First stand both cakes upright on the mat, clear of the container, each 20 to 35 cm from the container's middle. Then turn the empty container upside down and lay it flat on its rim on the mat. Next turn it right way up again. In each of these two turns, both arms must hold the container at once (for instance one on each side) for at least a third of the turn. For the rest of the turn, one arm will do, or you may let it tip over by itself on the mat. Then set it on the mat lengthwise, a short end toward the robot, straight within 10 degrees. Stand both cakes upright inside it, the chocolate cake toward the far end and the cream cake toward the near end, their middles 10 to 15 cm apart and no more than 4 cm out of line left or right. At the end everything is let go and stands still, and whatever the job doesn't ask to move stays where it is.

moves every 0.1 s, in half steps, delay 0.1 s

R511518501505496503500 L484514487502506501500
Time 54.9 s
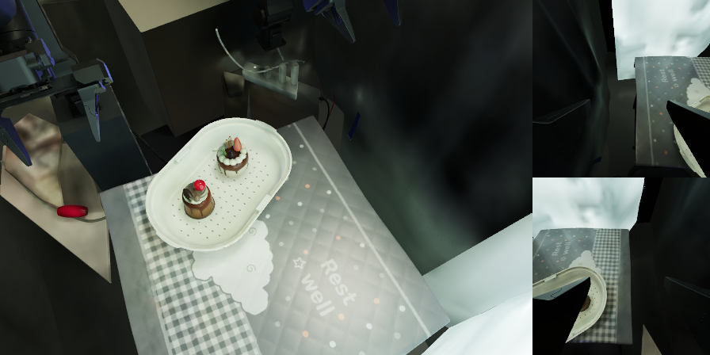C558 R432603323531567432409501458087 L544600386537564433413500451087

R522536505507494504500 L467528475507512502500
R533564510515488509500 L438548460512522505500
R541584514519486512500 L422560452514528507500
R547598523522482513500 L403570452516534506500
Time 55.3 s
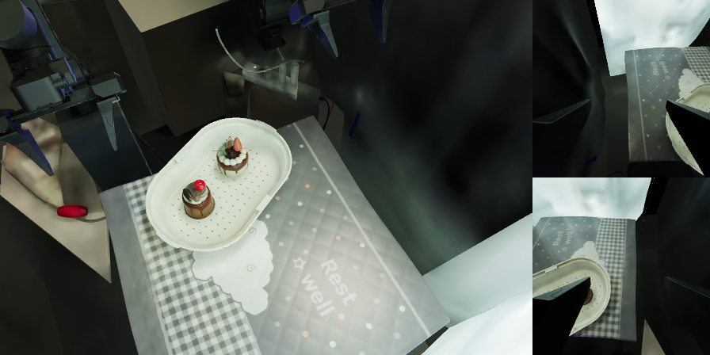C558 R436613325532573439411500454087 L536607380529568433408501461086

R549606531522480515500 L394574457518536506500
R539596533520482514500 L388576466518536506500
R531580533517486512500 L386576475517534504500
R521556526513490509500 L385574486517534502500
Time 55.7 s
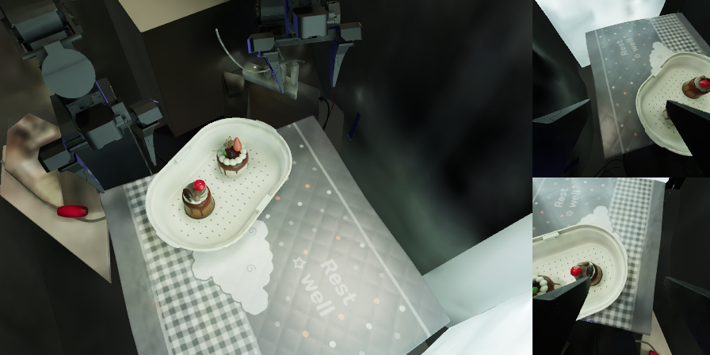C558 R445633331531584455418500443087 L515622372510577437401500484086

R515542519508492506500 L383576494519534501500
R508520508503496503500 L396568504516530500500
R503506503 L410560510515528500500
L435542510510520499500
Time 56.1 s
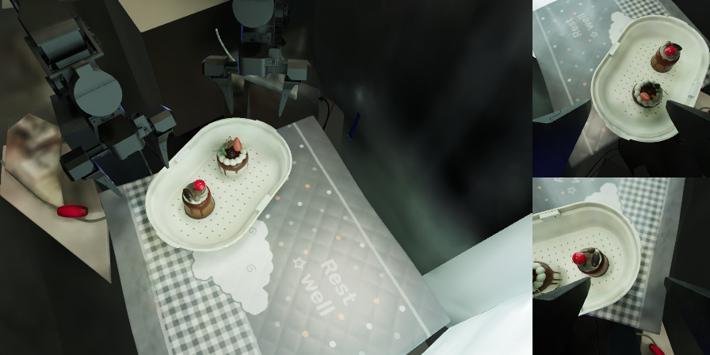C558 R448640335529587461421499439087 L492636372496584446400500507086

L453530510508516498500
L475516506504508499500
L492506502
hold
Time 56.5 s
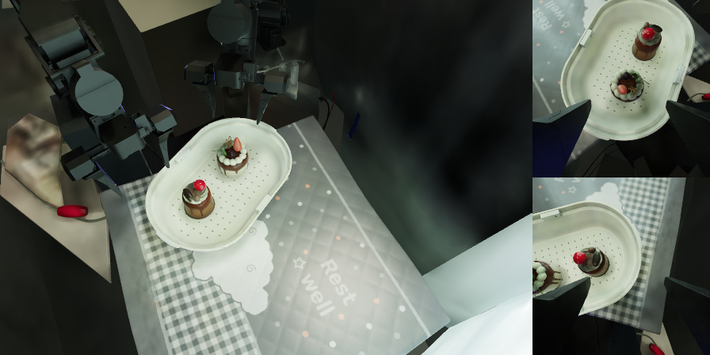C558 R448640335529587461421499439087 L484641373492587451401499515086

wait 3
L499514494
L497524486
L495544479
L493556473
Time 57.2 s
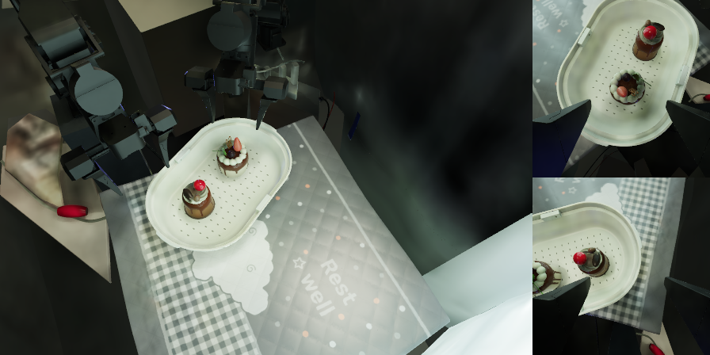C558 R448640335529587461421499439087 L484644371492587451401499515086

L493562471
L492558469
L495550472
L496542476
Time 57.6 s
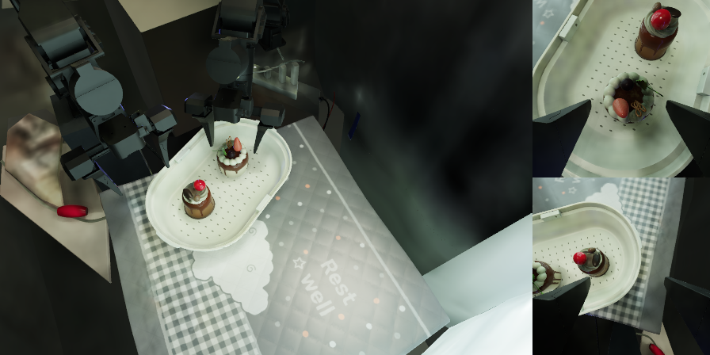C558 R448640335529587461421499439087 L483656366492587451401500516086

L496530484
L497522488
L499510494500502500495
L500502498500500500495
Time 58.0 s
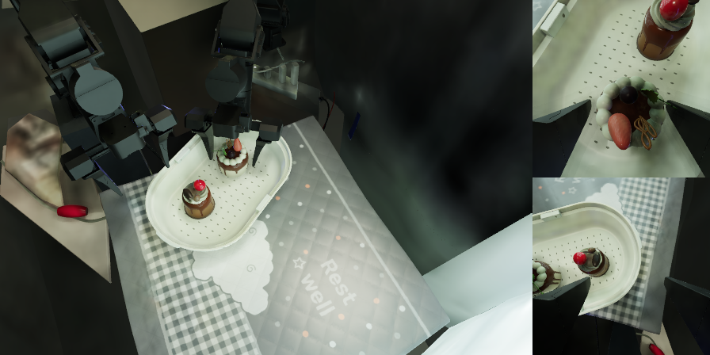C558 R448640335529587461421499439087 L482662363492587451401500516085

L500500500500500500492
L500500500500500500492
L500500500500500500492
L500500500500500500492
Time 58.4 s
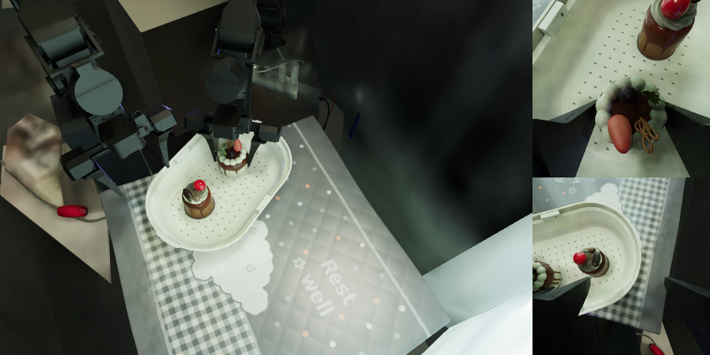C558 R448640335529587461421499439087 L482662362492587451401500516068

L500500500500500500492
L500500500500500500492
L500500500500500500492
L500500500500500500492
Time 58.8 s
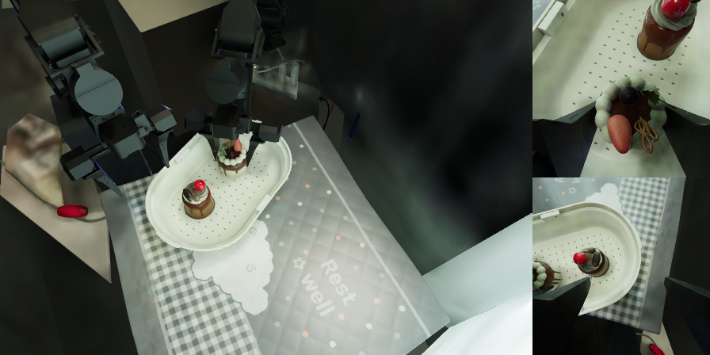C558 R448640335529587461421499439087 L482662362492587451401500516057

L500500500500500500492
L500500500500500500495
L500500500500500500492
L500500500500500500492
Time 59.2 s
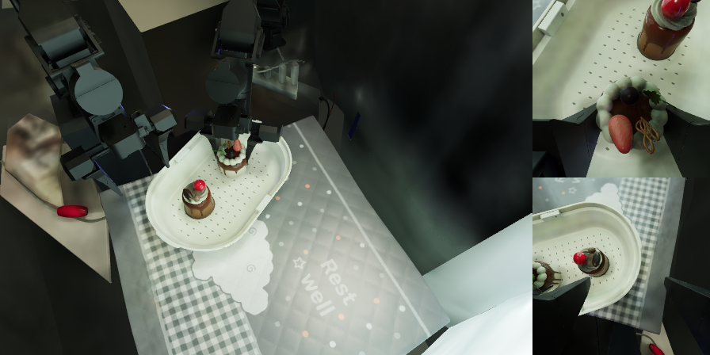C558 R448640335529587461421499439087 L482662362492587451401500516051

L500500500500500500495
L500484498500500500506
L501466496
L503438495
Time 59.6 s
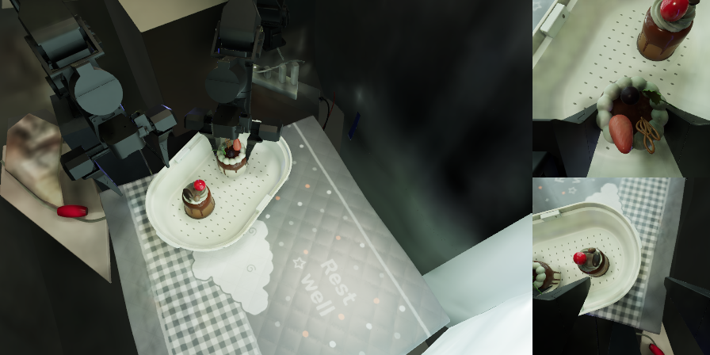C558 R448640335529587461421499439087 L482660362492587451401500516051

L505422495
L527420475500492500500
L546424455498486500500
L574452432498478500500
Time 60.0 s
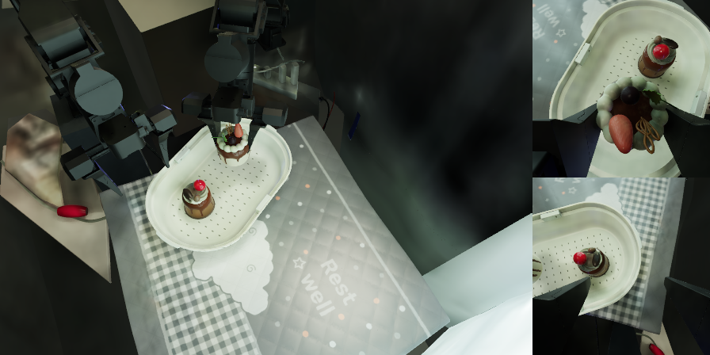C558 R448640335529587461421499439087 L485646358493587451401500512051

L587478418500474500500
L601494417500472500500
L607496424500472500500
L613502432500472500500
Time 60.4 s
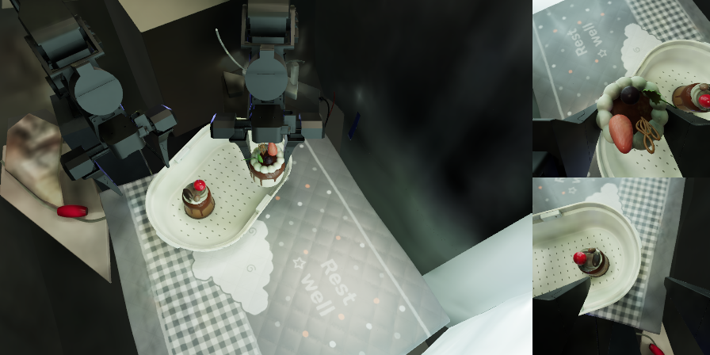C558 R448640335529587461421499439087 L503641343502586450400500495051

L614506438500472500500
L617508448500474500500
L621512457500474500500
L608524462498480500500
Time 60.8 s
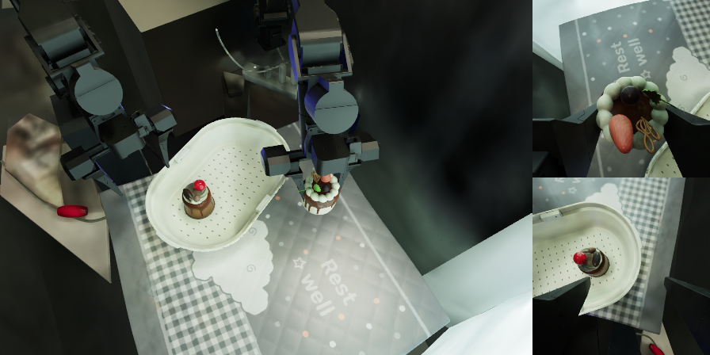C558 R448640335529587461421499439087 L524643332510587451402500478051

L596536465498484500500
L572548467500492500500
L558556469
L534556479
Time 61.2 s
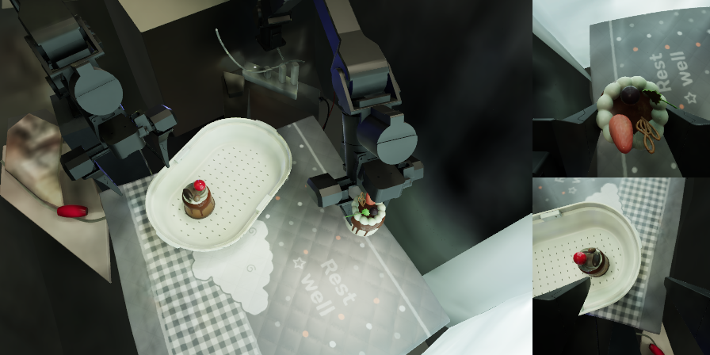C558 R448640335529587461421499439087 L545651325516586453406499466051

L515550488
L503536495
L500524500
L500512500
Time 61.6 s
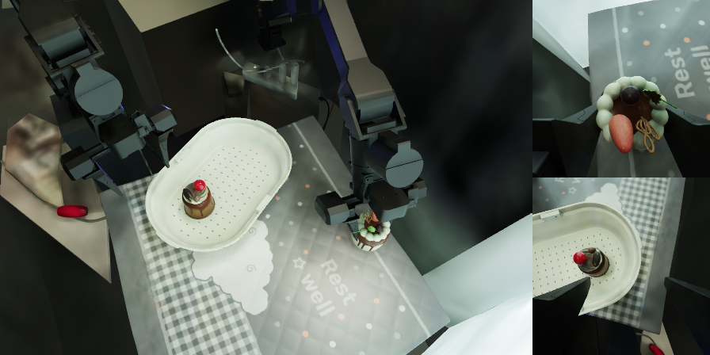C558 R448640335529587461421499439087 L548660323516587453406499466051

L500510500
L500502500500500500530
L500502500500500500530
L500502500500500500518
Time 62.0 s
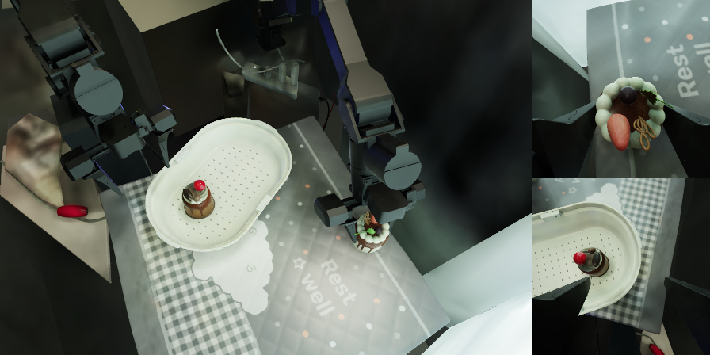C558 R448640335529587461421499439087 L548662323516586453406499466062

hold
hold
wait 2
R510502506500496500500
R520504514500492500500
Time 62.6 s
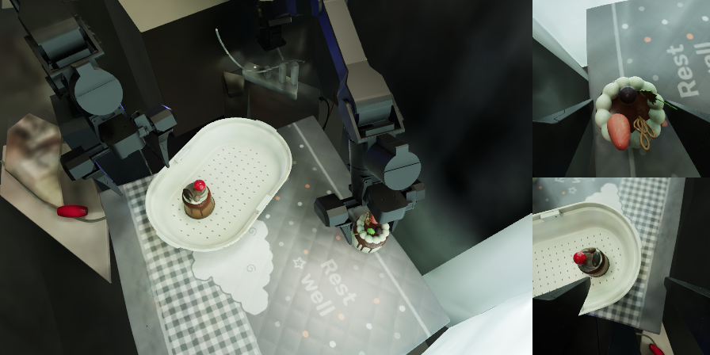C558 R448640335529587461421499439087 L548662323516587453406499466080

R533510523500486500500
R540512529500484500500
R541512533500484500500
R535512532500486500500
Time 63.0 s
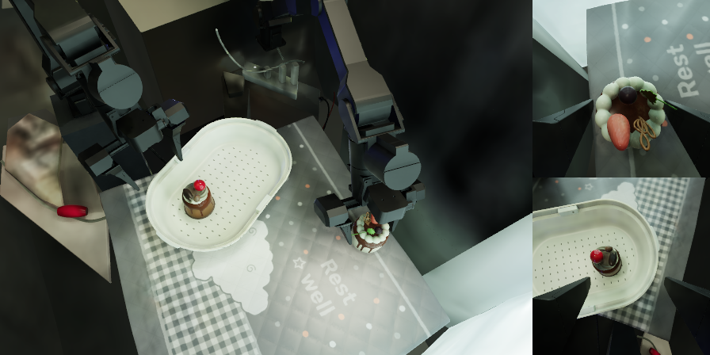C558 R454641340533587464427499432087 L548662323516586452406499466080

R527510524500488500500
R519508518502492500500
R508504508
R503502503
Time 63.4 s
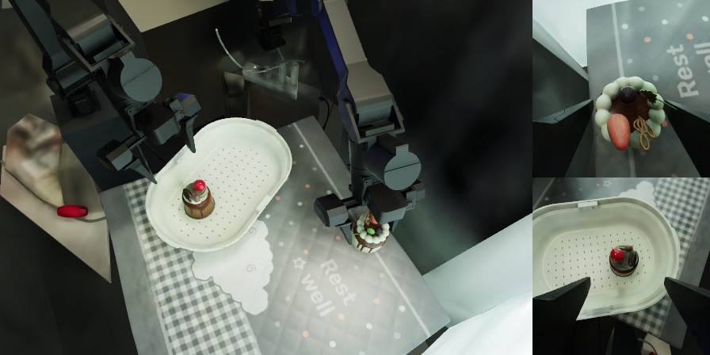C558 R459643344536587466432499427087 L548662323516586452406499466080

hold
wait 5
R507512496 L498486507
R512524491 L496472516
R519544485 L492446527
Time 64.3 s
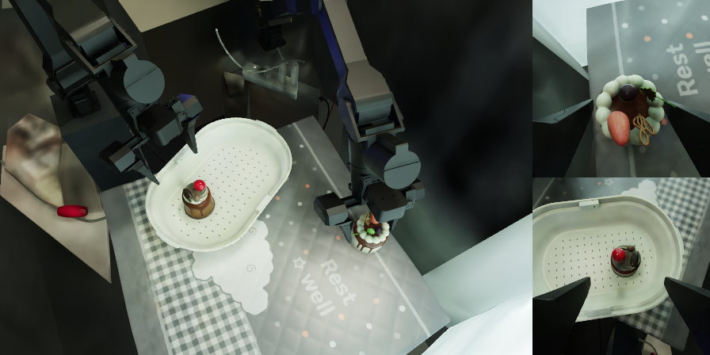C558 R460644344536587467432500426087 L548661324516587453406499466080

R524554480 L488432536
R526558479 L472434554499482513495
R526556479 L457446568500464525495
R522548480 L438468582502438541492
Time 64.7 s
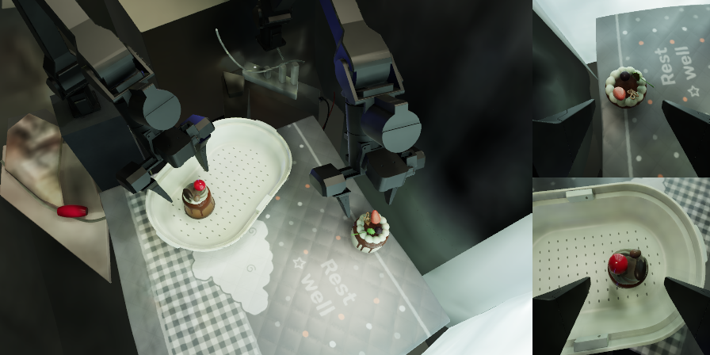C558 R465655340536587467432500426087 L544648332515587454409495460075

R518540481 L429484588502422549492
R514528488 L429494594503412551492
R510520491 L434500597503410547492
R507510494498498500495 L437500592502410547492
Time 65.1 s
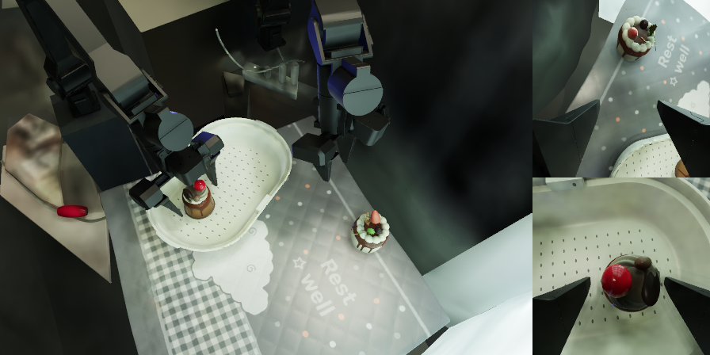C558 R468663338536587467432500426087 L530644349510592462448472419059

R501502498498500500495 L439500586500410548492
R500498498498500500492 L440500579498412550492
R500500500500500500492 L439502575497414552492
R502498500500500500492 L440504575499414552492
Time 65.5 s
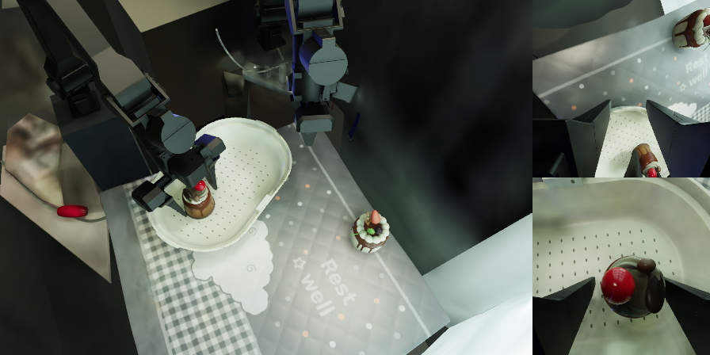C558 R468664337536587467432499426076 L519644364504594465507465406040

R501498498500500500492 L444508574502414549492
R500500500500500500495 L453510566505426544492
R498502500500500500492 L459510558505436538492
R498502500500500500492 L471510542505454528492
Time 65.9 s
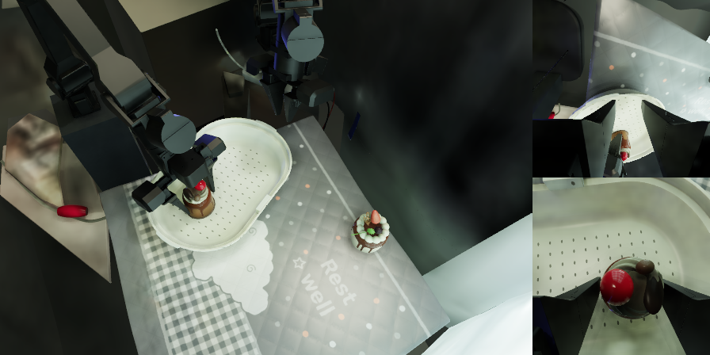C558 R469664337536587467432499426059 L507645380492593465571481433023

R502498500500500500492 L479506530505466519492
R500500500500500500492 L491502515502484510492
R500498498500500500495 L497500505499494502495
R500500500500500500492 L500498500498500500494
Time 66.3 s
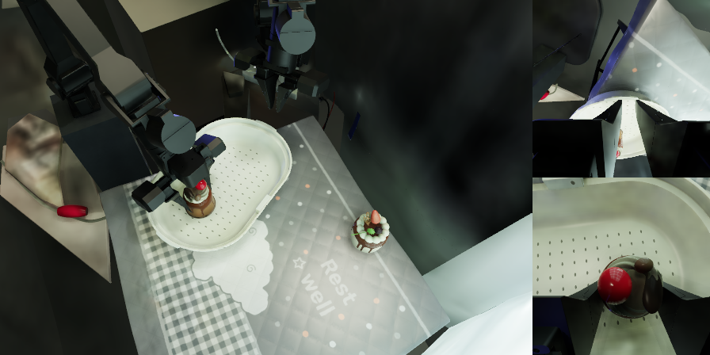C558 R469664337536587467432499426046 L504647385489593465585491448013

R502498500500500500495 L500498500500500500495
R500500500500500500492
R500500500500500500492 L502500500500500500495
R500502502500500500495
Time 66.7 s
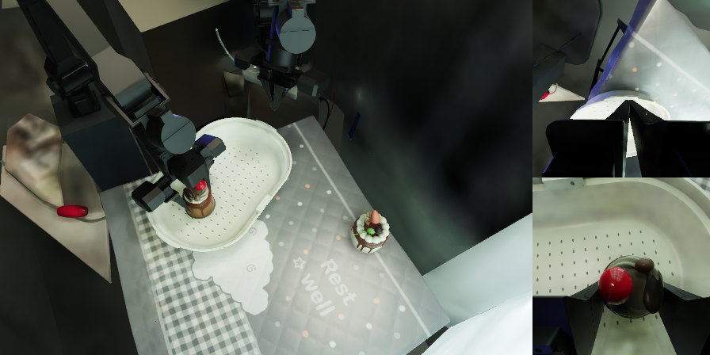C558 R469664337536587467432499426044 L504646385488593465585491448000

R500500500500500500506
hold
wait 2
R501482498
R503464497
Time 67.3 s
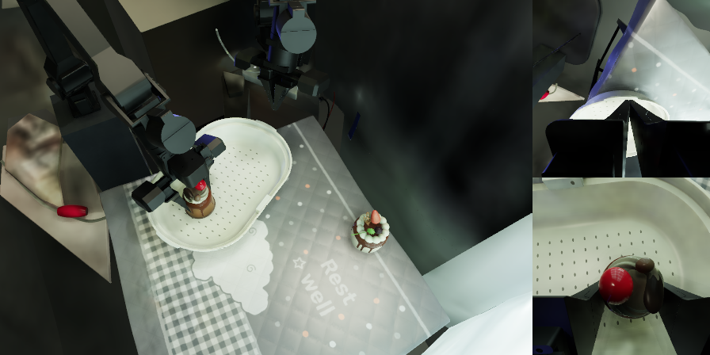C558 R469664337536587467432499426044 L504646385489593465585491448000

R502436493
R500420492
R498420459500508498500
R500432428500516500500
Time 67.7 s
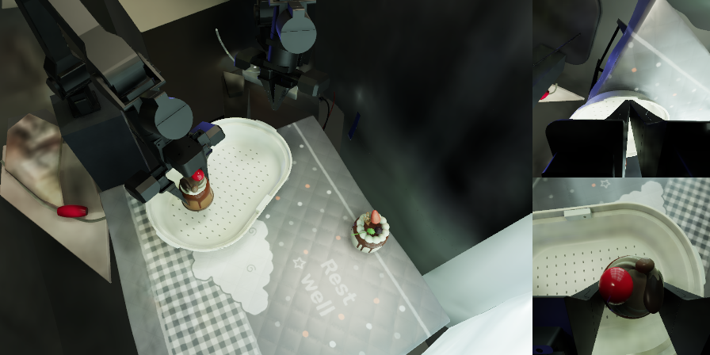C558 R469651335535587466432499427044 L504646385489593465585491448000

R497460391500522500500
R495486373500526500500
R485506366500528500500
R477510368500528500500
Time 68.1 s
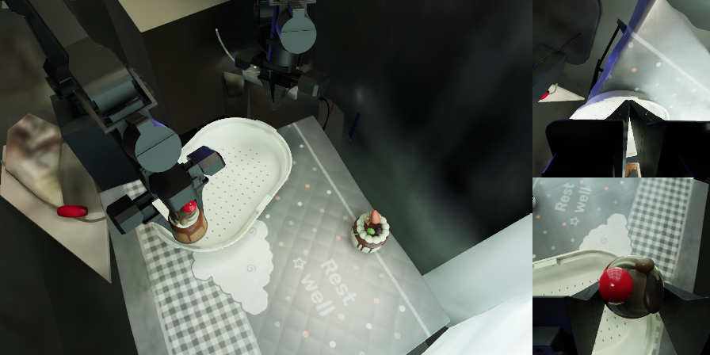C558 R469644316531587462423500436044 L504646385489593465585491448000

R474520381500524500500
R476530395500518500500
R483548416500510500500
R490558426
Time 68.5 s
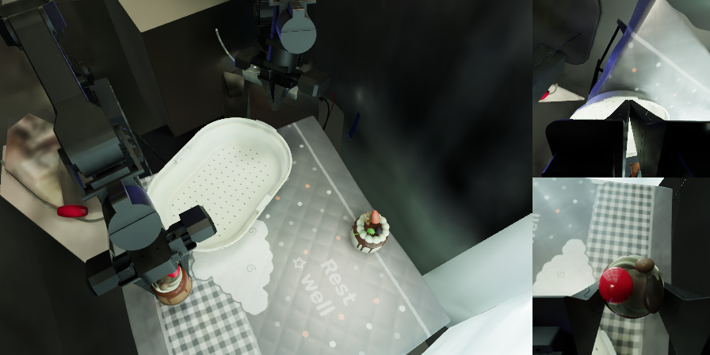C558 R463650290523587457413499451044 L504646385489593465585491448000

R495560456
R498552478
R500538492
R500526498
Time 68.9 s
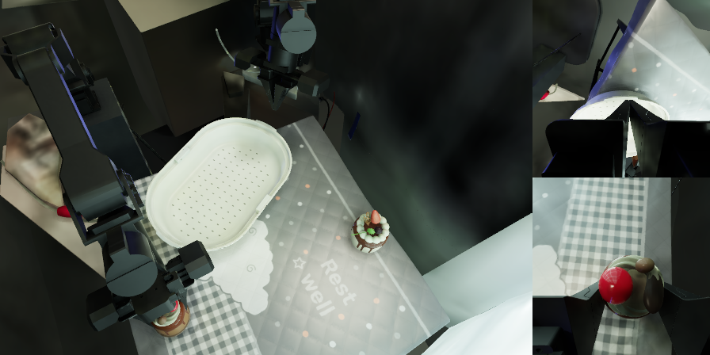C558 R462661282523587457412499452044 L504646385489593465585491448000

R498514499
R500512500
R500506500500500500537
R500502500500500500537
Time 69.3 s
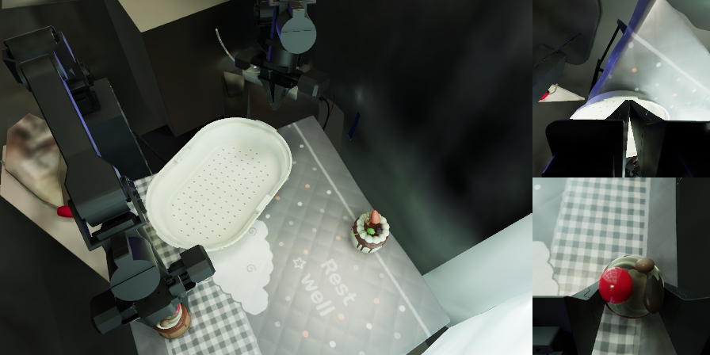C558 R462664282523587457412499452050 L504646385489593465585491448000

R500500500500500500524
hold
hold
hold
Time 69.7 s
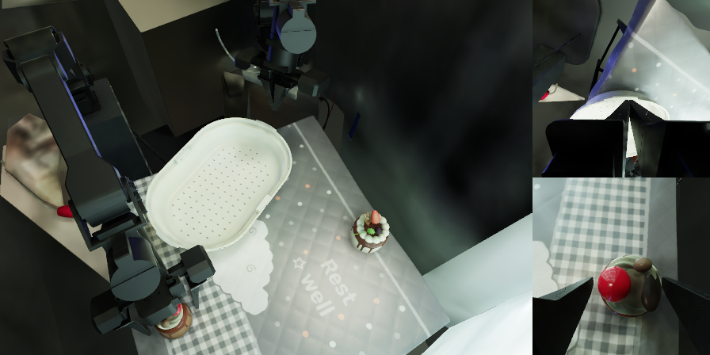C558 R462664282523587457412500452080 L504646385489593465585491448000

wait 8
R496486507
R493470512
R485450524
R480434534
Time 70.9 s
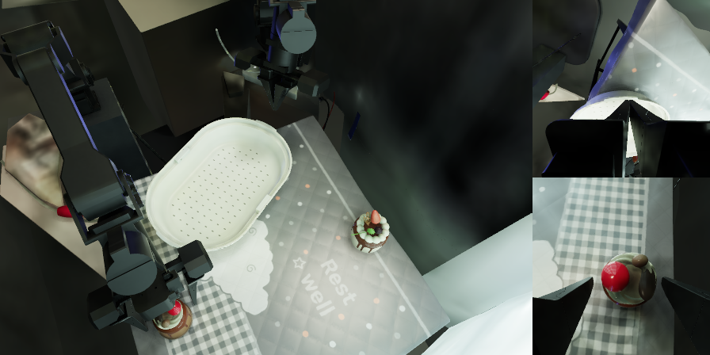C558 R461660284523587457412499452080 L504646385489593465585491448000

R477440549521520493495
R478448559544540487495
R479472565562560482492
R481488565568568483492
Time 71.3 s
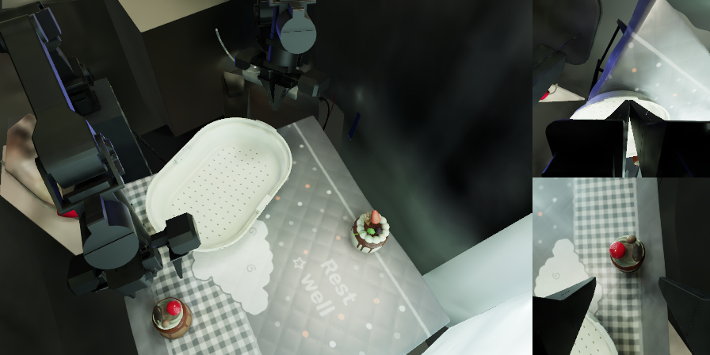C558 R457649294521593470405512470071 L504646385489593465585491448000

R486504557570570482492
R487510555570570482492
R490508544560560485492
R495504536553552489492
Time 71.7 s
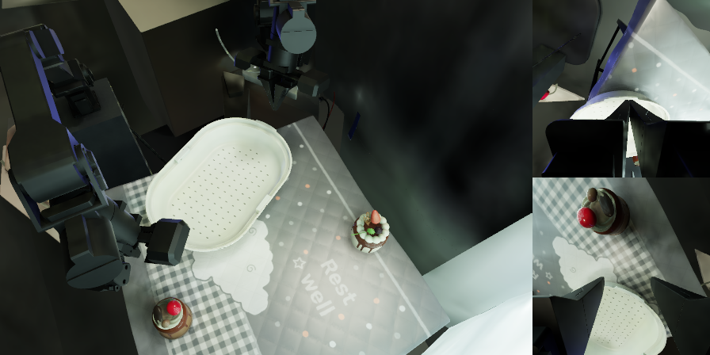C558 R453650306524597504406523527055 L504646385489593465585491448000

R496502526539538492492
R499500519528528495492
R498500509514514499492
R500500502504504501492
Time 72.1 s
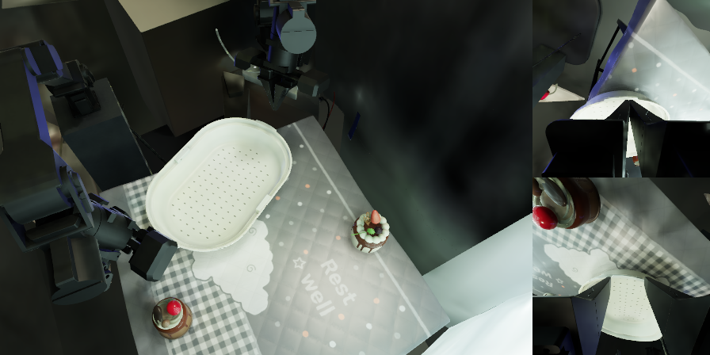C558 R452650312531593519417517553039 L504646385489593465585491448000

R500500500500500500492
R502500500500500500492
R500500500500500500492
R500500500500500500492
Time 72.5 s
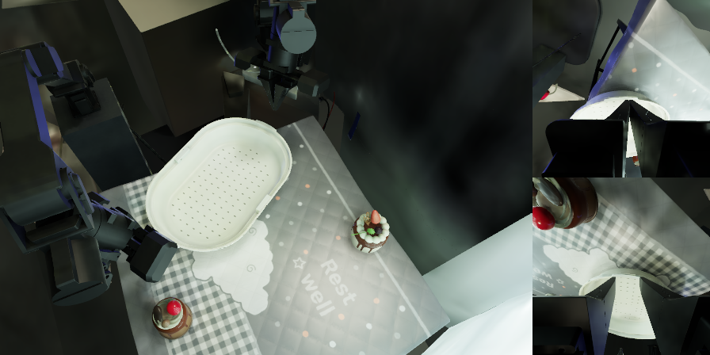C558 R452650312531593521418515555020 L504646385489593465585491448000

R500502502500500500495
R500500500500500500492
R500500500500500500495
R500498498500500500496
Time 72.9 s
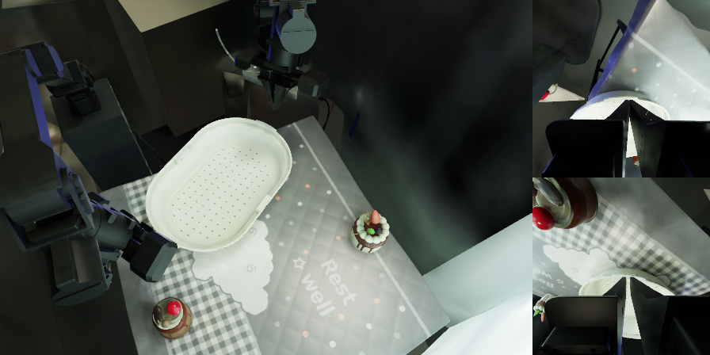C558 R452650312531593521418515555005 L504646385489593465585491448000

hold
hold
hold
hold
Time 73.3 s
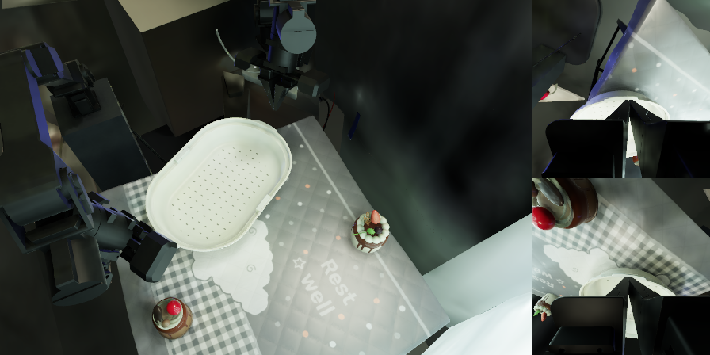C558 R452650312531593521418515555000 L504646385489593465585491448000

R500514502501500504506 L498514499
R503528503504500507500 L497528497
R503544505509500510500 L496542493
R503552505509500512500 L496552491
R507538511506500509500 L490538486
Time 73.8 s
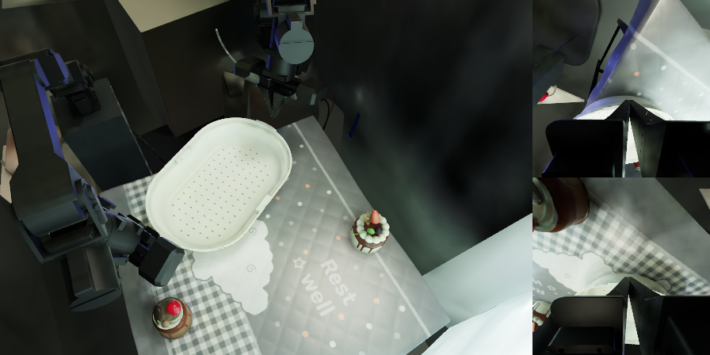C558 R453656313527593524417509555000 L503653384488593465585491448000

R513520517503500505500 L487520481
R513508519 L487506481
R513502517 L489502480
R510500514 L492498484
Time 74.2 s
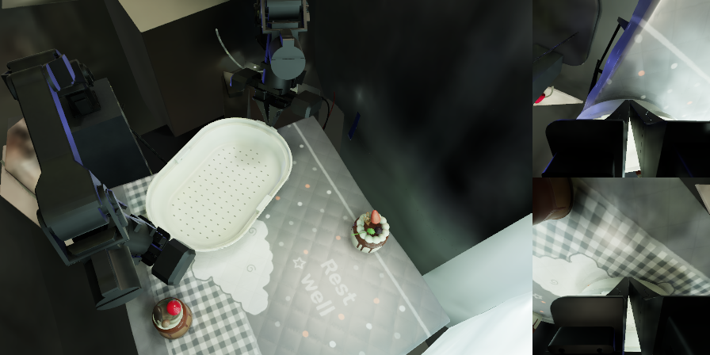C558 R454660315523594525417505555000 L501657381489593466585491448000

R509500512 L490496486
R509500512 L493496489
R509500512 L494496491
R509500510 L492496492
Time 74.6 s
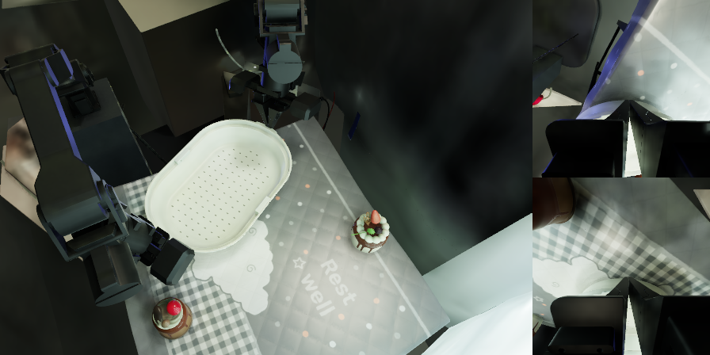C558 R454660315522595523417506556000 L501657381491594467585491449000

R509500512 L492496492
R509500512 L494496493
R509502512 L494494493
R509500512 L494496493
R509500512 L492496492
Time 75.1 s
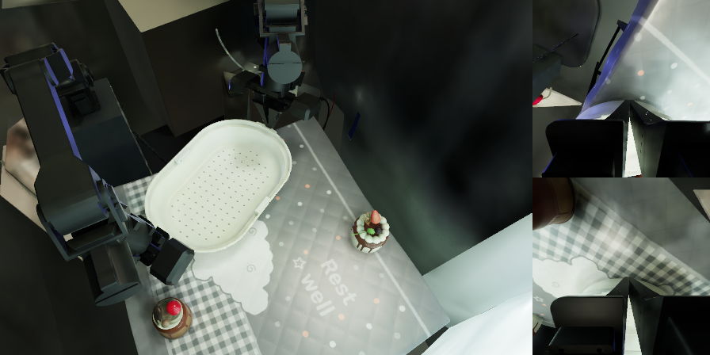C558 R453660315522595523417506556000 L501658380491594467585490449000

R509502510 L492494492
R509498512 L494492491
R509494512 L494490491
R506488517503504497500 L499482488496506501500
R503484520503508497500 L507476486496512501500
R497488528503516497500 L517480479494520501500
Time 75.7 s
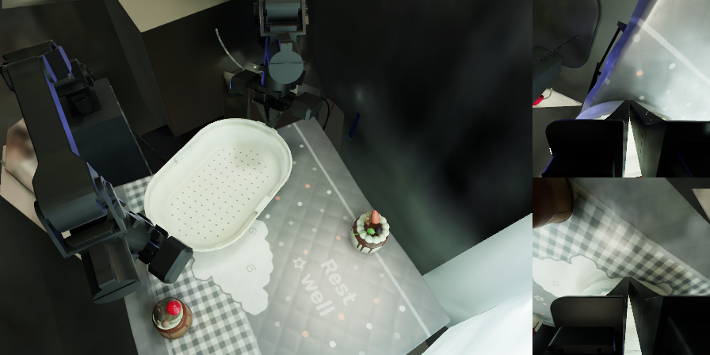C558 R453659316522595522419506558000 L502656380490594468585491448000

R492496533503522497500 L525486475494524501500
R494504533506522500500 L523496476497524505500
R497508528509518502500 L517502477501522506500
R501510520515508511500 L502506485510514516500
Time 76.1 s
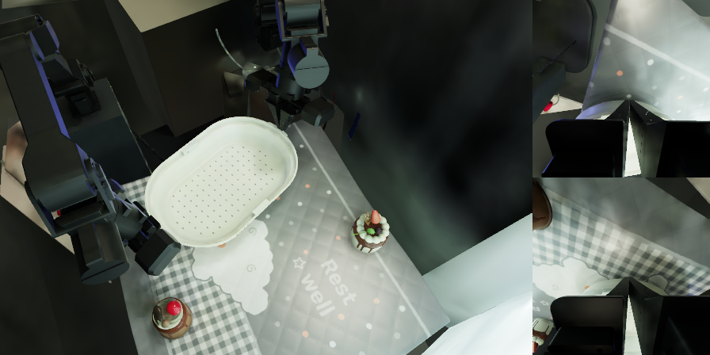C558 R450659320524595520428504569000 L508656377485594470576492436000

R506510515523502519500 L494506491516506523500
R509494512513500509500 L492492494507502513500
R509482512499500494500 L494480493494504500500
R510462508482504476500 L502458483475508482500
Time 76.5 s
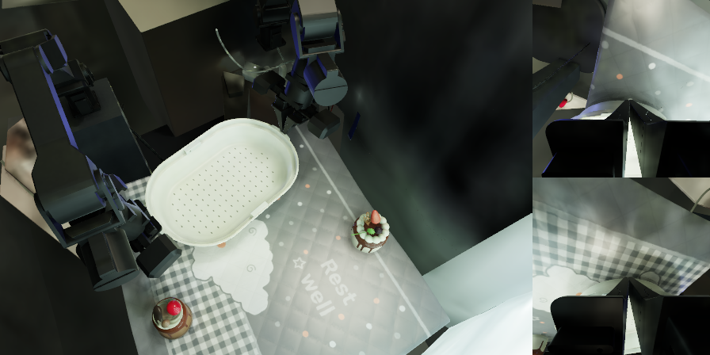C558 R448659322516595528431490572000 L508657377475595479575505433000

R510448506471508466500 L510442473464512472500
R509450504461514460500 L523444453456520464500
R511460501456520457500 L534452440451526463500
R514468499455524460500 L541460426449530463500
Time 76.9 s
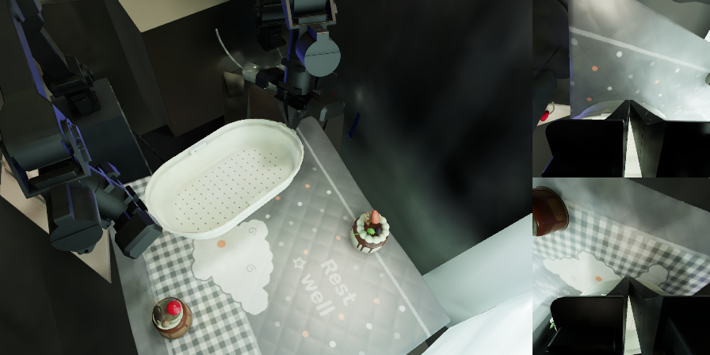C558 R449651321538592502439524576000 L513648371493591458565472429000

R518468491453526460500 L543464417448530466500
R523474486452524465500 L542468413447528468500
R526478481448522466500 L540472412445528469500
R530480470445516469500 L535478417443522469500
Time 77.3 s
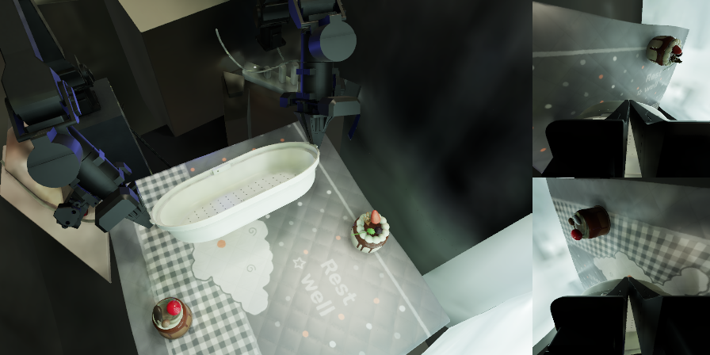C558 R452647318555575463464561570000 L524642355503571430541435436000

R534480463443510469500 L530482422439518472500
R535478458439502470500 L525480434439510472500
R534478456439498470500 L519478444439506472500
R528486464439496472500 L512488458440504474500
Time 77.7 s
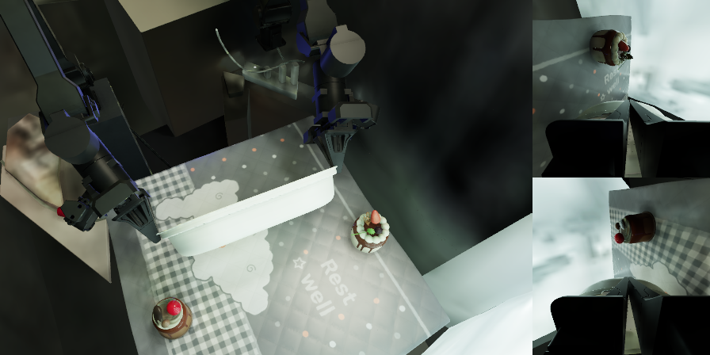C558 R458644308564541435484590540000 L531638341507536407519408465000

R524496473439496472500 L506496466440504474500
R517502487451498477500 L499502480449504478500
R512500499460496481500 L493500489458504482500
R509500504479496491500 L491500496479502491500
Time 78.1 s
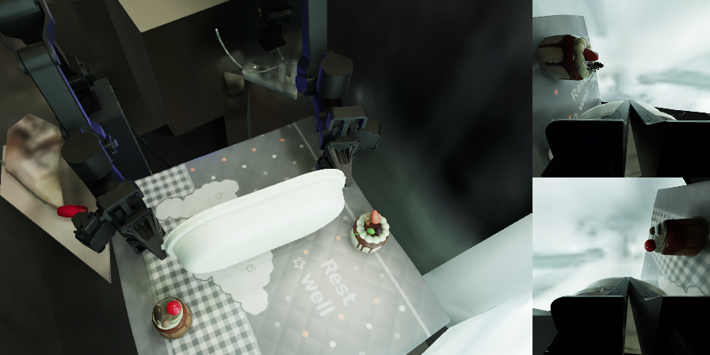C558 R461643301568503426500600504000 L534638335510498401502400502000

R507500504493496498500 L489498499493504496500
R507496504 L489496499
R510496506 L489498499
R510496506 L491498496
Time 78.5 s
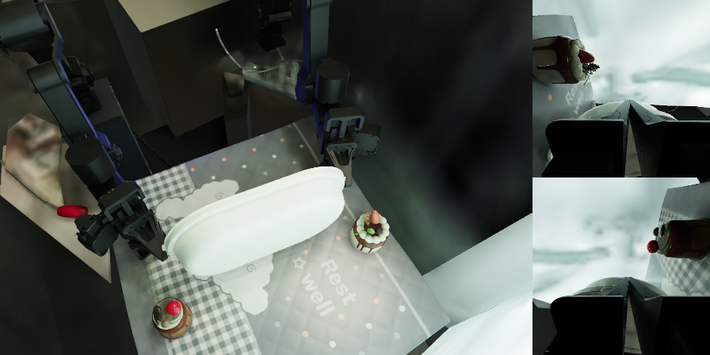C558 R461643301568497427502600498000 L534638335510492401499400508000

R510498506 L491498496
R507498504 L491498498
R507496504 L489500499
R510496506 L489500499
R509508504514498507500 L489510497516502506500
R509518504530498513500 L491520496531502515500
R501516514523496511500 L485516508524504513500
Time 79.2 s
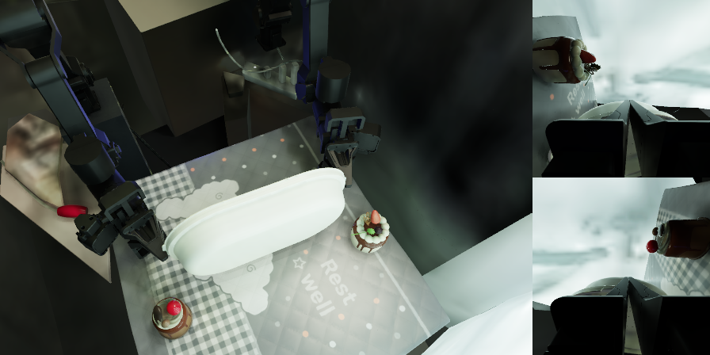C558 R461644301568503426499600504000 L535639335511498401501400502000

R496508524512496505500 L482508519512504505500
R491514537514496505500 L477514531514504505500
R489518546518496508500 L473518540518504508500
R486526549526498512500 L472526544526504512500
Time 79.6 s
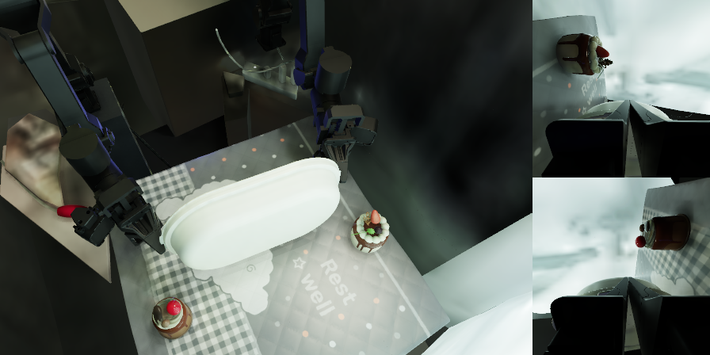C558 R459645306567514428495599514000 L533640339510510401507401491000

R483530548530498513500 L474530544529502515500
R481532546533496514500 L476530543531502515500
R480532544534496514500 L480532544533504516500
R476534537537496515500 L488534544537504517500
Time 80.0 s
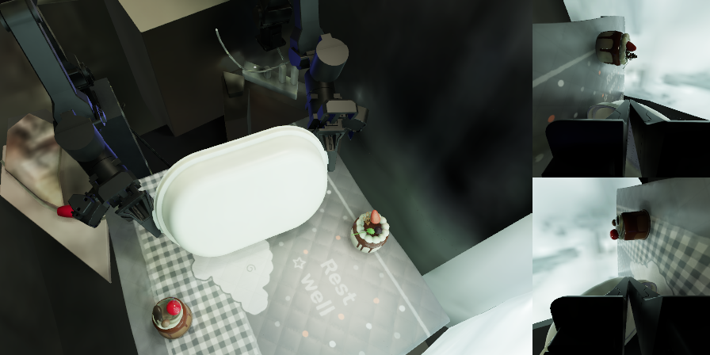C558 R455651315566535433486593534000 L529646348507530405516405472000

R470538528540498519500 L496538542540502519500
R469524518539500517500 L507524535539500517500
R468508510537500517500 L514508530535500516500
R485518489549500523500 L518518499549500523500
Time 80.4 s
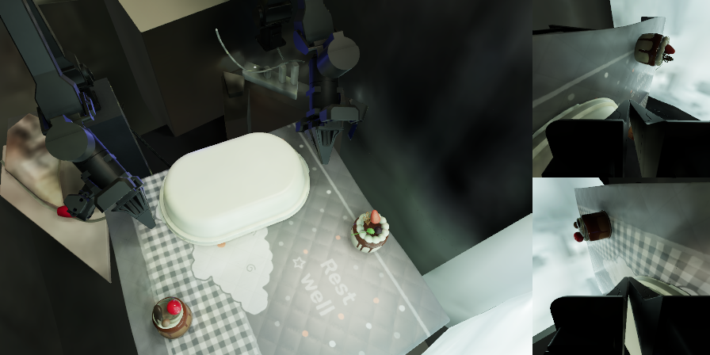C558 R449657322561559447475578558000 L528652356500555416527419447000

R501534473563500529500 L522532474565500527500
R499530482578500538500 L514528482581500533500
R489522499587500542500 L507520502588500538500
R482500519581502535500 L499500527580500538500
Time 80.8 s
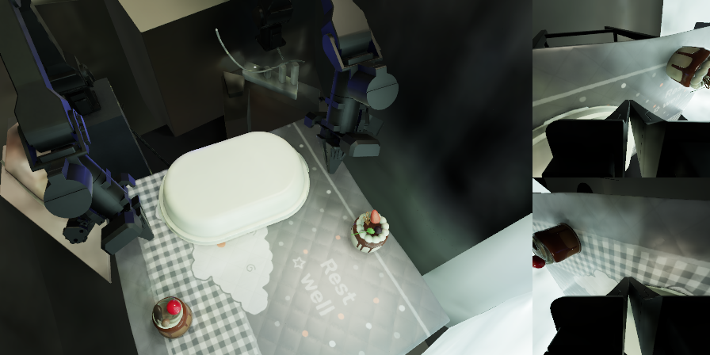C558 R447661320545587482462537585000 L531657354486586451539459418000

R481488530569502530500 L491484539568500532500
R482480527551500522500 L487480540550498525500
R485480522537500515500 L490482533535498518500
R493488512518500508500 L494492516517500508500
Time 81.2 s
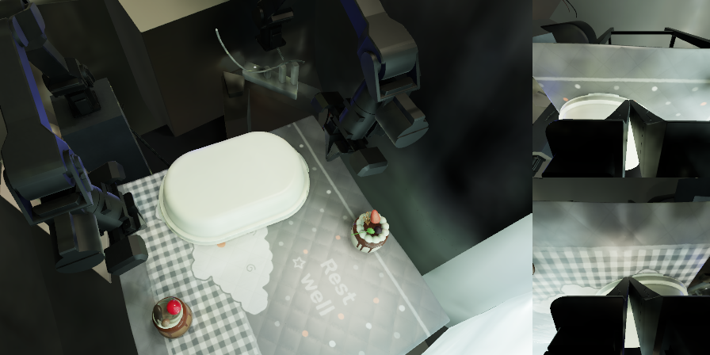C558 R443658325527594523460489591000 L530655361467594490543506410000

R497496505507500502500 L497496505507500502500
hold
hold
hold
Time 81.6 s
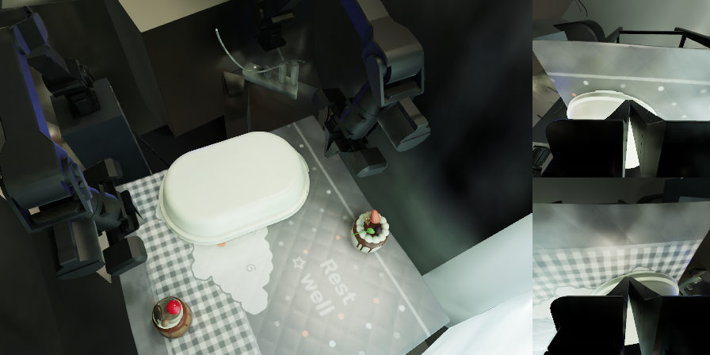C558 R443657326525593528460484590000 L529654362465593494543511411000

hold
R500506508 L491510504500502500500
R503512520500502500500 L484518510
R505522536500504500500 L487514507
R507528544500506500500 L497504503
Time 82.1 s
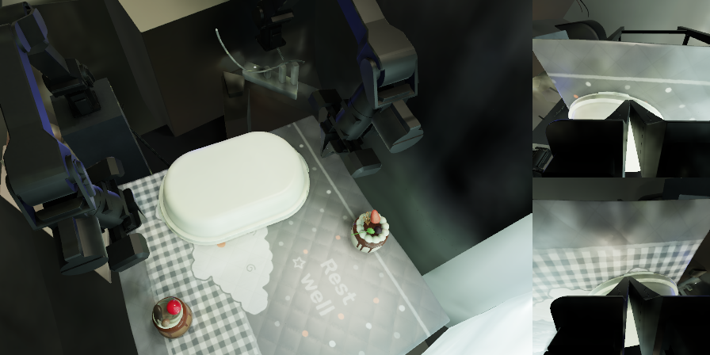C558 R443659329525593528460484590000 L527656363464593495542512410000

R509528545 L485516508500504500500
R513526542500506500500 L469532516500506500500
R516516529 L464528511
R517508518 L470516503
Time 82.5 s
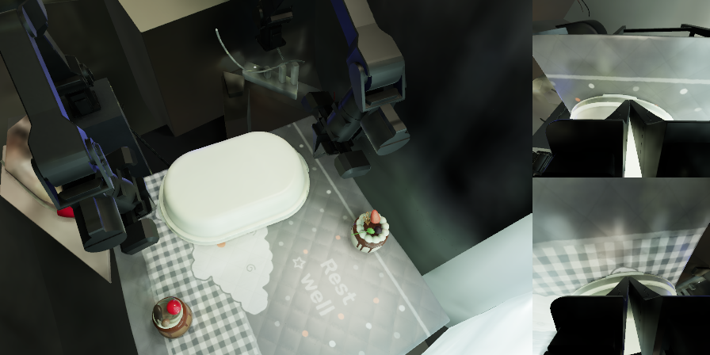C558 R445664338526593526464484592000 L523660365464593496540512409000

R517500510 L478504495
R515500509 L480502493
R512498505 L486500493
R509500504 L491500496
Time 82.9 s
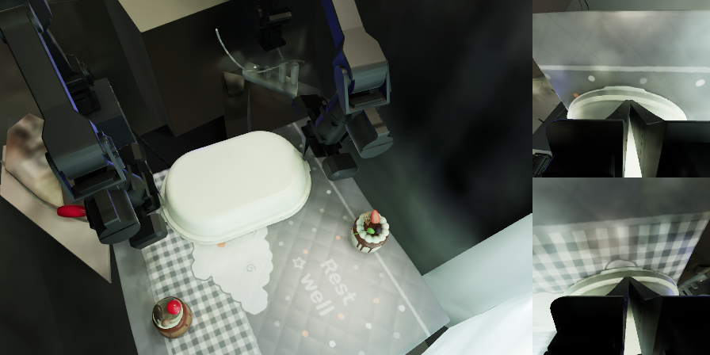C558 R448665340526593526464484592000 L519662365465594496540512409000

R507500502 L493498496
R507498502 L493498498
R504498501 L493498498
R504498501 L493500498
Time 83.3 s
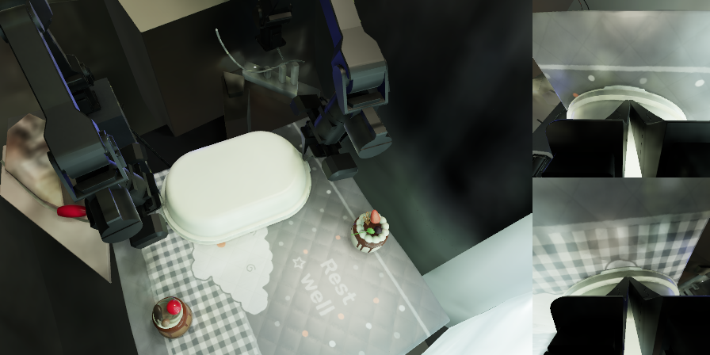C558 R448665340525594526465484592000 L519662365466594497540511409000

R504500501 L493500498
R505500503 L493498498
R505498503 L495498497
R503500503 L493500498
R505498503 L493498498
R507482504492498494500 L491482498489502499500
R509466504481498490500 L489466497480502495500
R510444498465498484500 L492446492464502488500
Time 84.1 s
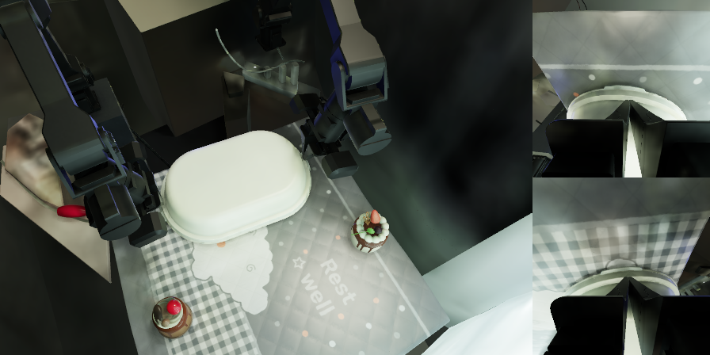C558 R448663340526594522464488593000 L519660365467594493541507409000

R511434493456498480500 L493434487455500485500
R515434480449498476500 L498436476446500481500
R519442468444498475500 L500442467441500478500
R524448457442496473500 L505448455440500476500
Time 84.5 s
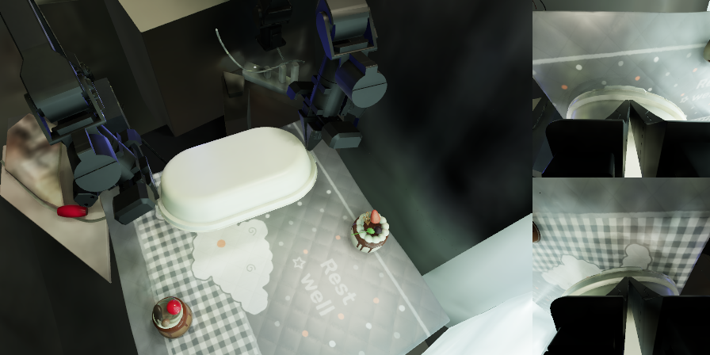C558 R449652335537592492465522591000 L520648361480591463540473412000

R527450452442496473500 L508450451441498478500
R529456445442494473500 L511456446441498478500
R529462443439494472500 L512462443438500476500
R529470445439496472500 L512470443440502474500
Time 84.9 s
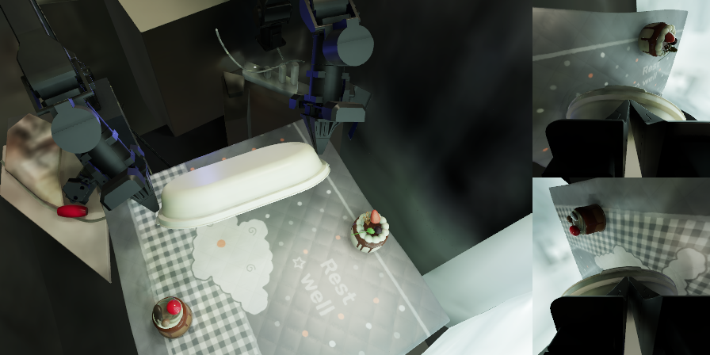C558 R453645325550577462470557576000 L523640353494574433534438429000

R532474447442496473500 L513474445440500476500
R531484453442496473500 L512484450440502476500
R529494458442496473500 L513496453440502476500
R526508471442496473500 L509508463442502473500
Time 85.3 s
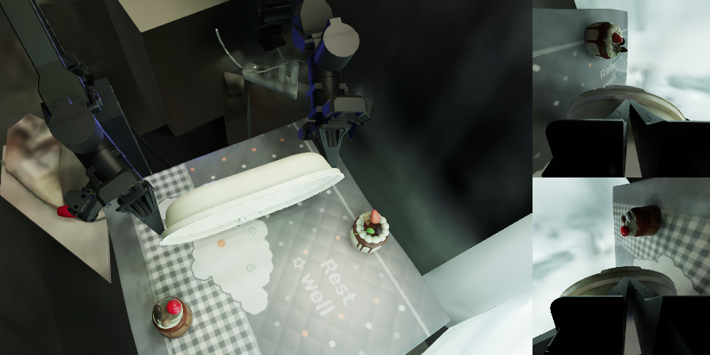C558 R459641310564541434484590540000 L528636341507536407519408466000

R521516478444496473500 L505516472444502473500
R514516490453496479500 L500518484453502479500
R510512499463496483500 L494512491463504483500
R507506502479498491500 L491506496481504490500
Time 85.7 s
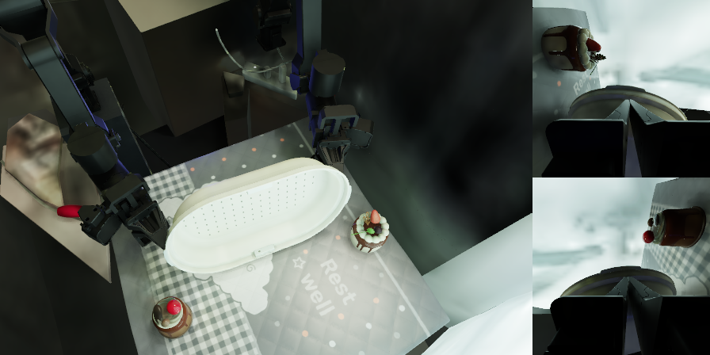C558 R462643305568505427499600505000 L531639336510500401503400501000

R505502505493498498500 L491500498493504496500
R507494504 L491498496
R507500504 L491500498
R507498504 L491500498
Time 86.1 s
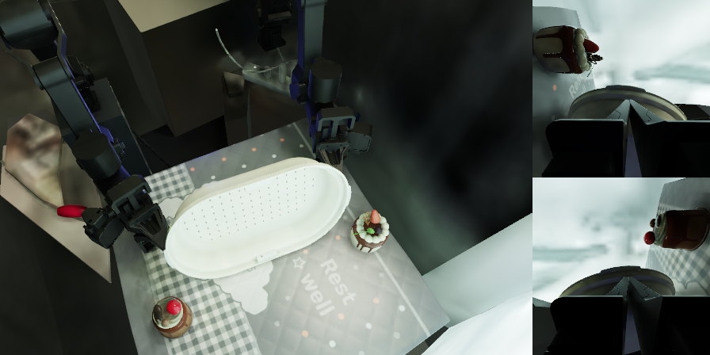C558 R463644304568499427501600500000 L531639336510494401500400506000

R507496504 L491498498
R507498504 L491500498
R507498504 L491498498
R507504504516496506500 L491504498517502508500
R507512504533496514500 L491512496533502516500
R504512516530498513500 L485514506531504515500
R500510525521498509500 L481510515519504510500
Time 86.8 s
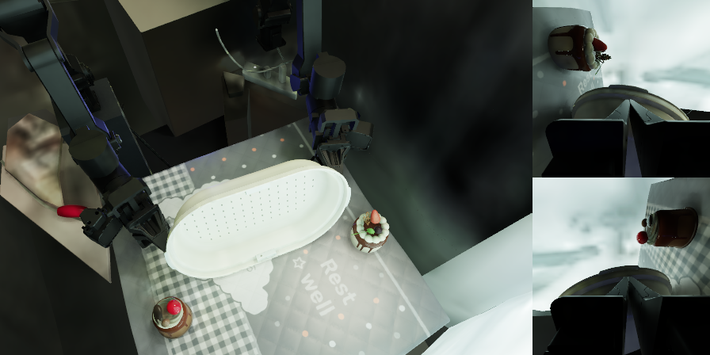C558 R462645304568510427496599510000 L531640336510505401504400496000

R494520534525496510500 L476520527523504511500
R492524541533496514500 L473524532533504514500
R489522548528496512500 L470522538528504514500
R488516550520496507500 L470518543521502511500
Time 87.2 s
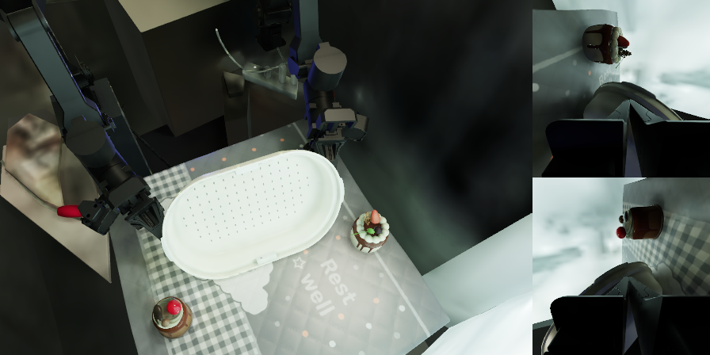C558 R459649311566531431487595530000 L528644342509526404514404476000

R486520551523498509500 L470518543519502512500
R487520549525498510500 L469522541524504513500
R490528544532496513500 L472530536531504515500
R491534539537496515500 L473534534537504517500
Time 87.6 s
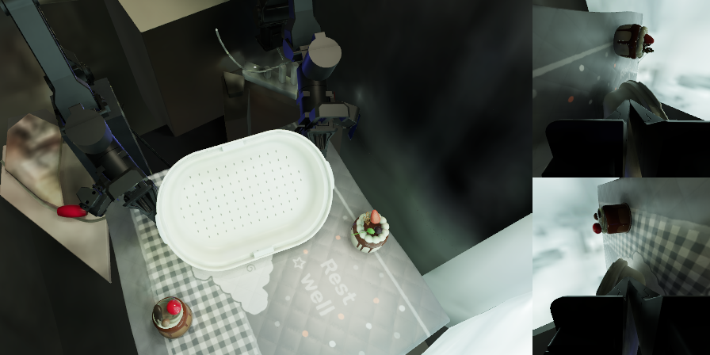C558 R455654321562546437481587545000 L524649351507542409521411461000

R489536532539496517500 L483536529540504519500
R484538525541498516500 L488536528540504521500
R488532517536498514500 L495532522534502518500
R488528509528500514500 L501526514526500514500
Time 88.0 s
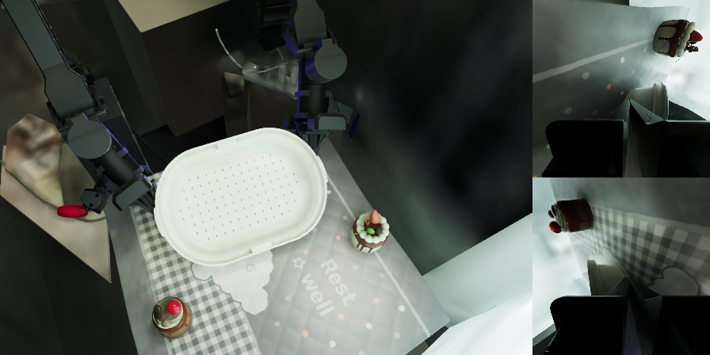C558 R453661328558568454471569566000 L521656357497564424531428438000

R488514501514500507500 L508514508514500507500
R489504497 L510504506
R486500493 L514500505
R483500492 L516500506
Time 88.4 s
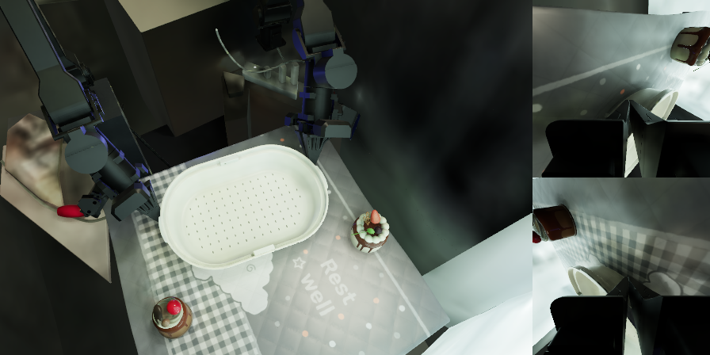C558 R450663328555574461469561572000 L522659359494571430534435432000

R488500495 L509498504
R496498499
hold
hold
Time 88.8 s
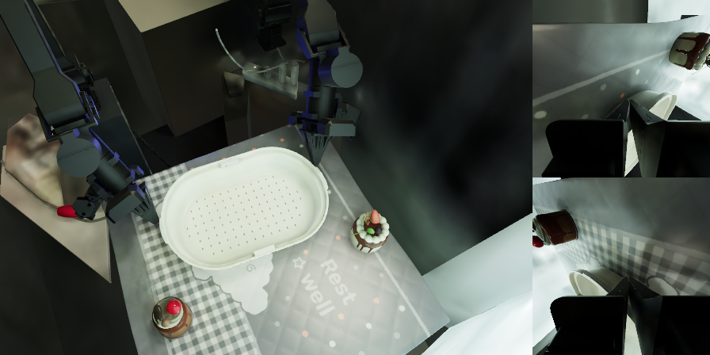C558 R448663328555574461469562572000 L524659359494571430534435432000

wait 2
R492480502 L504480509
R482462502 L511460518
R475434490489486515540 L490438519511498503540
R474416478478474528540 L465426515522498507540
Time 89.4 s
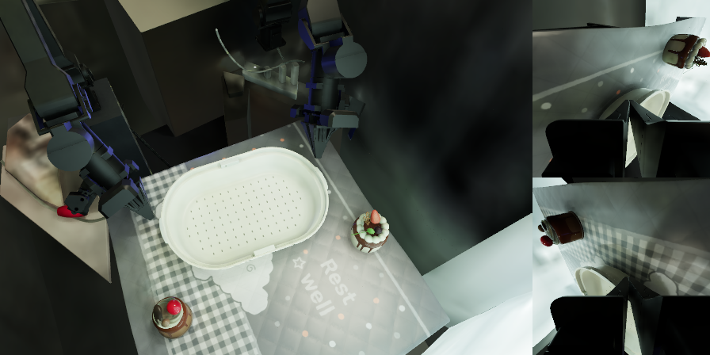C558 R446658327555574461467562572006 L525653361494571430534436431005

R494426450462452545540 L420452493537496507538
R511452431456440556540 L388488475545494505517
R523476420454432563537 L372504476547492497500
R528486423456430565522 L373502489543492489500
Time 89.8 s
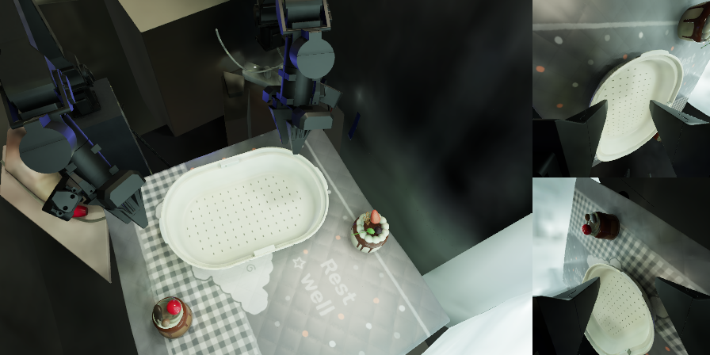C558 R446645315545580460428559537075 L507646359492587451538457418048

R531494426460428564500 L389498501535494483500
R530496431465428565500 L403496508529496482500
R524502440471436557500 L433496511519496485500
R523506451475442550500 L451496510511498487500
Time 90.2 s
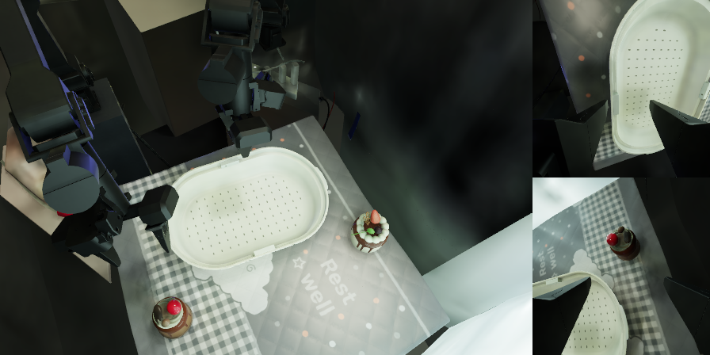C558 R452643300531585458405525480086 L485645359503596471537472411048

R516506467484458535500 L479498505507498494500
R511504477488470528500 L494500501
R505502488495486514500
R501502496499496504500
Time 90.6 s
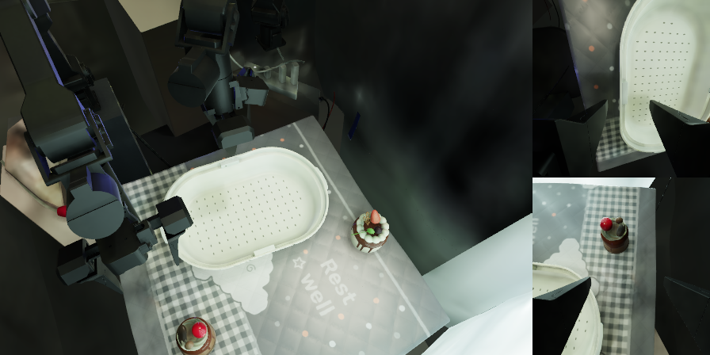C558 R456643293524587457412500453086 L481645360507597476537475411048

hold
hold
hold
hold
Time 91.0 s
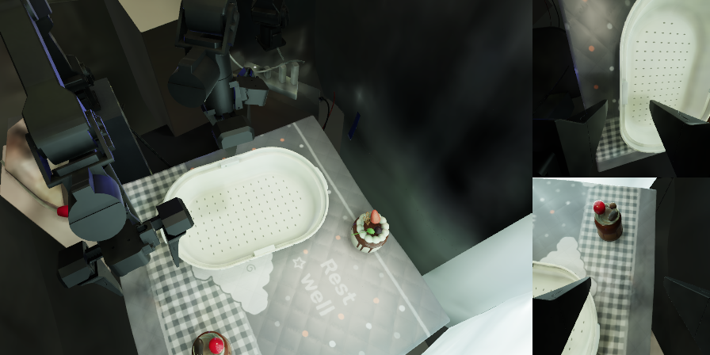C558 R456643293523587457412499452086 L481645360507597476537475411048

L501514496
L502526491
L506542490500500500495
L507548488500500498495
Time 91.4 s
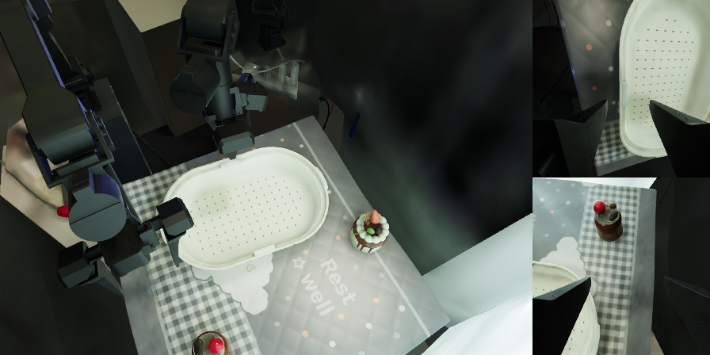C558 R456644293523587457412499452086 L481649359507597476537475411047

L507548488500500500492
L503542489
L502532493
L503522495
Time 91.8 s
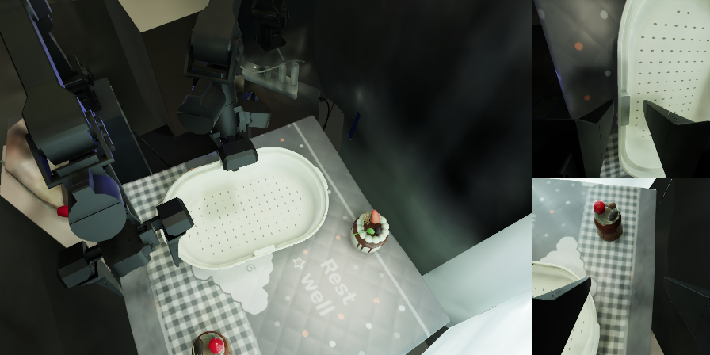C558 R456644293523587457412499452086 L483657357507597476537475411036

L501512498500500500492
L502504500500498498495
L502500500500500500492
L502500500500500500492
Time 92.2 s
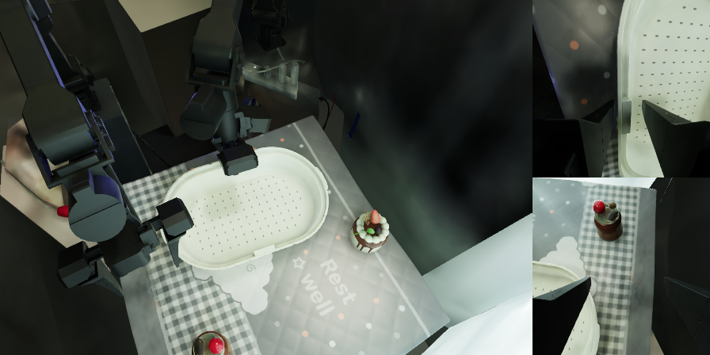C558 R456644293523587457412499452086 L483660356508597475537474411028

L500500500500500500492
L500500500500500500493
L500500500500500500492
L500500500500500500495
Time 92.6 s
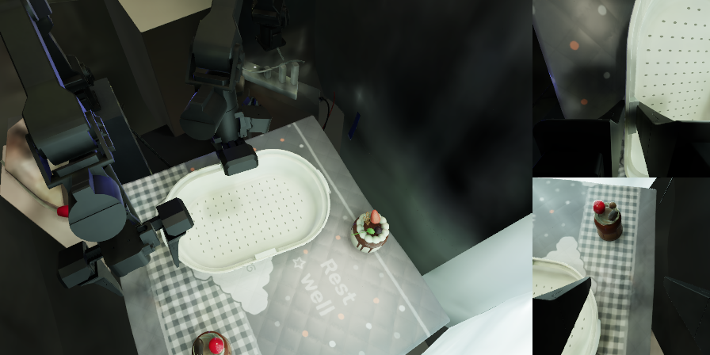C558 R456644293523587457412499452086 L483660356508597475537474411010

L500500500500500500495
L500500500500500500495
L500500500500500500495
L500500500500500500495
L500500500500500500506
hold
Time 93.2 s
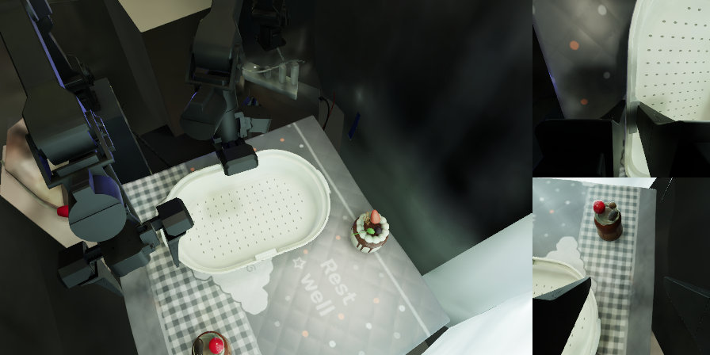C558 R456644293523587457412499452086 L483660356508597475537474411008

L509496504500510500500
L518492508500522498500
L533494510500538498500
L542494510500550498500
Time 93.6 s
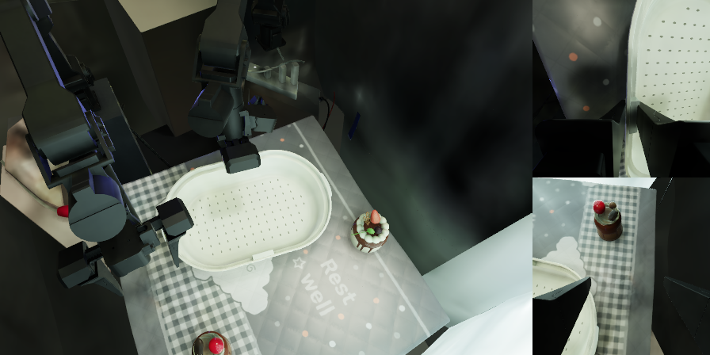C558 R456644293523587457412499452086 L485659357506597475528474408008

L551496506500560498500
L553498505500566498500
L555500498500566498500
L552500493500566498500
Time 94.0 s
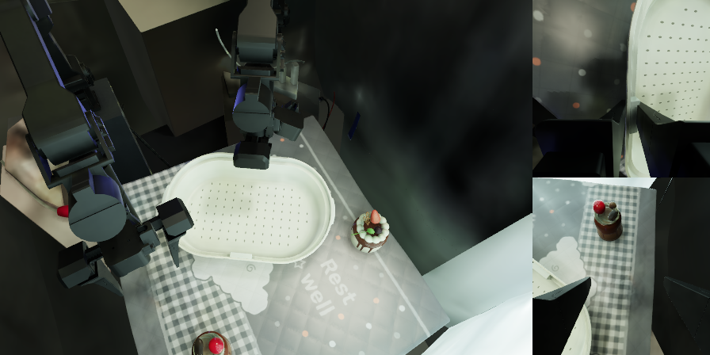C558 R456644293523587457412499452086 L496658359496597475488474404008

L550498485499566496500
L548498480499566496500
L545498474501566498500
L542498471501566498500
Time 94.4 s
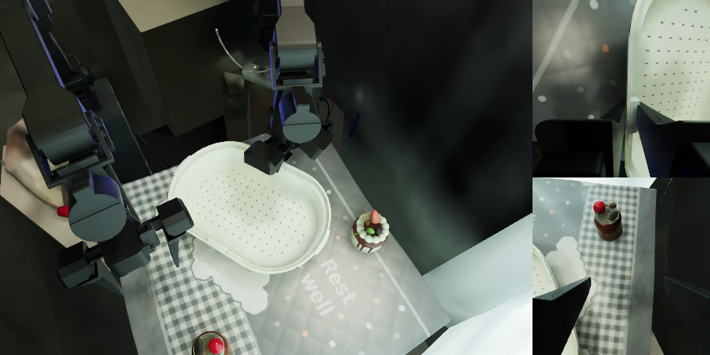C558 R456644293523587457412499452086 L506658356486597479447475419008

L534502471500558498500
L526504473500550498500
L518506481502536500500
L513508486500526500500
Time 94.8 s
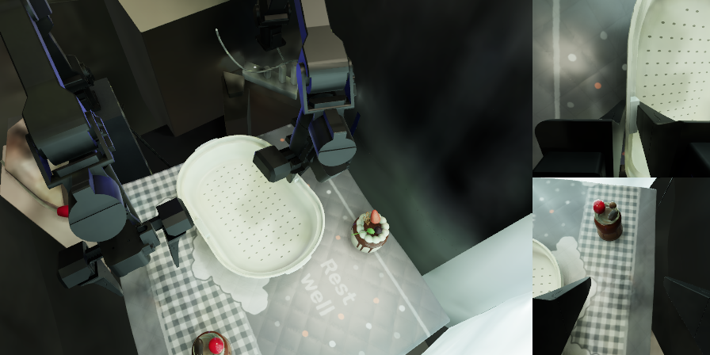C558 R456644293523587457412499452086 L512659351480597486420476445008

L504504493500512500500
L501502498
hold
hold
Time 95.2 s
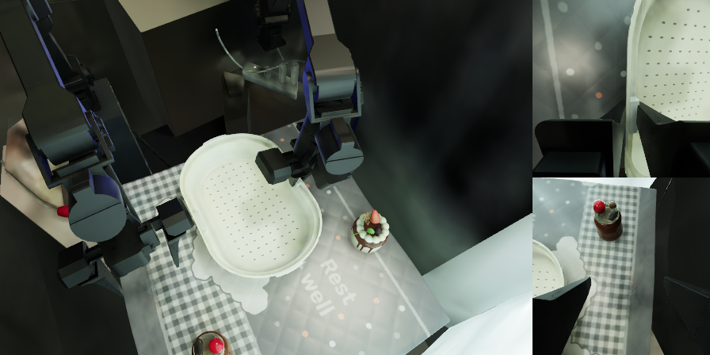C558 R456644293523587457412499452086 L513659349478597488416475452008

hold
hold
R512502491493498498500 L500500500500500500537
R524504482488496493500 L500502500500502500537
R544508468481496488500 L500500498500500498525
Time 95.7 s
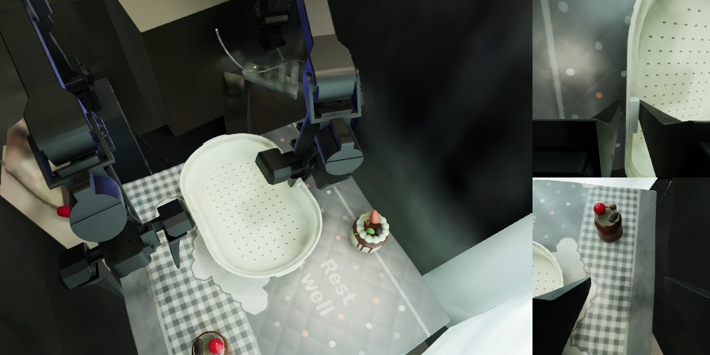C558 R457644292524586455413499451086 L514660349479597489416476452030

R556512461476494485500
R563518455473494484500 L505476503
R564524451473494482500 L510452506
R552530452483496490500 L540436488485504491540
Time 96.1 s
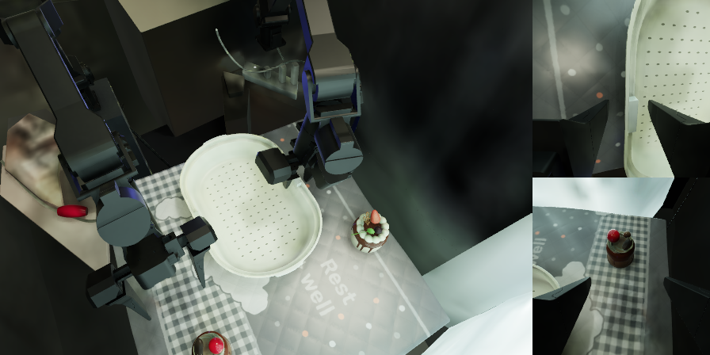C558 R469647284535574443415500448086 L514657350480597489416477451044

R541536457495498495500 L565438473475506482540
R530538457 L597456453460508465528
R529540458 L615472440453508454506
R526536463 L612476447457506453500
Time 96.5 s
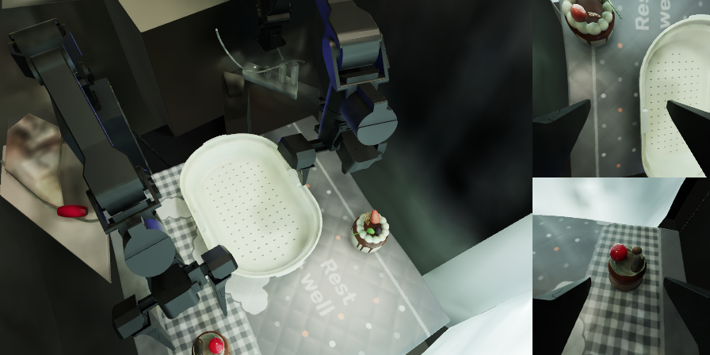C558 R476655275538570440415500447086 L529647343494595470411482459087

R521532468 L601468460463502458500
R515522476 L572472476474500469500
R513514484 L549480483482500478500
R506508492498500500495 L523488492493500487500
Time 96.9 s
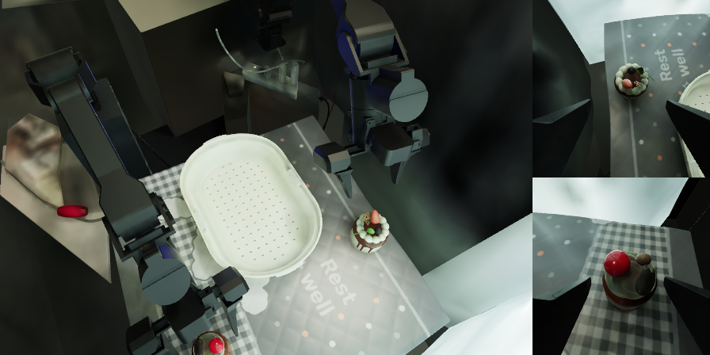C558 R480661270538570440415500447086 L547643336517585449407497464086

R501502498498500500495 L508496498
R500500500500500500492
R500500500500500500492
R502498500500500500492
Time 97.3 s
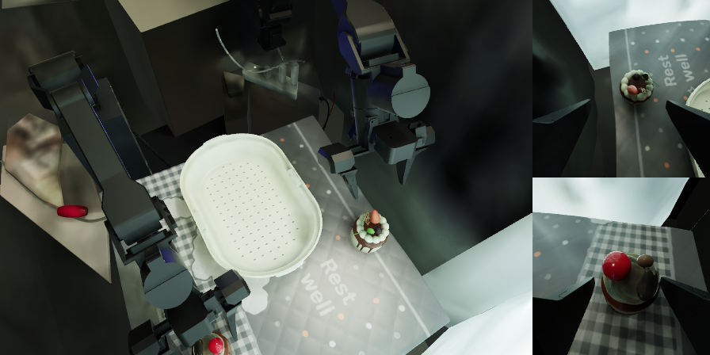C558 R480662269538570440415500447073 L549642335520583448407499464086

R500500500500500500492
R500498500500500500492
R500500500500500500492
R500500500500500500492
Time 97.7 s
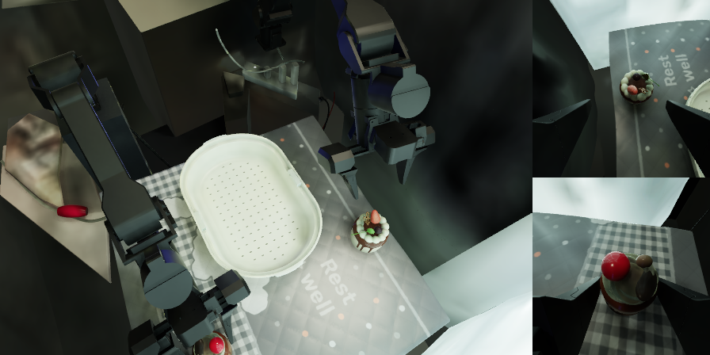C558 R480662269538570440415500447062 L549642335520583448407499464086

R500500500500500500492
R500500500500500500492
R500500500500500500495
R500500500500500500492
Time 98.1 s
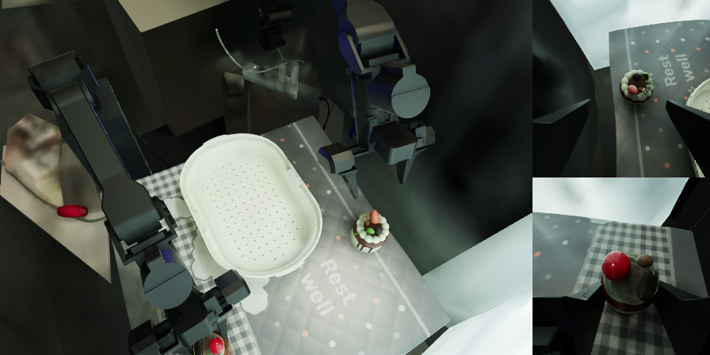C558 R480662269538570440415500447045 L549642335520583448407499464086

R500500500500500500495
R500500500500500500495
R500500500500500500492
R500500500500500500495
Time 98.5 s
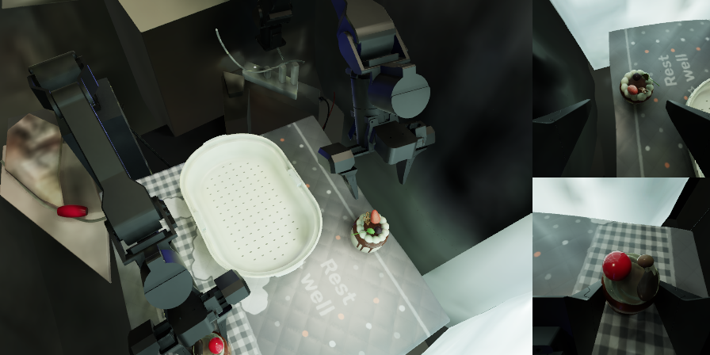C558 R480662269538570440415500447044 L549642335520583448407499464086

R502482500500500500495
R502462501500500500495
R503432505500500500506
R505412511
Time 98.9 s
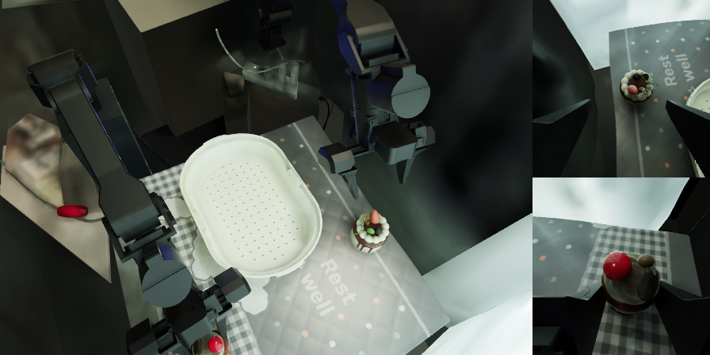C558 R481658269538570440415500447044 L549642335520583448407499464086

R529426548500492500500
R552446582500484500500
R566482613500478500500
R564500624500476500500
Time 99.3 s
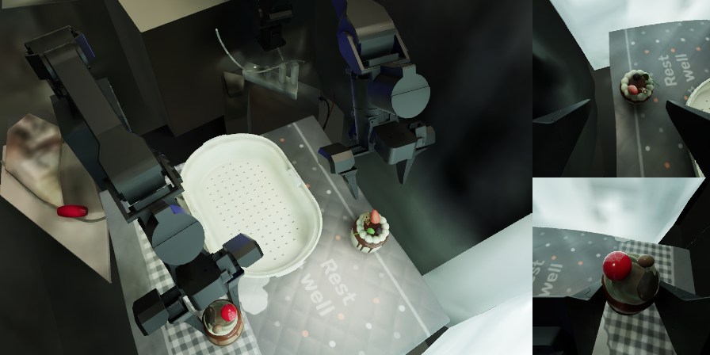C558 R488645280542570443419500441044 L549642335520583448407499464086

R555508626500476500500
R547510630500476500500
R534510619500478500500
R523510606500480500500
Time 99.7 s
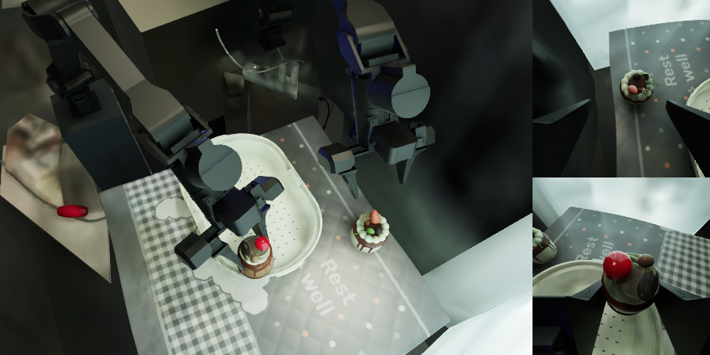C558 R499646306551571451430500428044 L549642335520583448407499464086

R513506577500486500500
R508504556500490500500
R502502526
R500498508
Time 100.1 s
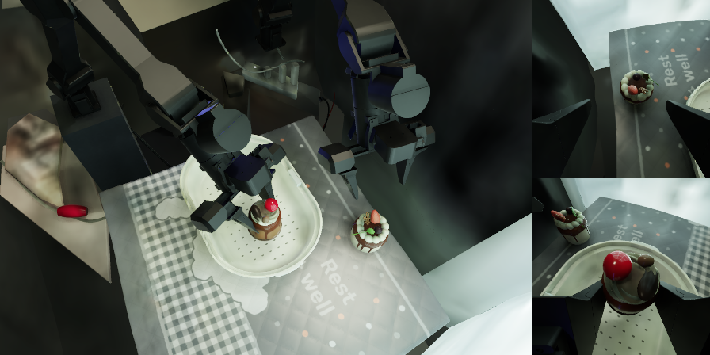C558 R502647320555571456437500422044 L549642335520583448407499464086

R500498500
hold
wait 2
R502510500 L498510492
R502522500 L496522483
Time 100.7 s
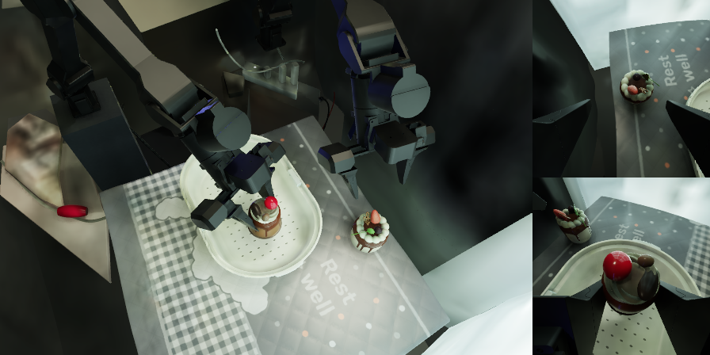C558 R502647321555571456437500422044 L549642335520583448407499464086

R502540500 L492542469498504500500
R500554500 L490556461500506502500
R500552500 L496560460
R500548500 L501558463
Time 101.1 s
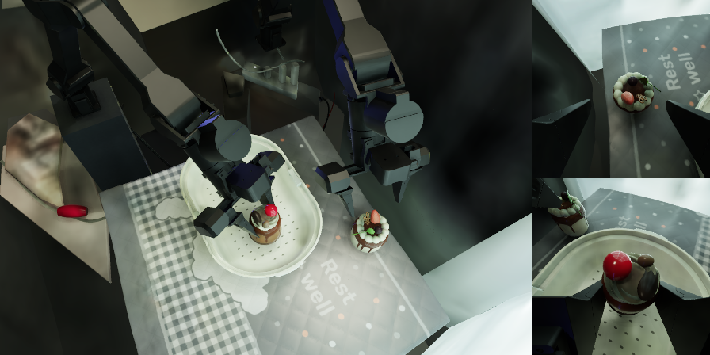C558 R502655321555570456437500422044 L548650329519583447406499466086

R500532500 L504548468
R500522500 L505542472
R500514500 L505530478
R500510500 L502522485
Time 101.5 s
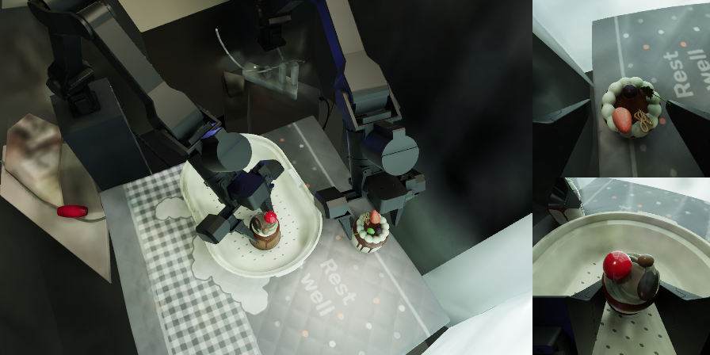C558 R502661321555570456437500422044 L548659323518583447406499466086

R500506500500500500538 L502512493498500500495
R500504500500500500537 L500506498498500500495
R500502500500500500525 L500502500500500500492
L498502500500500500492
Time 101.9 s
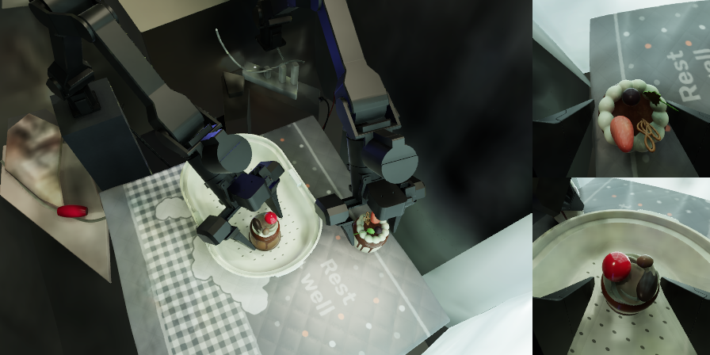C558 R502661321556570456437500422080 L549662322518583447406499466078

L498500499500500500492
L498502500500500500492
L500500500500500500492
L500502500500500500492
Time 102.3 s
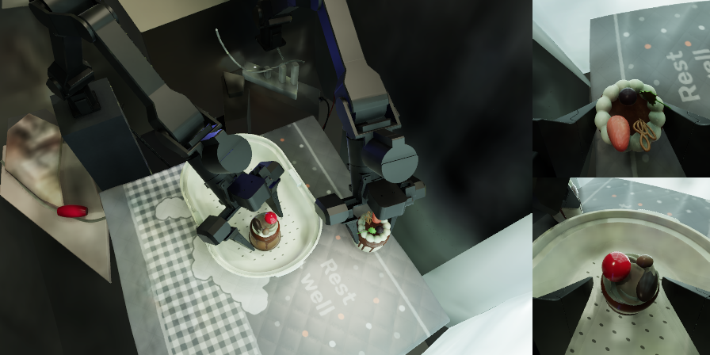C558 R502662321556570456437500422081 L549662322518582447406499466060

L500500500500500500495
L500502500500500500492
L500500500500500500492
L500502500500500500495
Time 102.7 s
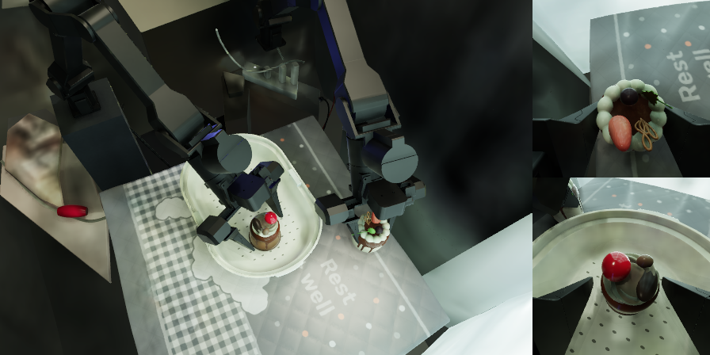C558 R502662321556570456437500422081 L549662322518582446406499466053

R490486509 L500484500500500500492
R479474516 L500466498500500500495
R462454528 L498440499500500500495
R450440537 L496424501500500500506
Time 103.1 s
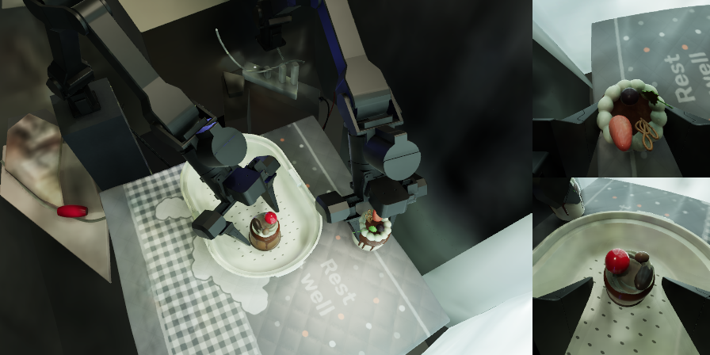C558 R499658323556570456437500422081 L549658322518583447406499466051

R423438515501504506500 L470418512500504500500
R404442489505510511500 L448422521500508500500
R387446469510514514500 L415454538500514500500
R379448462512516514500 L395482551500518500500
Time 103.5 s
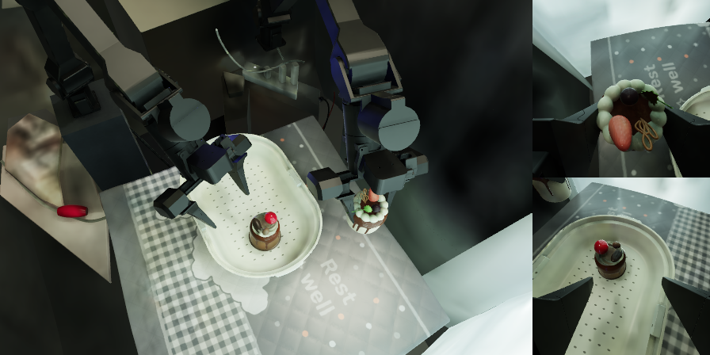C558 R483646324550574455434499425081 L541643325516583446405499470051

R375448472512516514500 L390504563500520500500
R373448480512516514500 L394508570500520500500
R387454495511514512500 L396512572500522500500
R398458503511512510500 L393516568500522500500
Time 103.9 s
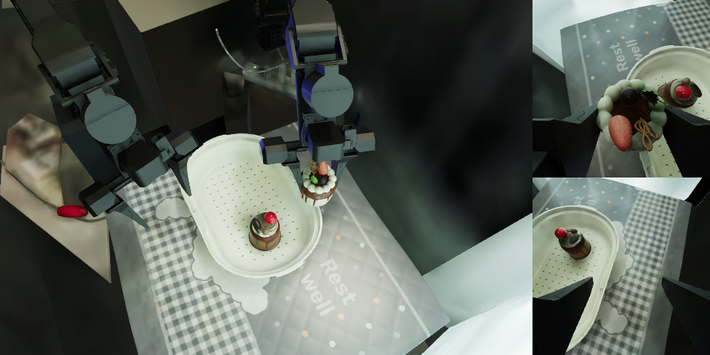C558 R458636319538582457426499433081 L520643337509583445402499483051

R426470508508510506500 L389516549500526500500
R447478509507506502500 L382514532500528500500
R474488504 L394512523500526500500
R492494502 L408508521498522500500
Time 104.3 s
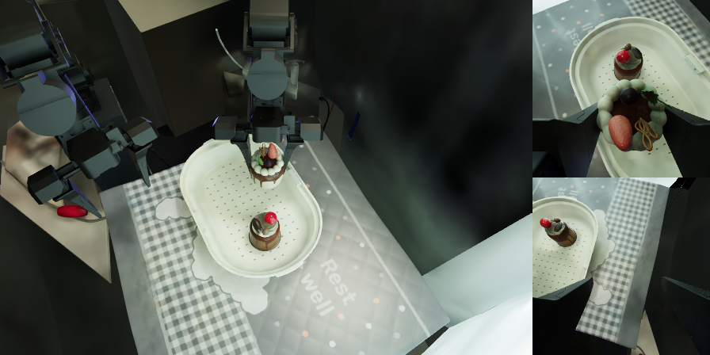C558 R444630320532585459422500437081 L497646347499583445400499501051

L438506518500516500500
L454504514500512500500
L479500507
L492500502
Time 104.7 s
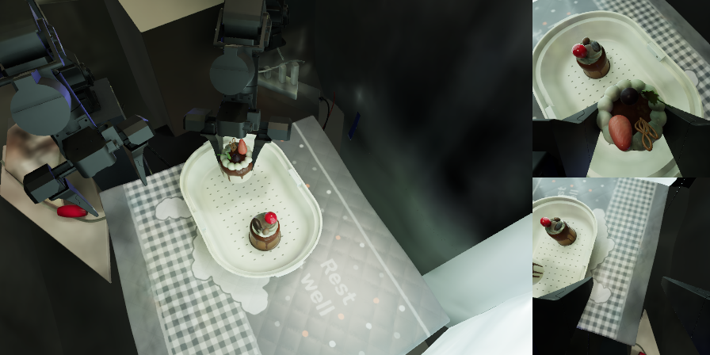C558 R444630320533586460422500437081 L485647350493583445401499511051

hold
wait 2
L500508498
L500524498
L498542499
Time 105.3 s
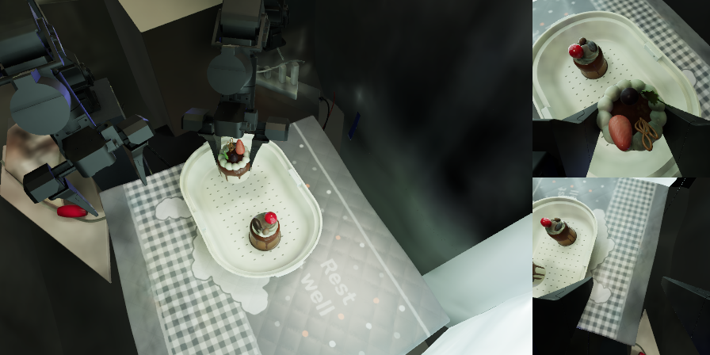C558 R444630320533585460422500437081 L485648350493583445401499511051

L498554499
L498552499
L500544498
L498530499
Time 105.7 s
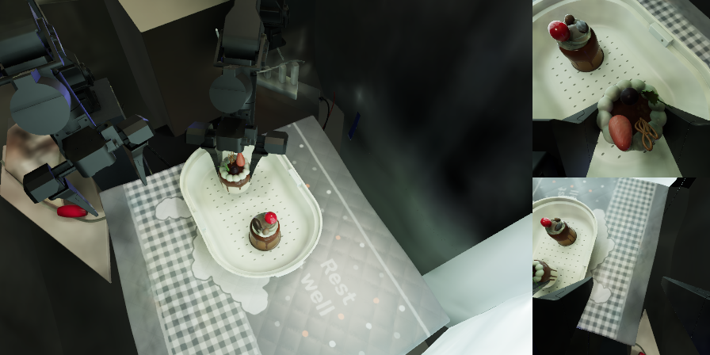C558 R444630320533585460422500437081 L485657349493583445401499512051

L498522500
L500512500
L500510500
L500506500500500500529
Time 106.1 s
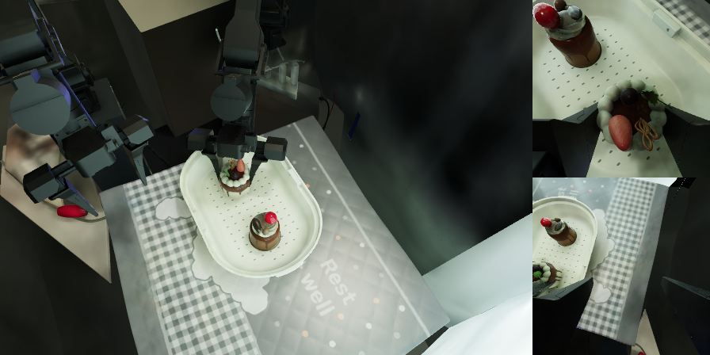C558 R444630320533585460422500437081 L484661349493583445401499512051

L500504502500500500529
L500502502500500500518
hold
hold
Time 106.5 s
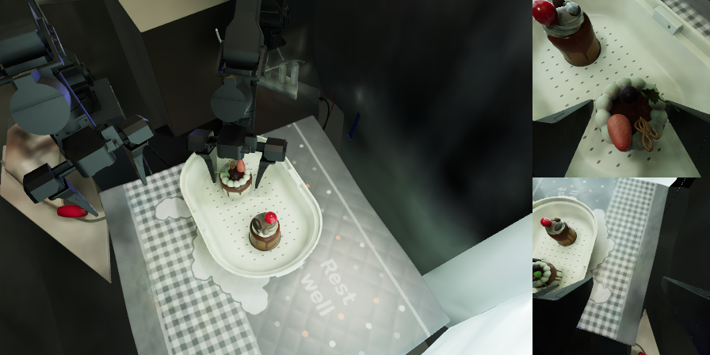C558 R444630320533585460422500437081 L484662349493583445401499512081

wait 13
L501484510
L503466520
L505442538
L508430549
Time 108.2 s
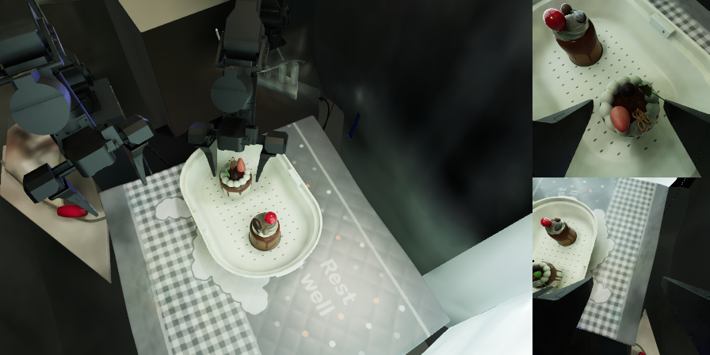C558 R444630320533585460422500437081 L485657352493583444401499512081

L532420562
L554420567
L565430568
L562440567501500498500
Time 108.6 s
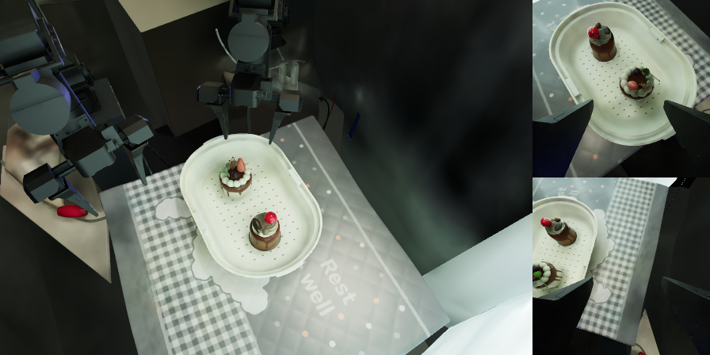C558 R444630320533585460422500437081 L493641364493583444401499511081

L544458553
L529470540
L511486520
L506496507
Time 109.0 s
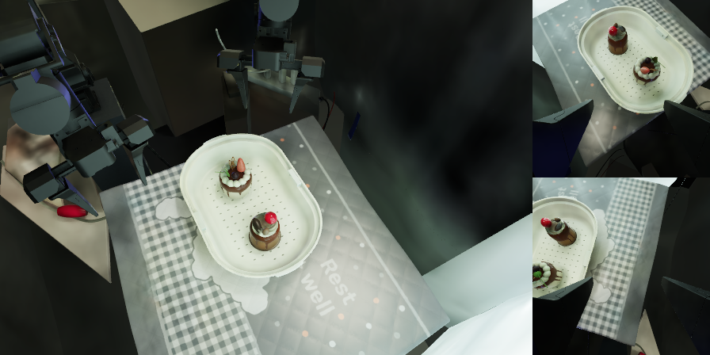C558 R444630320533585460422500437081 L501633373494583445401500511081

hold
hold
hold
hold
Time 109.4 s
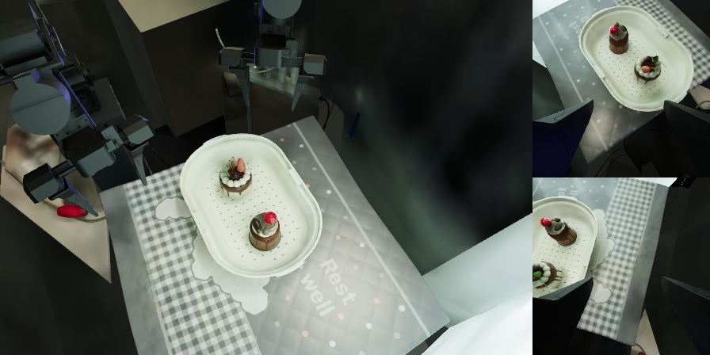C558 R444630320533585460422500437081 L501632374494583445401500511081

hold
hold
hold
hold
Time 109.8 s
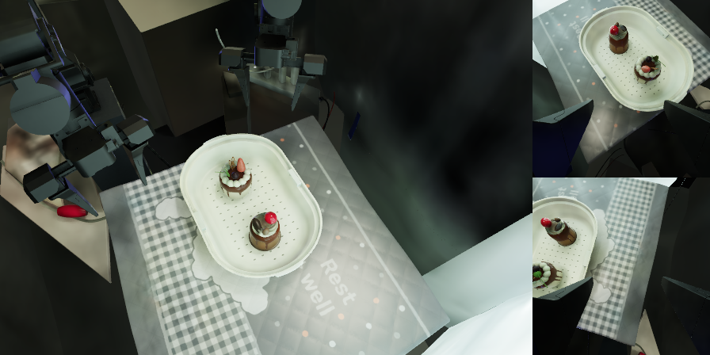C558 R444630320533585460422500437081 L501632374494583445401500511081

hold
hold
hold
hold
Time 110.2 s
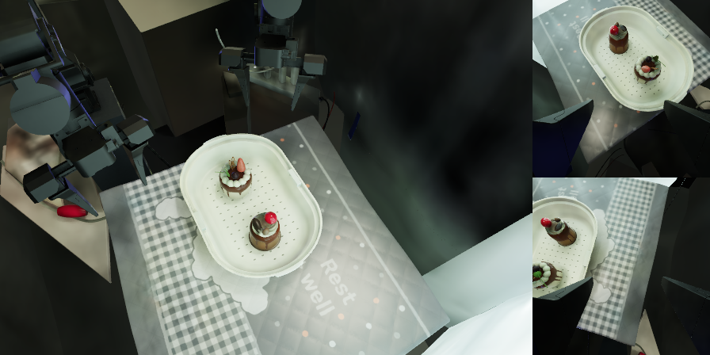C558 R444630320533585460422500437081 L501632374494583445401500511081

done
